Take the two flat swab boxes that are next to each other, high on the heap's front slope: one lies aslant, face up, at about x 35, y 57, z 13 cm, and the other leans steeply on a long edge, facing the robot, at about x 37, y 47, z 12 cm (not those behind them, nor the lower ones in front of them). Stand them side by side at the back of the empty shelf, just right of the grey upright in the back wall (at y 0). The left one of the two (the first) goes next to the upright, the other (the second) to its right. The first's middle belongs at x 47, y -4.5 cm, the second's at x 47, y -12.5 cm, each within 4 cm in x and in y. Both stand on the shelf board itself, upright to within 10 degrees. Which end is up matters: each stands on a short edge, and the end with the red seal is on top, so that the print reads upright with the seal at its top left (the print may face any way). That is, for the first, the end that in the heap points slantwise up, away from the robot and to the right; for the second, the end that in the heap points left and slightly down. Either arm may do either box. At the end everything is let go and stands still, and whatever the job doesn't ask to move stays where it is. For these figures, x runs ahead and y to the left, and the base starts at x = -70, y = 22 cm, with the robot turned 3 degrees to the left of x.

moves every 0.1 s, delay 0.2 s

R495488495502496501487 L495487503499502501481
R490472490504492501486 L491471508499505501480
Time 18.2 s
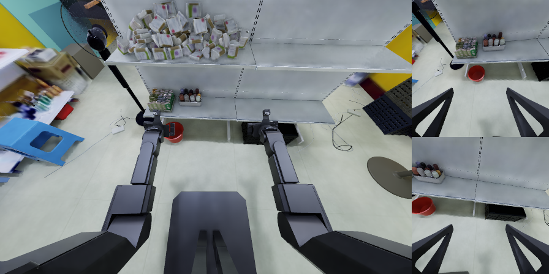C562 R574637346508557582599486500099e580610229 L439636347490555583599514502099e434610230

R487455484507489501492 L485449515502507502490
R487446481509487500500 L469432521504508506500
R485442479510486500500 L459425522504507507500
R483441479510486501500 L462429519503507506500
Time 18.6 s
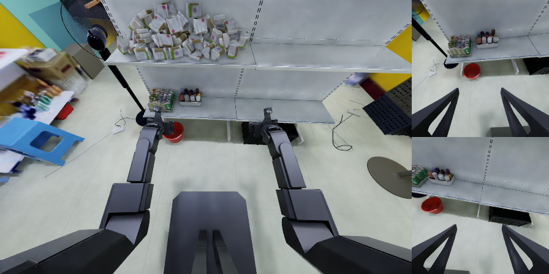C562 R569627343497554584599489511085e583609226 L442629347500560580599511492078e431609232

R484442478510486501500 L467431518503508506500
R485442478510487501500 L467432517502508507500
R487443478510487500500 L465431517502507507500
R485443478510486501500 L466431517503507506500
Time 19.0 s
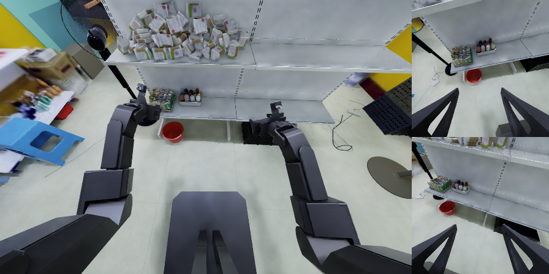C562 R561607335478544587595491529085e591606221 L433607354508561578597514479078e417602242

R486444478509487500500 L466433516502507506500
R486444478509487500500 L464437515501506506500
R483442478511486501500 L463440515500505506500
R485440479511487500500 L464442515499505506500
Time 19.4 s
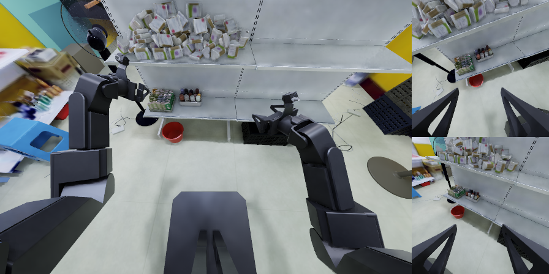C562 R553585325457534584587491548085e599602220 L426581360518561577591518464078e405589256

R485441481511487500500 L465443514499506505500
R485442481512487500500 L467446513499506505500e465444519
R492464488507493500500 L472469508499501504500e473461507
R498484495505498499500 L477489501498497505500
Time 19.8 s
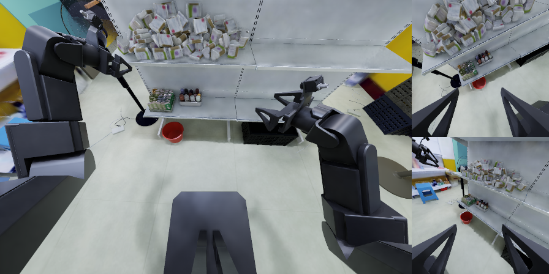C562 R547568319443525578578488561085e605599223 L420561365526562574586520454078e397577265

R499495498 L488501498498498503500
R501497499 L491503498
R501497499 L490501498
R501497499 L490501498
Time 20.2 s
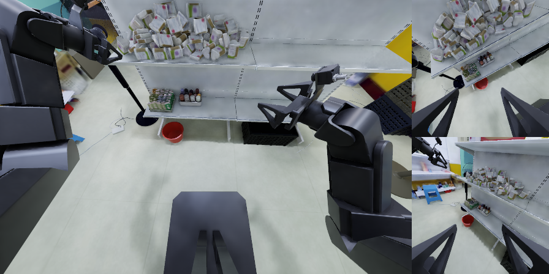C562 R546562317440522577576485564085e608597226 L416555367525562574586522453078e392568268

R500498499 L490500498
R500498499 L492499498
L496499499
hold
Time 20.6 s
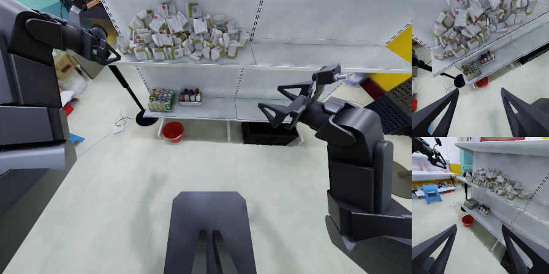C562 R546562317440521577576485564085e608597226 L414555367523563574586523454078e391568267

hold
B505500499
B510500499
B515500499
B519500499
B520500499
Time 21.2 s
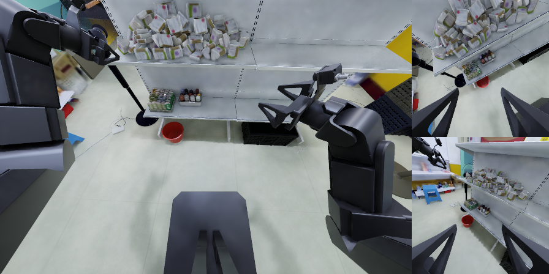C562 R546561317440521577576484564085e608597227 L413555367522563574586523454078e391567268

B521499498
B521499498
B521499498
B521499498
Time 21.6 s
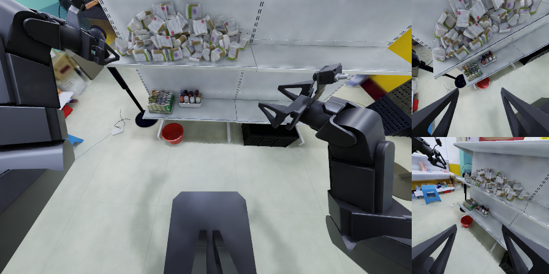C560 R546559318440521578576484563085e606595227 L414552369523563574585523453078e390565270

B520499498
B520499498
B520499498
B520499498
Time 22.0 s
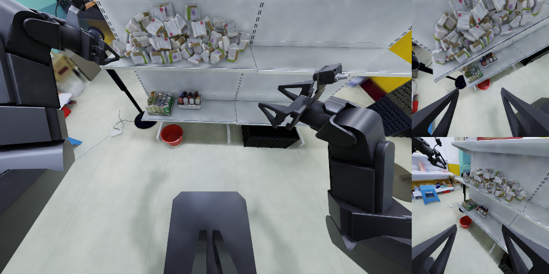C560 R548557321440521577576484564085e610593230 L415551370522563574586523454078e393563271

B521498498
B521498498
B521498498
B521498498
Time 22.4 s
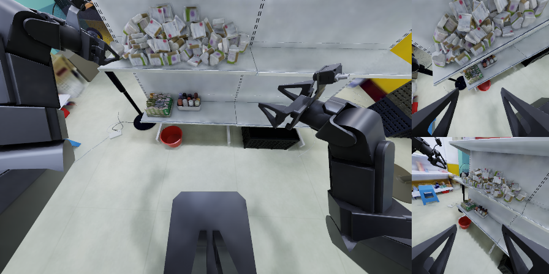C560 R550556316440521577576484564085e612592226 L417549366522563574586523454078e395562267

B521499498
B520499498
B520499498
B520499499
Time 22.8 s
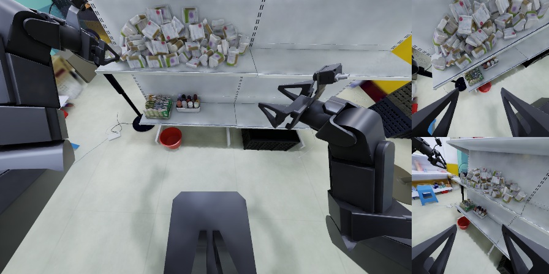C561 R545558318439521577575484564085e607594227 L412551367522563574586523455078e391564267

B521498498
B521498498
B521498498
B521498498
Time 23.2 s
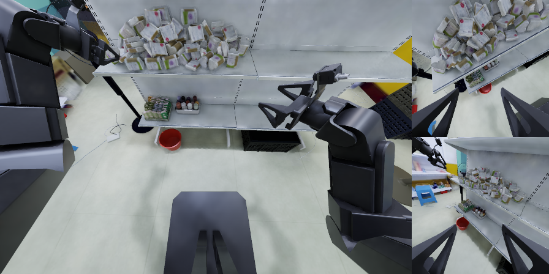C560 R547556319440521577575484564085e609592228 L415550368522563574586523454078e392562269

B521499498
B520499498
B520499498
B520499498
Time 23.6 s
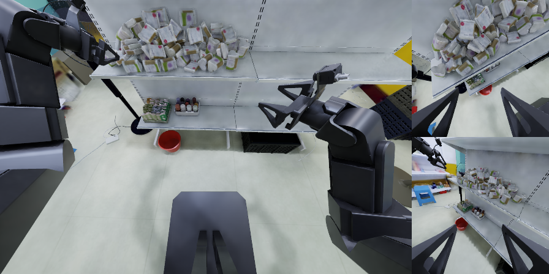C560 R545557321439521577575484564085e607593231 L412551371522563574586523454078e390563271

B521498498
B521498498
B521498498
B521499498
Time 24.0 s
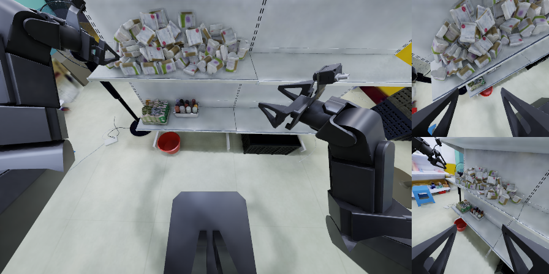C560 R546559321439521577575484564085e609595230 L414553369522563574586523455078e392565270

B521499498
B520499498
B520499498
B520498498
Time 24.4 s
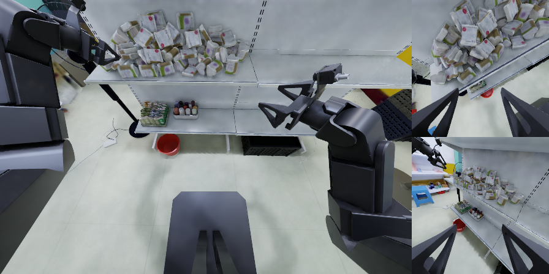C560 R545559320440521577576484563085e607595229 L413553370523563574586523454078e390565270

B521498499
B521498498
B521498498
B521499498
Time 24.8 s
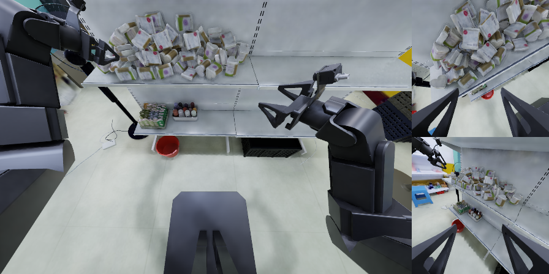C561 R547556316440521577576484563085e609592225 L415550366523563574586523454078e392562267

B521499498
B520499498
B520499498
B520498498
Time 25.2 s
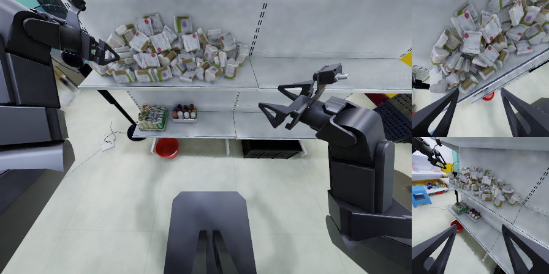C560 R545557321439521577575484564085e607593231 L413550371522563574586523454078e390563271

B520498498
B521498498
B521499498
B521499498
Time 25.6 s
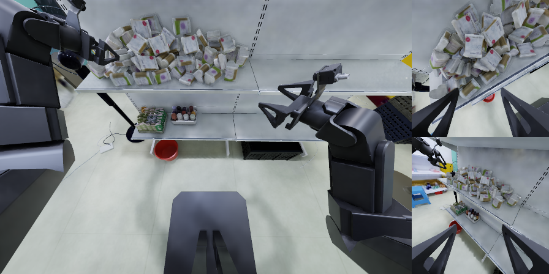C560 R543555320439521576575484564085e606591230 L410549368522563574586523455078e389561269

B521499498
B521499499
B521498499
B521498498
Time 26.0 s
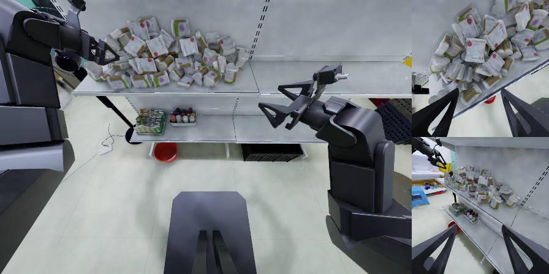C560 R547555323439521577575484564085e609591232 L415548372522563574586523454078e393561272

B520498498
B520499498
B520499498
B520499498
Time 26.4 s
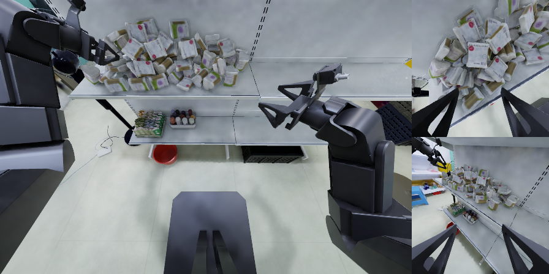C559 R545556315439521577575484564085e608592224 L413550364522563574586523454078e391562264

B521499498
B521498498
B521498498
B521498498
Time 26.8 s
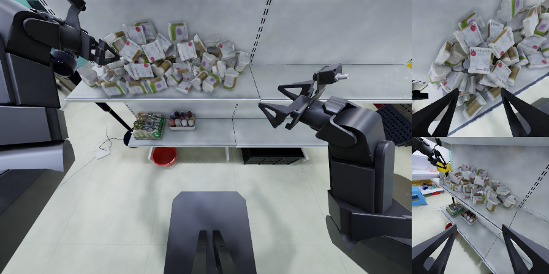C561 R549562320440521577576484563085e611598229 L417556370522563574586523454078e394568270

B521499498
B521499498
B516499499
B511499499
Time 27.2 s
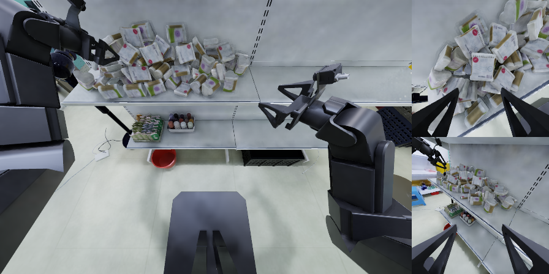C560 R544558320439521577575484564085e607593229 L412551369522563574586523455078e390564269

B506499500
hold
hold
hold
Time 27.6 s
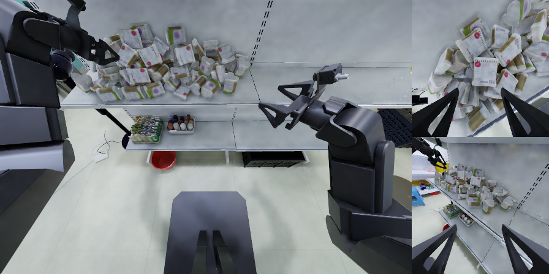C560 R546560318440521577576484563085e608596227 L414554368523563574586523454078e391566268

hold
L504503504498501502500
L507506509497502504500
L509509512495502505500
L512504514496502504500e499483513
L515506515497502503500e499484513
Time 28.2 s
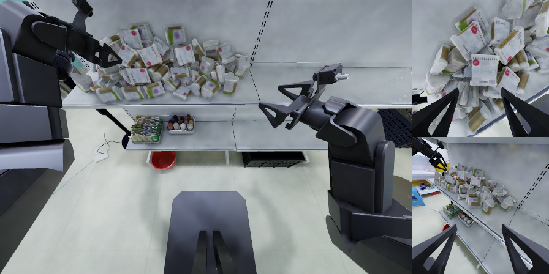C560 R546560318440521577576484563085e608596227 L414557369520568571584525452078e391565269

L510511512496502505500
L500508510496499503500
L502506509497499501500
L505504507e498491504
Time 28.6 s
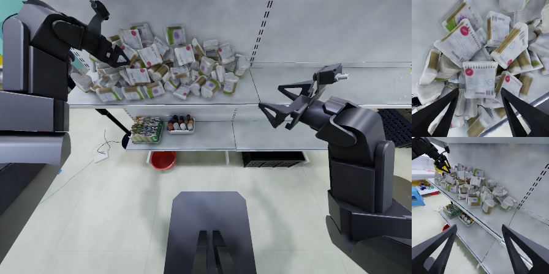C560 R546560318440521577576484563085e608596227 L417561374517573566582527449078e391560274

L509505506499501500500e498491504
L503504505
L496501505499498501500
L496502505
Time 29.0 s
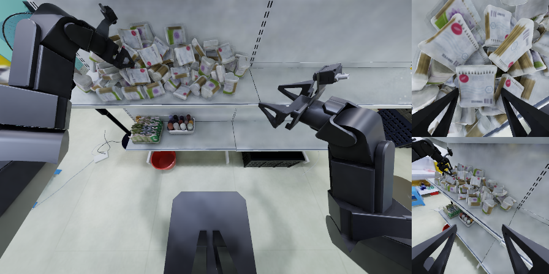C560 R546560318440521577576484563085e608596227 L420563376518574565581527448078e391558276

L500503505499499502500
L502504506e499491504
L504500505e499492504
hold
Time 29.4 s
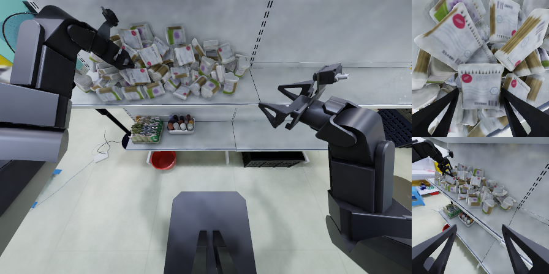C560 R546560318440521577576484563085e608596227 L419565377514576564582527449078e391557276

L495497500
L496497501
L496497501
L497497500
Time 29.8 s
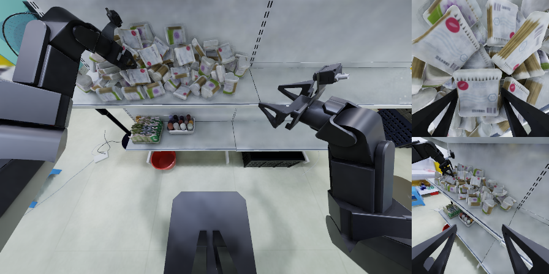C560 R546560318440521577576484563085e608596227 L420566378515576563581527448078e391556277

L498497500
hold
hold
hold
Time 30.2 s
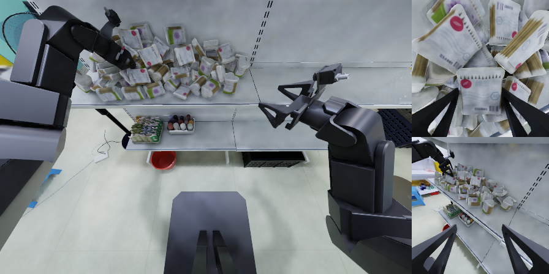C560 R546560318440521577576484563085e608596227 L419565378514576564581528449078e391555277

hold
hold
L501500500500500500460
L501500500500500500460
L501500500500500500460
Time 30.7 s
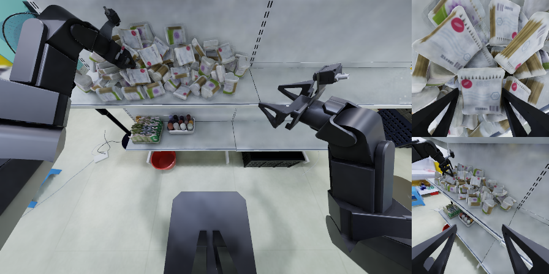C560 R546560318440521577576484563085e608596227 L419565378514576564581528449065e391555277

L501500500500500500460
L501500500500500500460
L501500500500500500460
R498499500500498500500 L498495493
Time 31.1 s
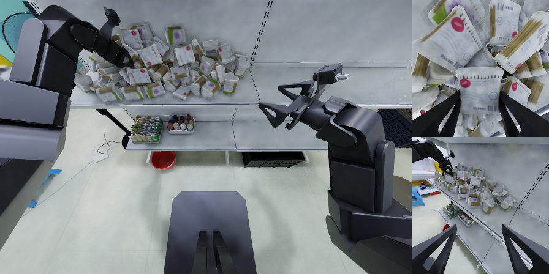C560 R546560318440521577576484563085e608596227 L419565378514576564581528449062e391555277

R496499500500496500500 L495490486
R493497501501494500500 L494487475503501499490
R491497503502492501500 L493484467506502498490
R493500503500495501500 L496496475503502500490e481497474
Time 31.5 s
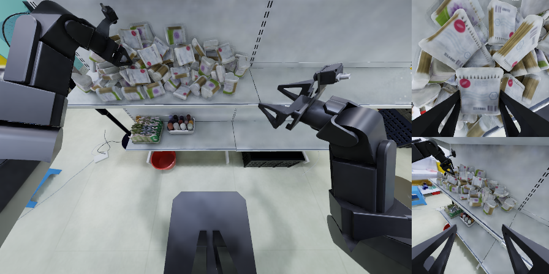C560 R545559317437520575573483566085e609595228 L418560374516575565582527449062e389554274

R494502504499495500500 L508498476503505498490e484496476
R490499502501492500500 L517498471504508496490
R492499503501493500500 L518498473505508497490
R493500503500494501500 L521502476503509496490
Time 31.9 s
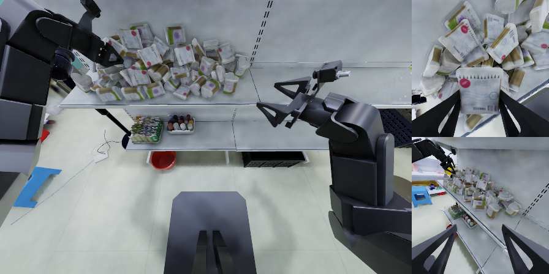C560 R542558317431518570568482571085e610594230 L419557366522570568581526448062e383554266

R490500502500492501500 L528496478504512494490
R492500503500493501500 L524497482503510496490
R492500504500493501500 L524500482503510496490
R490500503500492501500 L528499480504512494490e497504490
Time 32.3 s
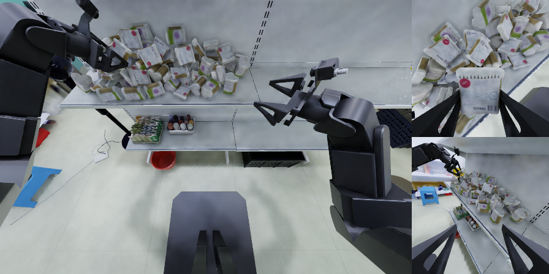C560 R540557318425516564561481577085e612592234 L428555357536564568575523438062e381556260

R492500504500494500500 L524501482502510495490e498504492
R493500503500494500500 L524503482502510496490
R491500501501492501500 L531503482503512494490
R492500503501493501500 L529505483502511495490
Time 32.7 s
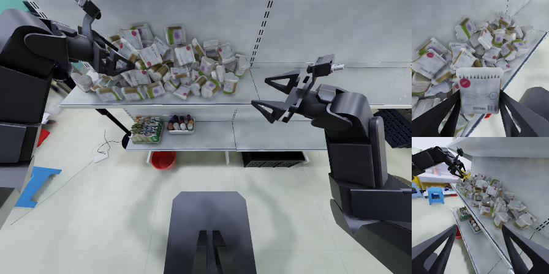C560 R536556318418515556553480582085e613591239 L439553351552557564567521428062e381558258

R493500504500493500500 L532504485502511494490
R491500503500492500500 L540504484503513492490
R492499504500494500500 L540507485503513493490
R492500503500494501500 L544508485502513492490
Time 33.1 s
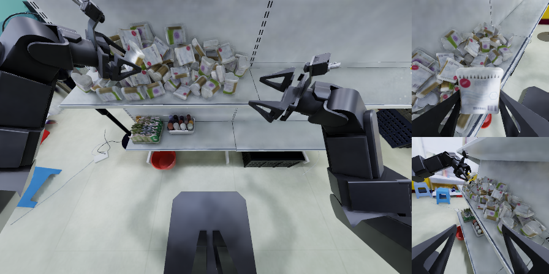C560 R533555318413513547544478587085e613589243 L446552345562551559557521421062e381559257

R491500501500492501500 L553508486502515490490
R492499503500493501500 L556510485502515489490
R492499504500493501500 L555510485501515489490
R491499503500493501500 L556512483501516490490
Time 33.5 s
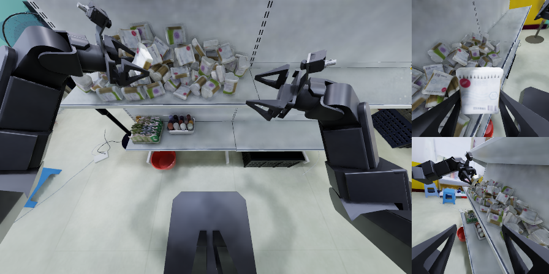C560 R531554319409512540536477590085e613587247 L457552341573543552548522415062e383563258

R491500504500494501500 L554510485501515490490
R490499503500493501500 L554510485501515490490
R490499502500492501500 L554510484502515490490
R490498503500493501500 L552510485501514490490
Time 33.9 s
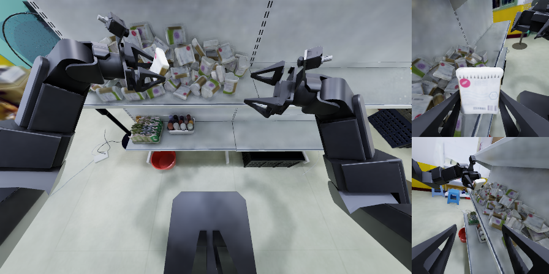C560 R528554319406511532528476593085e613586252 L470554337584536541535523409062e389568262

R490498503500493501500 L552510485500514489490
R488498502500492502500 L552510486500514489490
R488497502500493502500 L550509486499513490490
R489498502500493502500 L551509485500514490490
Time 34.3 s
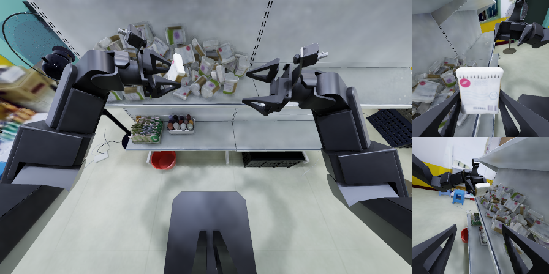C560 R526553319403511523519474595085e613584257 L483555332592527528521526406062e396574266

R489499501500492502500 L549508485501514490490
R489498503500493501500 L548506487499513490490
R491499503500495501500 L538504490498509492490
R493498502500496501500 L533502491499507493490
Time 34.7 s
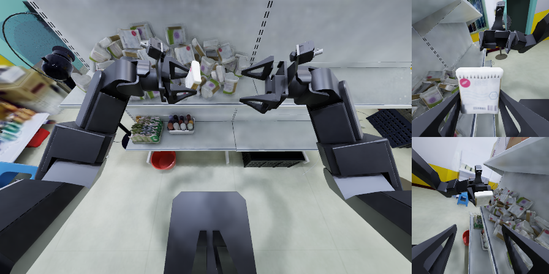C560 R523553320401510514511473596085e611582262 L495558328597519515509528404062e404579270

R493499501499496501500 L532501490500508493490
R493499501499496501500 L533500490499508492490
R493499501500497501500 L531501492498507493490
R493499500499497502500 L528501491498506494490
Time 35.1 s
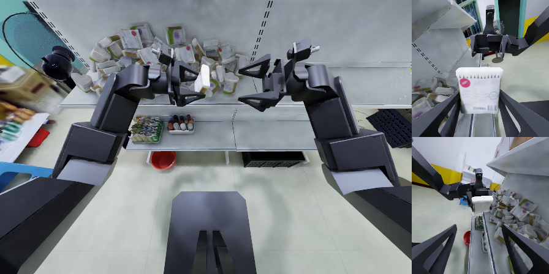C560 R522552320401510511508472596085e611581264 L500559326598516510505529404062e408581272

R493499500499497502500 L527501491499506495490
R493499500 L527499490499506494490
R494498500500498501500 L528499491499506494490
R494498500 L528499491499507494490
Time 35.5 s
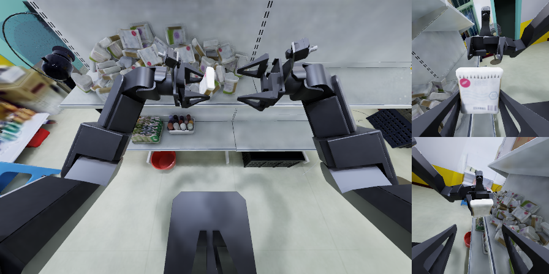C560 R521552320401509509506472596085e610581266 L504559325599514506502530404062e412583273

R494498500 L524498492498505495490
R494499500 L521498494498504496490
R494500499 L520498493499504496490
R495500500 L519498493499503495490
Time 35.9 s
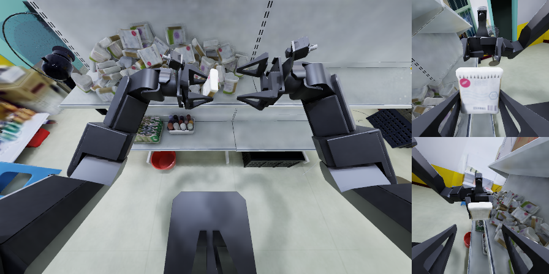C560 R521552320401509508505472596085e609581266 L506560324599513503499530404062e414584274

R496500500 L519498493498503495490
L519496493498504495490
L514497495499503497490
L507500498
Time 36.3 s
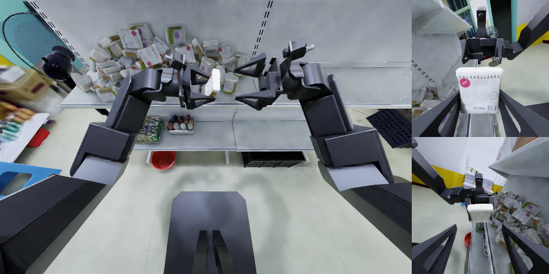C560 R520552320401508507505472596085e609581267 L509559324599510501498530405062e416585274

L504501498
L503501499
L502501499
L501502499
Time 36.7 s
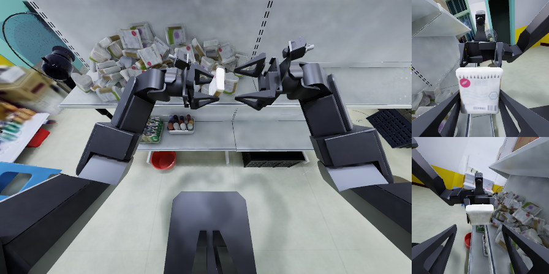C560 R520552320401508507504472596085e609581267 L510559323600509500498529404062e418586275

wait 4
R491499500500499500500
R483498500
R480498499
R489500498
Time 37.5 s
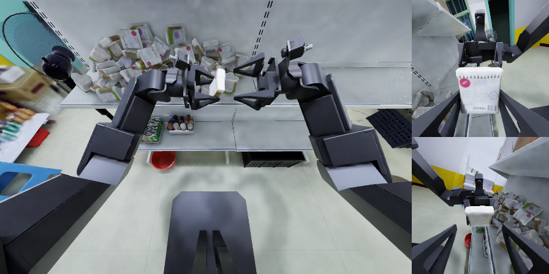C560 R518551320400507506504473596085e608581268 L510559323600509500497529404062e418586275

R492500498
R492500500
R490499498
R491498497
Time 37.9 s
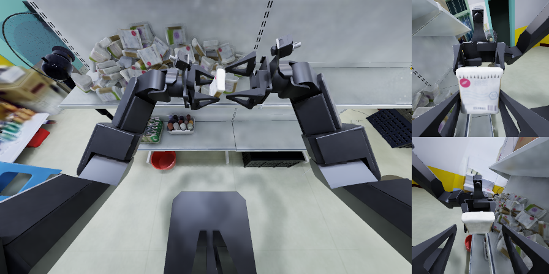C560 R513551321400507506504474596085e604582270 L510559323600509500498529404062e418586275

R492499497
R491498497
R491498497
R494498497
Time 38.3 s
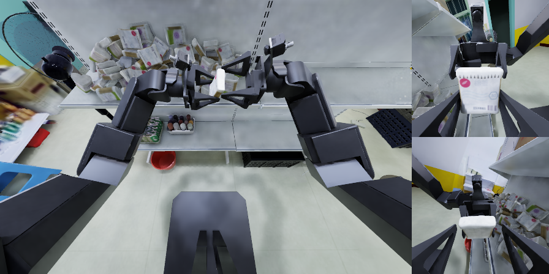C560 R510551321400507506504474596085e602583271 L510559323600509500497529404062e418586275

R497499497
R499500497
R499500497
R499500497
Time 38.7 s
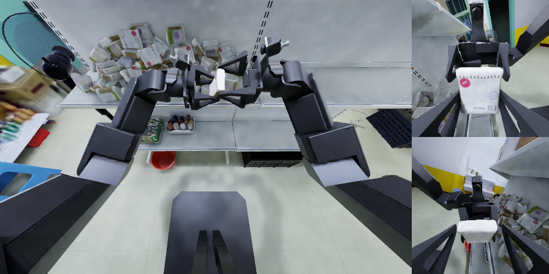C560 R508551321400507506504474596085e600583272 L510559323600509500497529404062e418586275

R499499497
R500499498
R500500499
hold
R500501500501499500460
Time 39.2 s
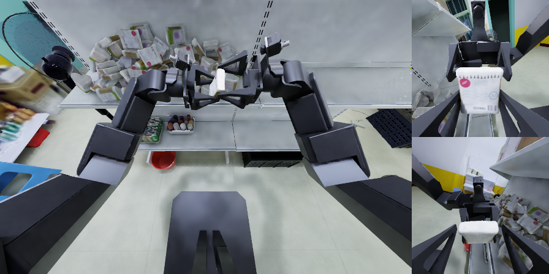C560 R508551321400507506503473596085e600583272 L510559323600509500497529404062e418586275

R500501500501499500460
R500500501500500500460
R500499501500500500460
R500500500500500500460
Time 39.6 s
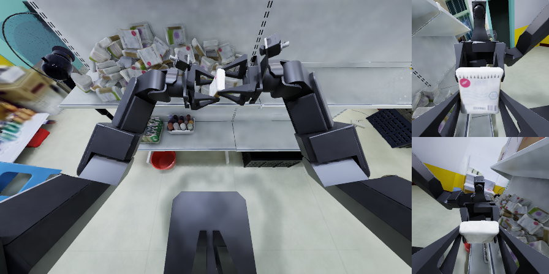C560 R508551320400508505503472596062e600583272 L510559323600509500497529404062e418586275

R500500501500500500460
hold
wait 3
L500500500500500500532
L500500500500500500532
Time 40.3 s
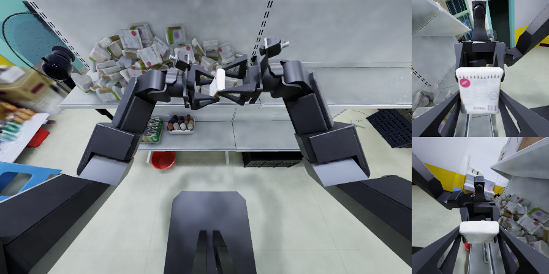C560 R508551320400508505503472596062e600583272 L510559323600509500497529404062e418586275

L500500500500500500528
R501502500 L500500500500500500508
R500502499
R500503499
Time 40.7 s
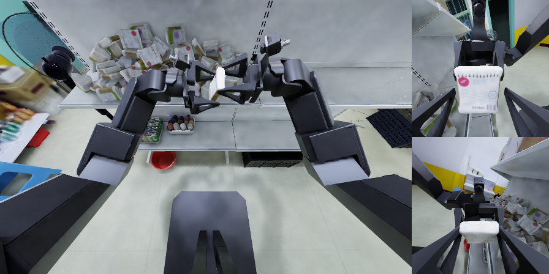C560 R508550320400508505503471596062e601583273 L510559323600509500497529404091e418586275

R500502499
R512501501 L485499501499499500500
R524500502499502500490 L471497502499498500500
R534503512497509500490 L461501513497489501500
R539507521496516499490 L454503522494481503500
R536507522495517500490 L449504523493479504500
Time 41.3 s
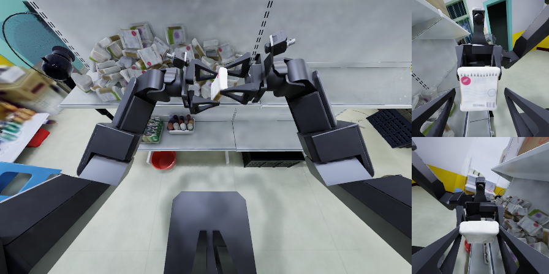C560 R511550320400507505503472596062e603582271 L510557322600504499498526404091e417586274

R532506521496517500490 L452501520494480504500
R531504520497517500490 L456499519494480504500
R531504519497516499490 L456500518494480504500
R532505519496517499490 L455498518495480504500
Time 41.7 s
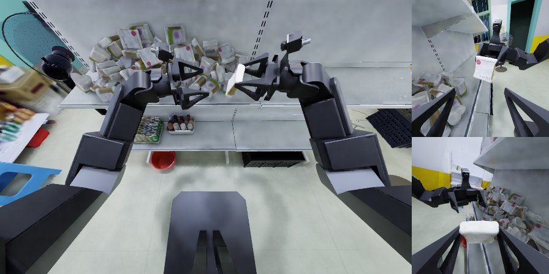C560 R523552330404507527525480595062e608583264 L499557331597505523522513403091e412588266

R533504520496517499490 L455498518494480504500
R531505519497516499490 L456497517494480505500
R531505520497517499490 L456497517495480505500
R531504521496517500490 L456495516495481504500
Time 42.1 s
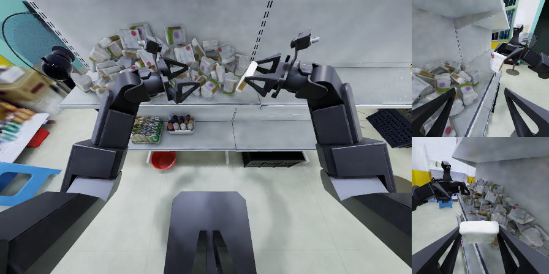C560 R535555340414511550548486586062e610585258 L488556339587509548548499412091e410590261

R529505522496516500490 L456496517494481504500
R527505525497516500490 L457495517495480504500
R527507527496516500490 L459494516495480504500
R524509529496516501490 L462493514495482503500
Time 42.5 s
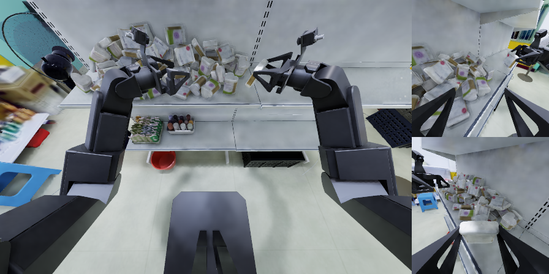C560 R545556348426514566565489575062e610586256 L478556346575515565566491426091e410591258

R524509532496517501490 L465491514495482502500
R516505520497510502490 L474490510498488502500
R514501521498509502490 L479487509499490501500
R520502529498513501490 L475488513497486500500
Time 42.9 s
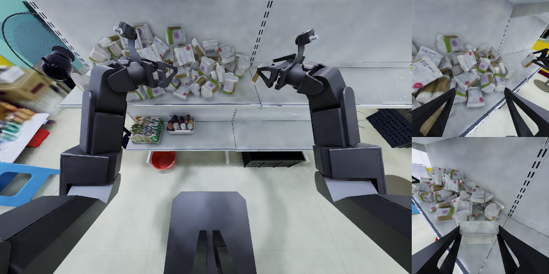C560 R553562359442519579580494560062e606589258 L466558352555526579583485447091e410591258

R516502524498511501490 L481484511500489500500
R514503524498510501490 L485483511500490499500
R518506530497513500490 L481485513497487499500
R514504526497510502490 L485485512499490499500
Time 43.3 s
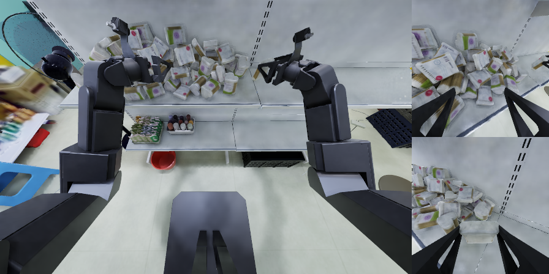C561 R558561366455522586588495547062e602586260 L458556356542533585591483462091e410588260

R510505526497509501490 L487487513499490499500
R514509531497512500490 L483494515496487499500
R510507529497510501490 L489492514498491498500
R506508528497509501490 L491496515497491499500
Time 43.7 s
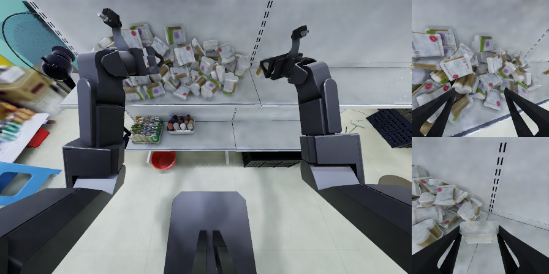C561 R564563376468525591594497534062e598586264 L452553359529537588595481477091e413587264

R509511532496511500490 L488501517495488500500
R507510530496510501490 L493499517497491499500
R506509531497509501490 L494500517497492499500
R507511530497510500490 L491503517496490500500
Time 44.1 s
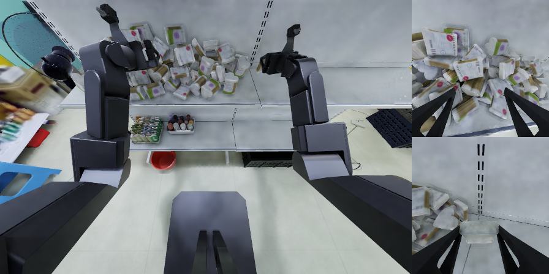C561 R568566387482528594598499519062e593584272 L448554364516542590597479492091e416586269

R508511528496509500490 L493502517497492499500
R503507518497505500490 L497500512498495499500
R504506515498505500490 L495500510498495500500
R506505515499505500490 L496499510499495500500
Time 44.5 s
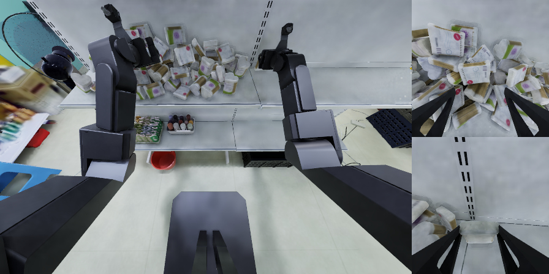C561 R570569397493532595600500507062e587581279 L445556369506546589597478505091e420585273

R503505515498504500490 L497497510499495500500
R502503512498504500490 L497498509499496500500
R502502510499503500490 L497497508
R502502509499502500490 L497497507500497500500e497493507
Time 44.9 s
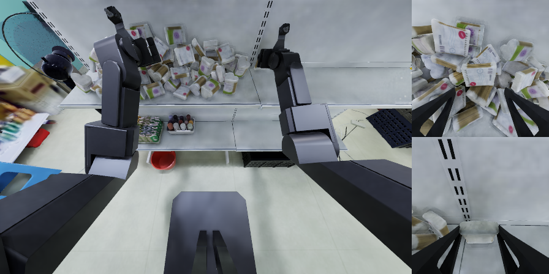C561 R572572403500534594600501500062e585578284 L444557372500549587597478512091e421584276

R503502508499503500490 L497497507499497500500e497492508
R503501509500503499490 L496495507500498501500
R501501508500502499490 L491495507500496500500
R500500505 L492496505500497500500
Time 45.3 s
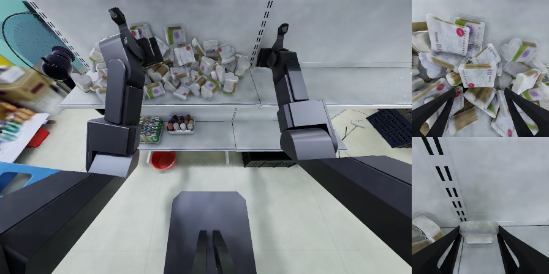C561 R573573405503534594600501497062e583576286 L445558373499550586597478514091e422583277

R501499503 L496494504
R501498502 L497494503
R501497502 L497494503
R500497501 L497494503
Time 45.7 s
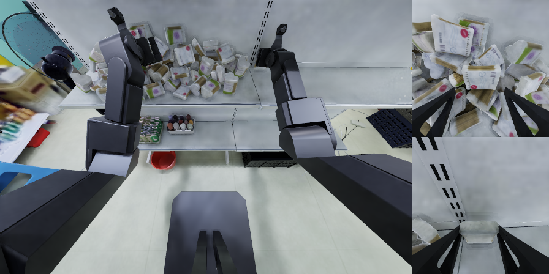C561 R573574406504535594600501496062e583576287 L443559374497551586596478517091e422582278

R501497501 L498495502
R500498501 L498498501
L498499501
L498500501
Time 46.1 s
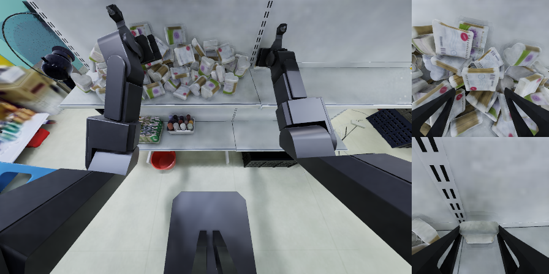C561 R573573407504535594600500496062e583575287 L443557374497550586596478517091e422582278

hold
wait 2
R500504499 L499502505
R499507498 L500504511
R499507498 L500504509
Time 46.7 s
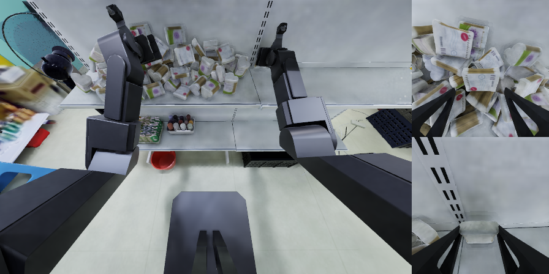C561 R573573407504534594600500496062e583575287 L443558375496550587596478517091e422582279

R499509497 L502505508
R499509497499500501490 L504505508
R499511496 L505506509
R499511496 L505504506
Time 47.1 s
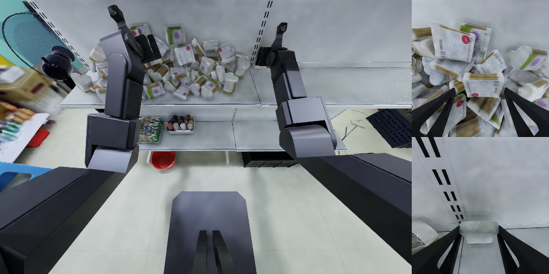C561 R573572407504533594600500496062e582575287 L441559379495550586596479518091e422581280

R500512496 L504504505
R500511496 L504503506500500499500
R500512496 L504503508
R499513496 L505504508
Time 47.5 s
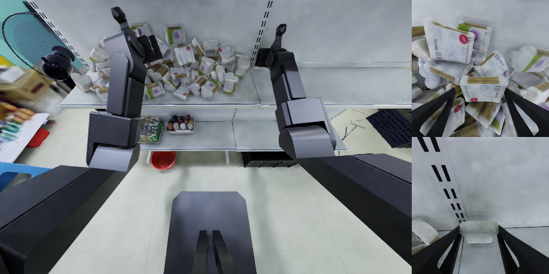C561 R573573407504534594600500496062e582576287 L442560381495550586596479518091e423580280

R499511496 L504503505
R500510497 L504503502
R500508497 L504501501
R501508497 L504501500
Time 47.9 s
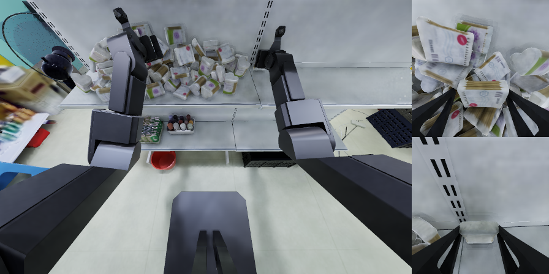C561 R572575406504534594600500496062e582576286 L442561383494550586596478519091e424580282

R501508497 L505501500
R500508497 L505501500
R501507497 L504501500
R501503498 L503501500
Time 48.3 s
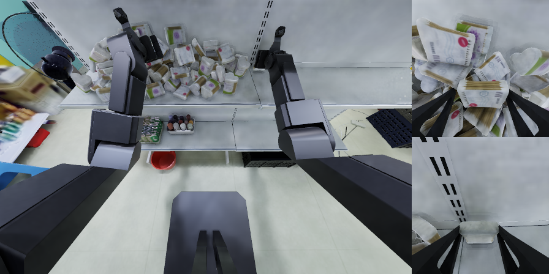C561 R572576406504534594600500496062e582577286 L442561383495550586596478519091e424580282

R500500500
hold
hold
R500500500499500500525 L500501500500500500460
R500500500499500500525 L500501500500500500460
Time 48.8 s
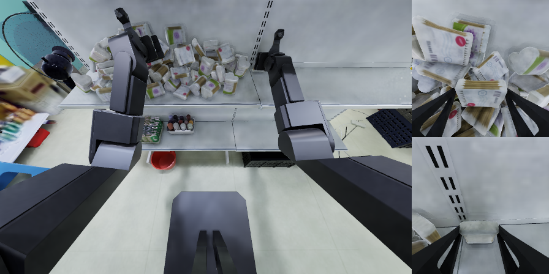C561 R572577406504535594600500496062e582577286 L443561383495550586596478518091e424580282

R500500500500500500522 L500501500500500500460
R500499500501500500505 L499501500500500500460
L499501500500500500460
L499501500500499500460
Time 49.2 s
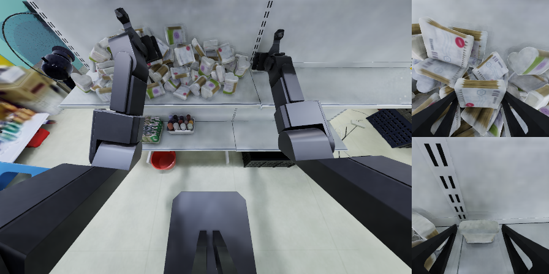C561 R572577406504535594600500496084e582577286 L443561383496550586596478518074e424580282

hold
R502500498 L501490492500500501490
R504499497 L501479484
R504498493 L506474474505505504490
R505496490 L508472468511508508490
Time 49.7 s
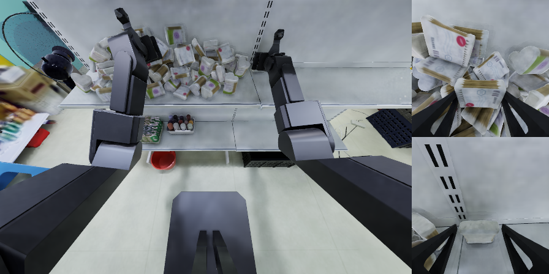C561 R572577405504535594600500496084e582577285 L443560381495552585596478519074e424580281

R504495492 L500481473509505508490
R505494493 L497496470507506510490
R507492491 L495495467509508514490
R508494493 L487495472507504512490
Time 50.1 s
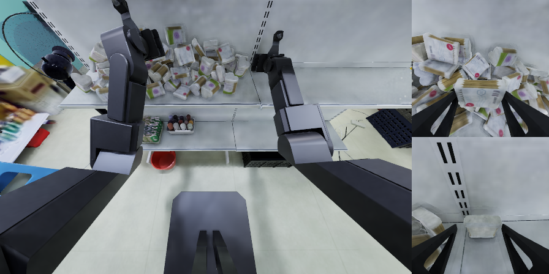C561 R571577403503536593600500497084e582579284 L452552373504543590598479506074e424583278

R509494492 L486496472508504512490
R510494490 L493493468511508515490
R507489482501498500500 L496498461511510517490
R505487477502495500500 L497499464510509517490
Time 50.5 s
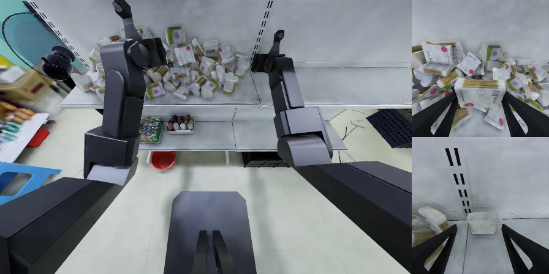C561 R570576400502536593600501497084e583581281 L456550364510533594599490492074e419586271

R503482471503492500500 L499497469510509516490
R500481467503490501500 L500498473511510516490
R503483477504494500500 L494501482506505513490
R502483477504493500500 L494503484505505513490
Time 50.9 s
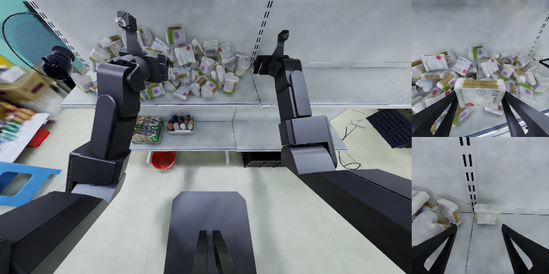C561 R567573389490536593599503510084e587585275 L462549351523518596596510475074e411588260

R497482472503489501500 L501499484509508514490
R503484476503493499500 L495503485506505513490
R505485476503494499500 L496506488506505513490
R496482471503489501500 L500502488509508515490
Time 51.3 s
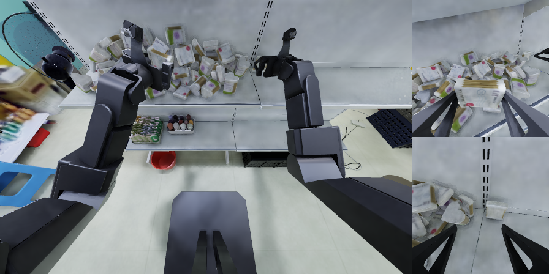C561 R564569381479534592598505521084e591587269 L466549347530513594592520468074e406587256

R500486476503493500500 L496506489505505513490
R503487477503493499500 L496506489506505514490
R496485472503489500500 L502503487510509516490
R501488479503493500500 L496506490505505513490
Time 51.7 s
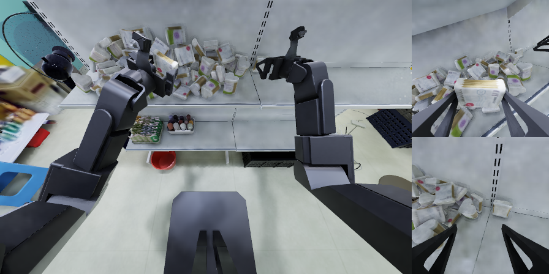C561 R561564372466531589594506534084e595588264 L470549344539507592586533461074e402585254

R501489480502493500500 L495507491505504513490
R493487474502489501500 L502506488509509515490
R492486470504488500500 L504509487510510517490
R493487471503488500500 L501508490510509518490
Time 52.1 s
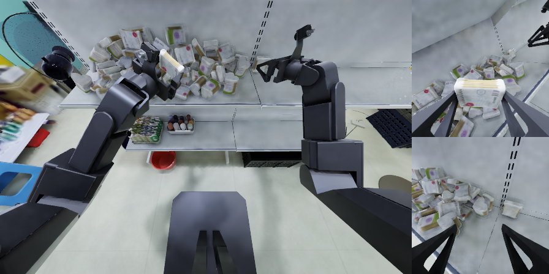C561 R556560362450528582586508550084e599589259 L477549340552500585574550455074e398582253

R490490473502487500500 L503507490509510517490
R490489475503487500500 L501508492510509518490
R488492477503487500500 L500505494511508517490
R486495478503487500500 L500506494510509517490
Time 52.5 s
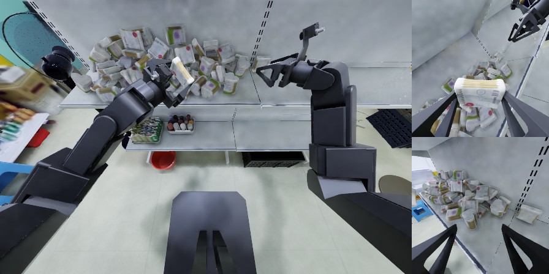C561 R551556352435525572576508565084e603588256 L484551335564497576559565453074e395578254

R484497479502487500500 L500507494510509517490
R482500480501486499500 L498507495511508517490e484478505
R480500481502485499500 L500508494511508517490
R481499483502486500500 L500508494510508517490
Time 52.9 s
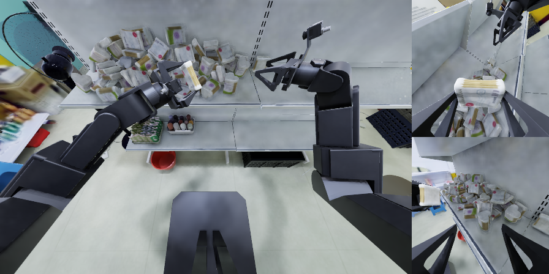C561 R544553343422520560562507578084e605587255 L491551330577497564540581456074e393574258

R481499485501486500500 L500506495511509516490
R482498487502486500500 L498507496511508516490
R483496487502487500500 L498510496510508517490
R483498487501487500500 L499509495511508517490
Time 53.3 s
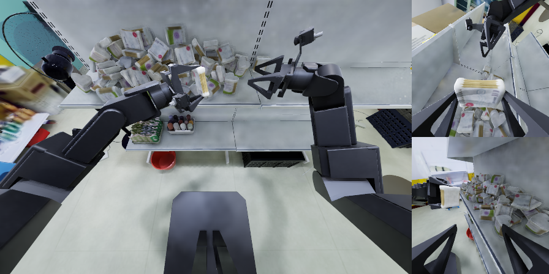C561 R535553335411517541543506590084e605586256 L499552325587500550519592466074e393571263

R481498486502486500500 L498508496511508516490
R481498487502486500500 L499508496511508515490
R489499494501492500500 L493507500507503511490
R490499495501493500500 L494506500505503509490
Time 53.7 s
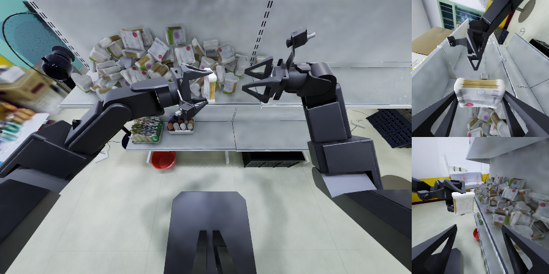C561 R526552327403514521521503598084e605584261 L505554321593510534496598481074e393565270

R488498493501492501500 L496507498506504510490
R486497493501491500500 L497504500507504510490
R491497496501494500500 L495503501505502507490
R493498498501496500500 L496503500504502506490
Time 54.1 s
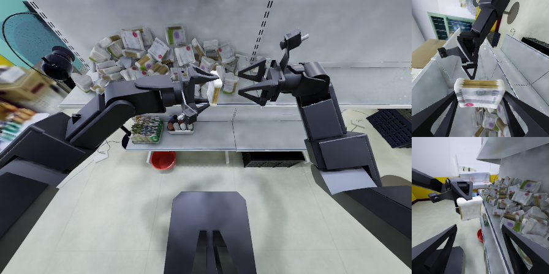C561 R522552323401513510511502599084e605582263 L508555319595517528486598489074e394562274

R493498497500496500500 L496505500504502506490
R492498496500495500500 L496503501505502506490
R493497497501495500500 L496503500504502505490
R494497498501496501500 L497503500503502505490
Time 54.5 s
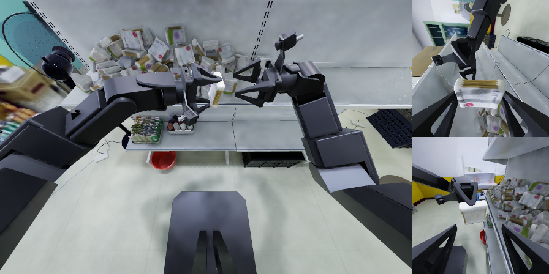C561 R520552322401513506506502600084e604582265 L509555318595520525481598494074e394559276

R493498498501496501500 L498503500504502505490
R495498498501497500500 L497501501503501504490
R498498501 L497501501
R500497502 L496500501
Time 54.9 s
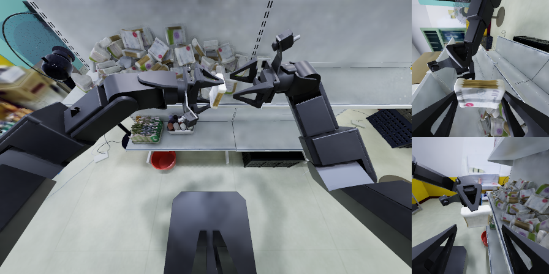C561 R517551320401512501501501600084e603581267 L509556318595524522476597499074e394557278

R500498502 L496500501
R500498502 L497500501
R500499502 L497500501
L496500501
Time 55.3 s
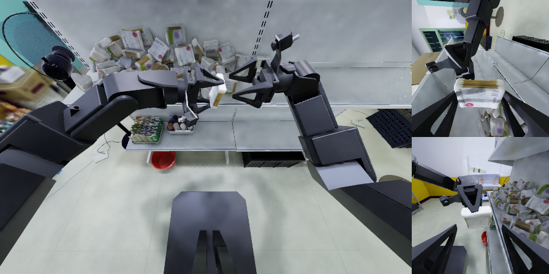C561 R517551320401512500500501600084e603581267 L509556318594525522475597499074e394557278

L496501501
L496501501
L497502501
L498501501
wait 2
R492501498
R486502496
R483503494
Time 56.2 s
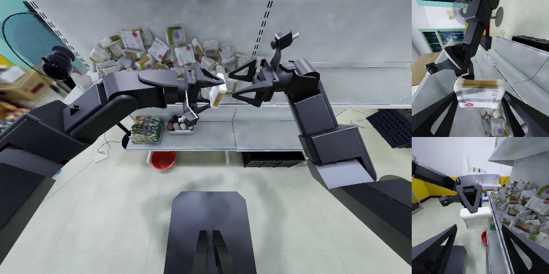C561 R517551320401513500500501600084e602581268 L510556318594525522474597500074e394557278

R484503493
R487502493
R489502493
R490503493
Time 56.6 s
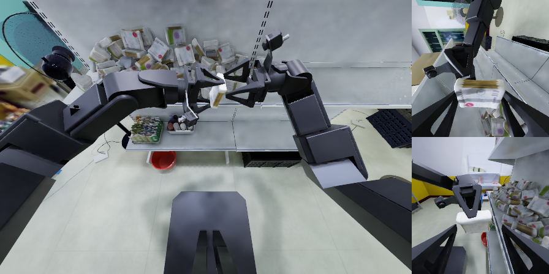C561 R512552321401513500500500600084e599582269 L510556318594525522474597500074e394557278

R490504493
R490505493
R491504493
R494503494
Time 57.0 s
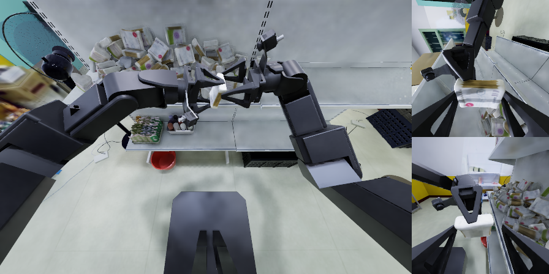C561 R509552320401513500500500600084e597583270 L510556318594525522474597500074e394557278

R496503495
R497503495
R497503495
R497503495
R497503495
R498502496
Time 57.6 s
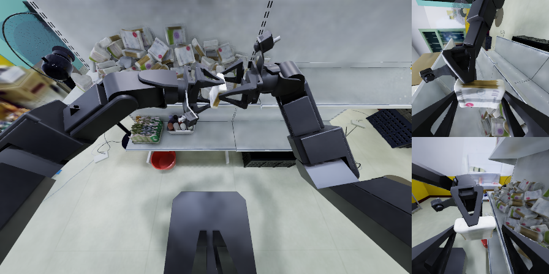C561 R508552319401513500500500600084e596584270 L510556318594525522474597500074e394557278

R499501498
hold
hold
hold
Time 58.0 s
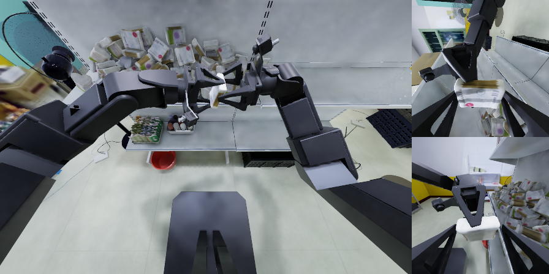C561 R507553319401513500500500600084e596585269 L510556318594525522474597500074e394557278

R500500500500501501460
R500500500500501501460
R501499500499500500460
R501499500500500500460
R501498501500500501460
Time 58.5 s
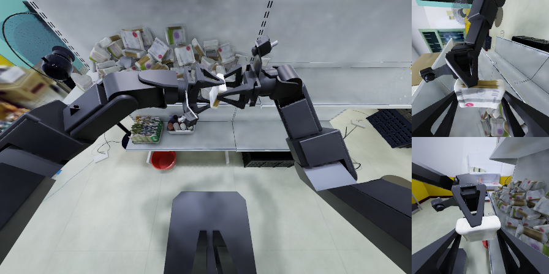C561 R507553318401513500500501600063e595585269 L510556317594525522474597500074e394557278

R501498501500500500460
hold
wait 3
L499500500501499500523
L499500500500499500523
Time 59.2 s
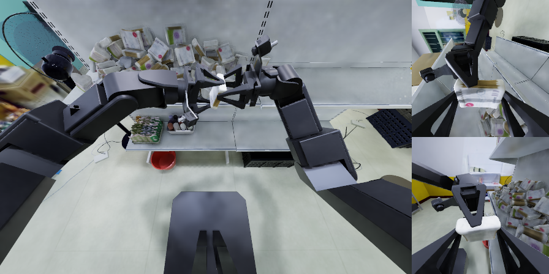C561 R507553318401513500500501600063e595585269 L510556317594525521474597500074e394557278

L499501500500500500521
hold
hold
hold
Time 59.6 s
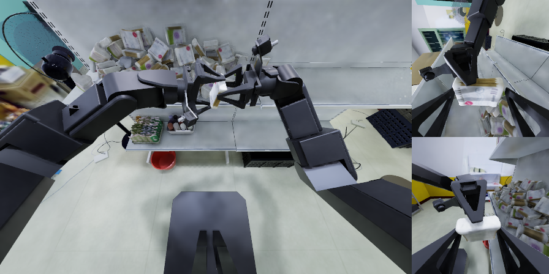C561 R507553318401512500500502600063e596585268 L509556318594525522474597500094e393556278

hold
R515499502500502500490 L490498497
R529498504500503500490 L480495495
R539501511499508499490 L470493493
R541502518499513498490 L469489491
R535503516498513498490 L472491490
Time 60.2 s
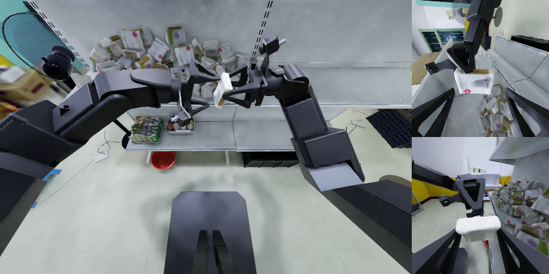C561 R515552320401513503504501600063e600583266 L502554317594526523474596500094e389553274

R534505515498513498490 L472493489
R536504516499514498490 L471493489
R535504515498514498490 L471494490
R535504515498513498490 L472494491
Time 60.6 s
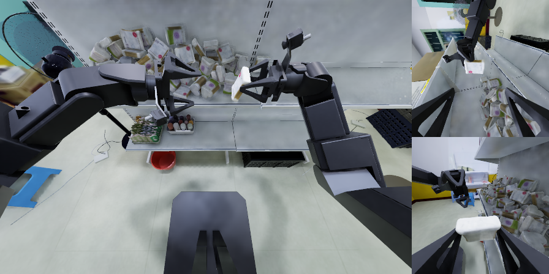C561 R528552327403515521521503598063e607582261 L491551314594525522474597501094e380547265

R536504515499513498490 L473493490
R536504516498514499490 L474494490
R536506516497514499490 L485498494
R537506517497514498490 L497500496
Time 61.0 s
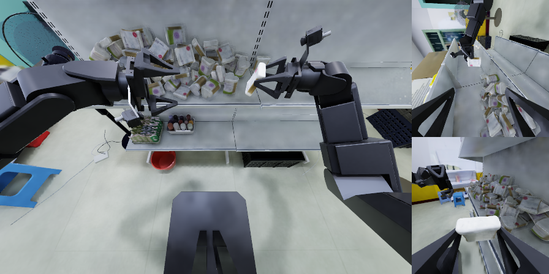C561 R541553333409518537538505592063e612581256 L479548312594525523474597501094e374541256

R536505516498514498490 L503500496
R537505517498514498490 L503500496
R538507518497514499490 L503500496
R537508518497514499490 L503500496
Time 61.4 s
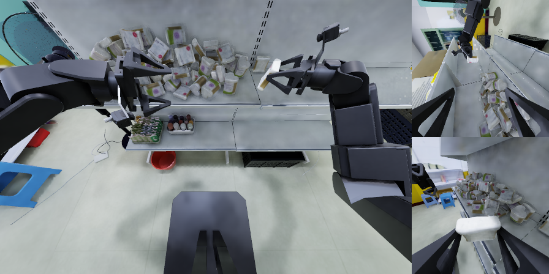C561 R551553338416520550552505585063e614580252 L478548312594526523473596501094e372539253

R537509520497514498490 L503500497
R536510521497515498490 L502500498
R533509521497514499490 L502500499
R531508522497513499490
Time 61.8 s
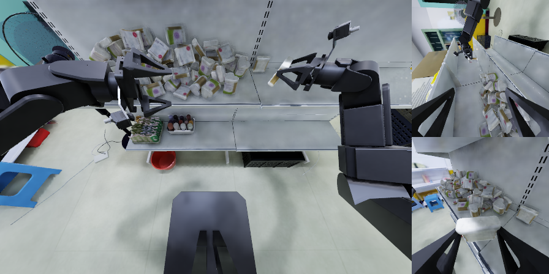C561 R565555347429524566569505572063e616580250 L478548311594526523474596501094e372539253

R531510526497514498490
R527507525498513500490
R524504527499513500490
R522507530499514499490
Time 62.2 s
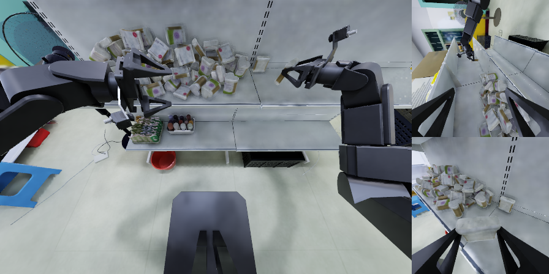C561 R575559354441529575580505560063e616580251 L478548311594526523474596501094e372539253

R518508529498512501490
R514511530498512501490
R514513533498513499490
R509515532497511500490
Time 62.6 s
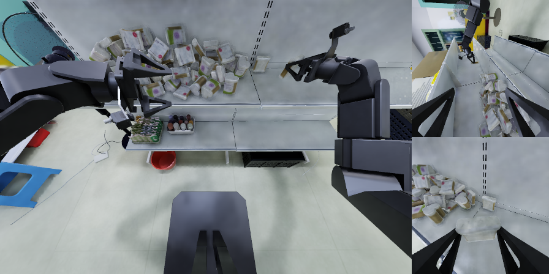C561 R584561365457531585590504544063e613580255 L478548311594525523474596501094e372539253

R507516533497511500490
R508518535497512500490
R506519535497511500490
R501514522497506500490
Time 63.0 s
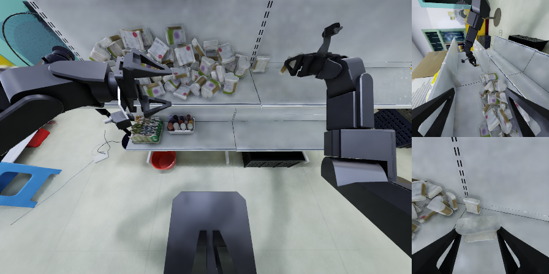C561 R590565378475533591596502526063e609580262 L478548311594525523474596501094e372539253

R502514522497506500490
R508515528498510499490
R506518534497511500490
R499515522497506500490
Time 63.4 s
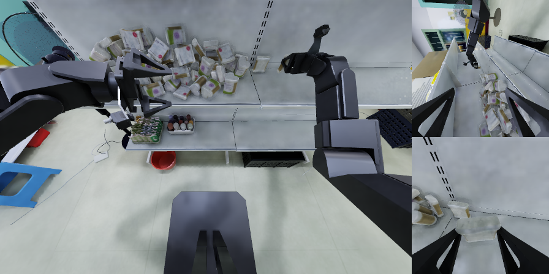C561 R595569389490535593599501511063e604578270 L478548311594525523474596501094e372539253

R498517518497504500490
R503517517498505500490
R501517518497505501490
R497515515498504500490
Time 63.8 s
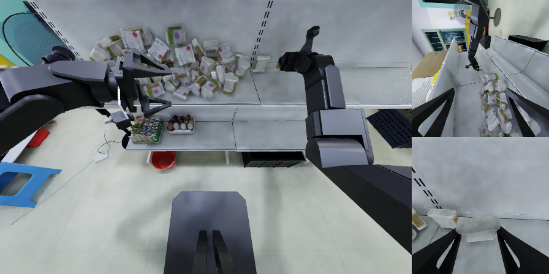C561 R596573397497536593600500503063e600576276 L478548311594525523474596501094e372539253

R496511510
R497511507498501500490
R499509507
R497509507499501500490
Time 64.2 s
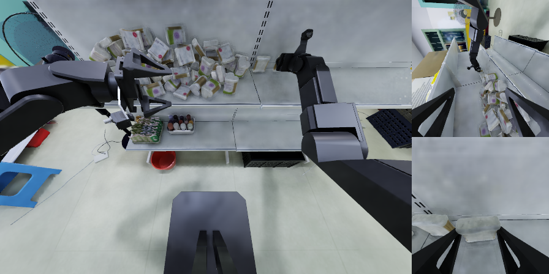C561 R597577401502537593600501498063e597574280 L478548311594525523474596501094e372539253

R496509507
R495510507499501500490
R497510507
R496508505
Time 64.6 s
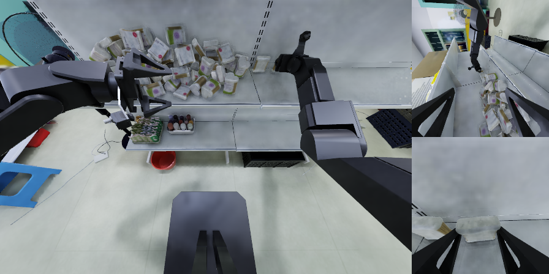C561 R597579404504537593600501496063e596573282 L478548311594525523474596501094e372539253

R497506503
R496503502
R496504501
R496503501
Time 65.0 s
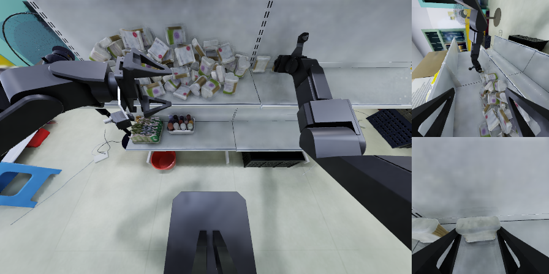C561 R597580405504537593600501495063e596572283 L478548311594525523474596501094e372539253

R496503501
R496503501
R498503501
R499503500
R500503500
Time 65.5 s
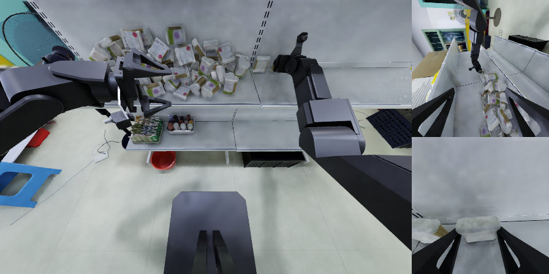C561 R596580405504537593600501496063e595572283 L478548311594525523474596501094e372539253

R500503499
R500503499
R500503499
R500502500
hold
R500502500
R500502499
hold
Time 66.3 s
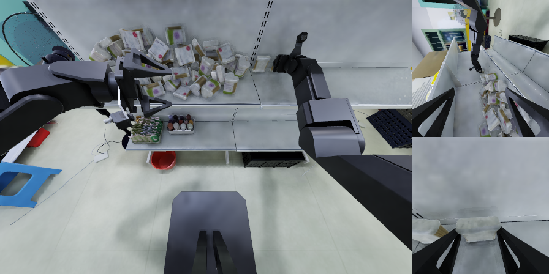C561 R596580405504537593600501496063e595572283 L478548311594525523474596501094e372539253

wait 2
R500500500500501500523
R500500500500501500523
R499499500500500500521
R500498500500500500505
R502498500
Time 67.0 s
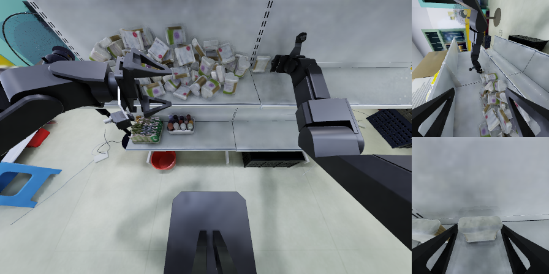C561 R596580405504538593600501495084e595572284 L478548311594525523474596501094e372539253

R501498500
hold
R504498500
R508498499
R508497494
R506497490
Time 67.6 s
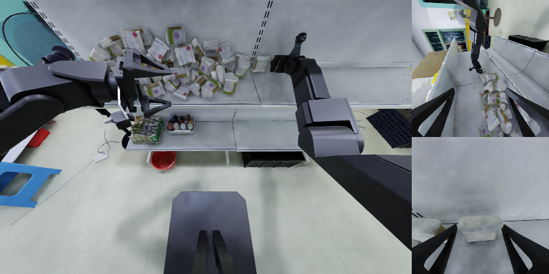C561 R596580405504538592600501496084e595572283 L478548311594525523474596501094e372539253

R507494487
R507494485
R508492485
R509490485
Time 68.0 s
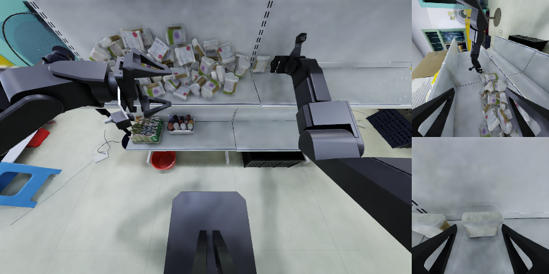C561 R595580402503539592600500497084e596574281 L478548311594525523474596501094e372539253

R508489481
R507489479
R507490481
R507489485
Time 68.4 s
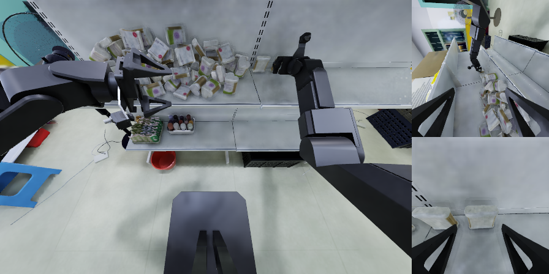C561 R595578396503540592600500496084e597577277 L478548311594525523474596501094e372539253

R508489487
R508492488
R508494489
R507495489
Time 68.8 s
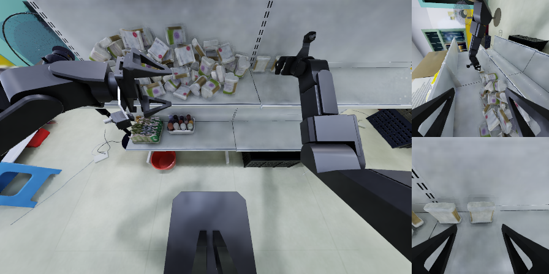C561 R595575392503539592600500497084e598580273 L478548311594525523474596501094e372539253

R508494490
R508495490
R509496492
R508497494
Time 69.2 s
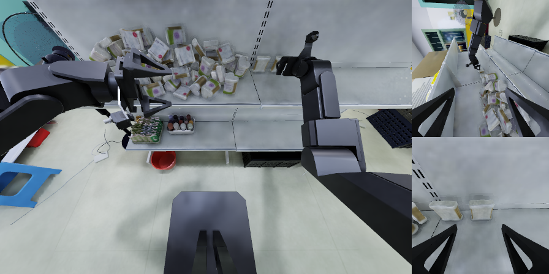C561 R595574389503539592600500497084e599581271 L478548311594525523474596501094e372539253

R508498496
R508498497
R508499497
R508499497
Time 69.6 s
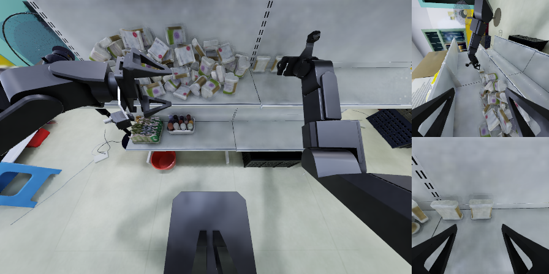C561 R595574388503538592600500497084e599582270 L478548311594525523474596501094e372539253

R506499497
R503499499
hold
hold
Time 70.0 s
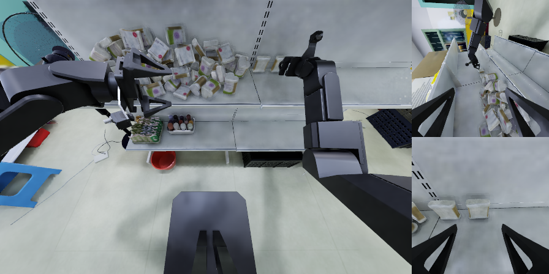C561 R597573387504538592600500496084e600582269 L478548311594525523474596501094e372539253

hold
hold
hold
hold
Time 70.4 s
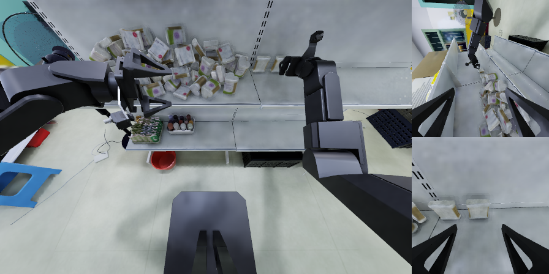C561 R597573387504538592600500496084e600582269 L478548311594525523474596501094e372539253

hold
hold
hold
hold
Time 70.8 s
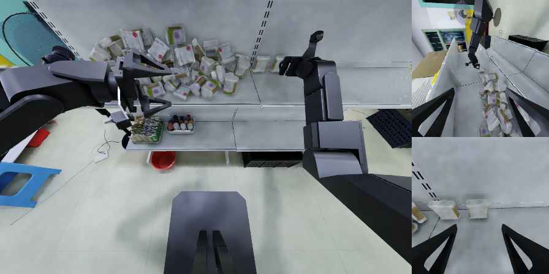C561 R597573387504538592600500496084e600582269 L478548311594525523474596501094e372539253

hold
hold
hold
hold
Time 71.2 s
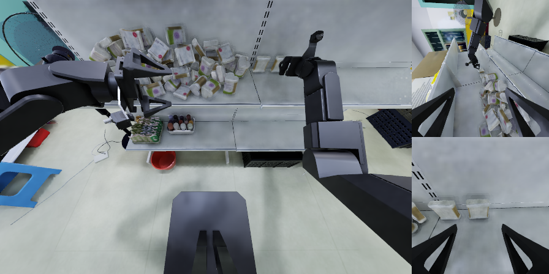C561 R597573387504538592600500496084e600582269 L478548311594525523474596501094e372539253

done
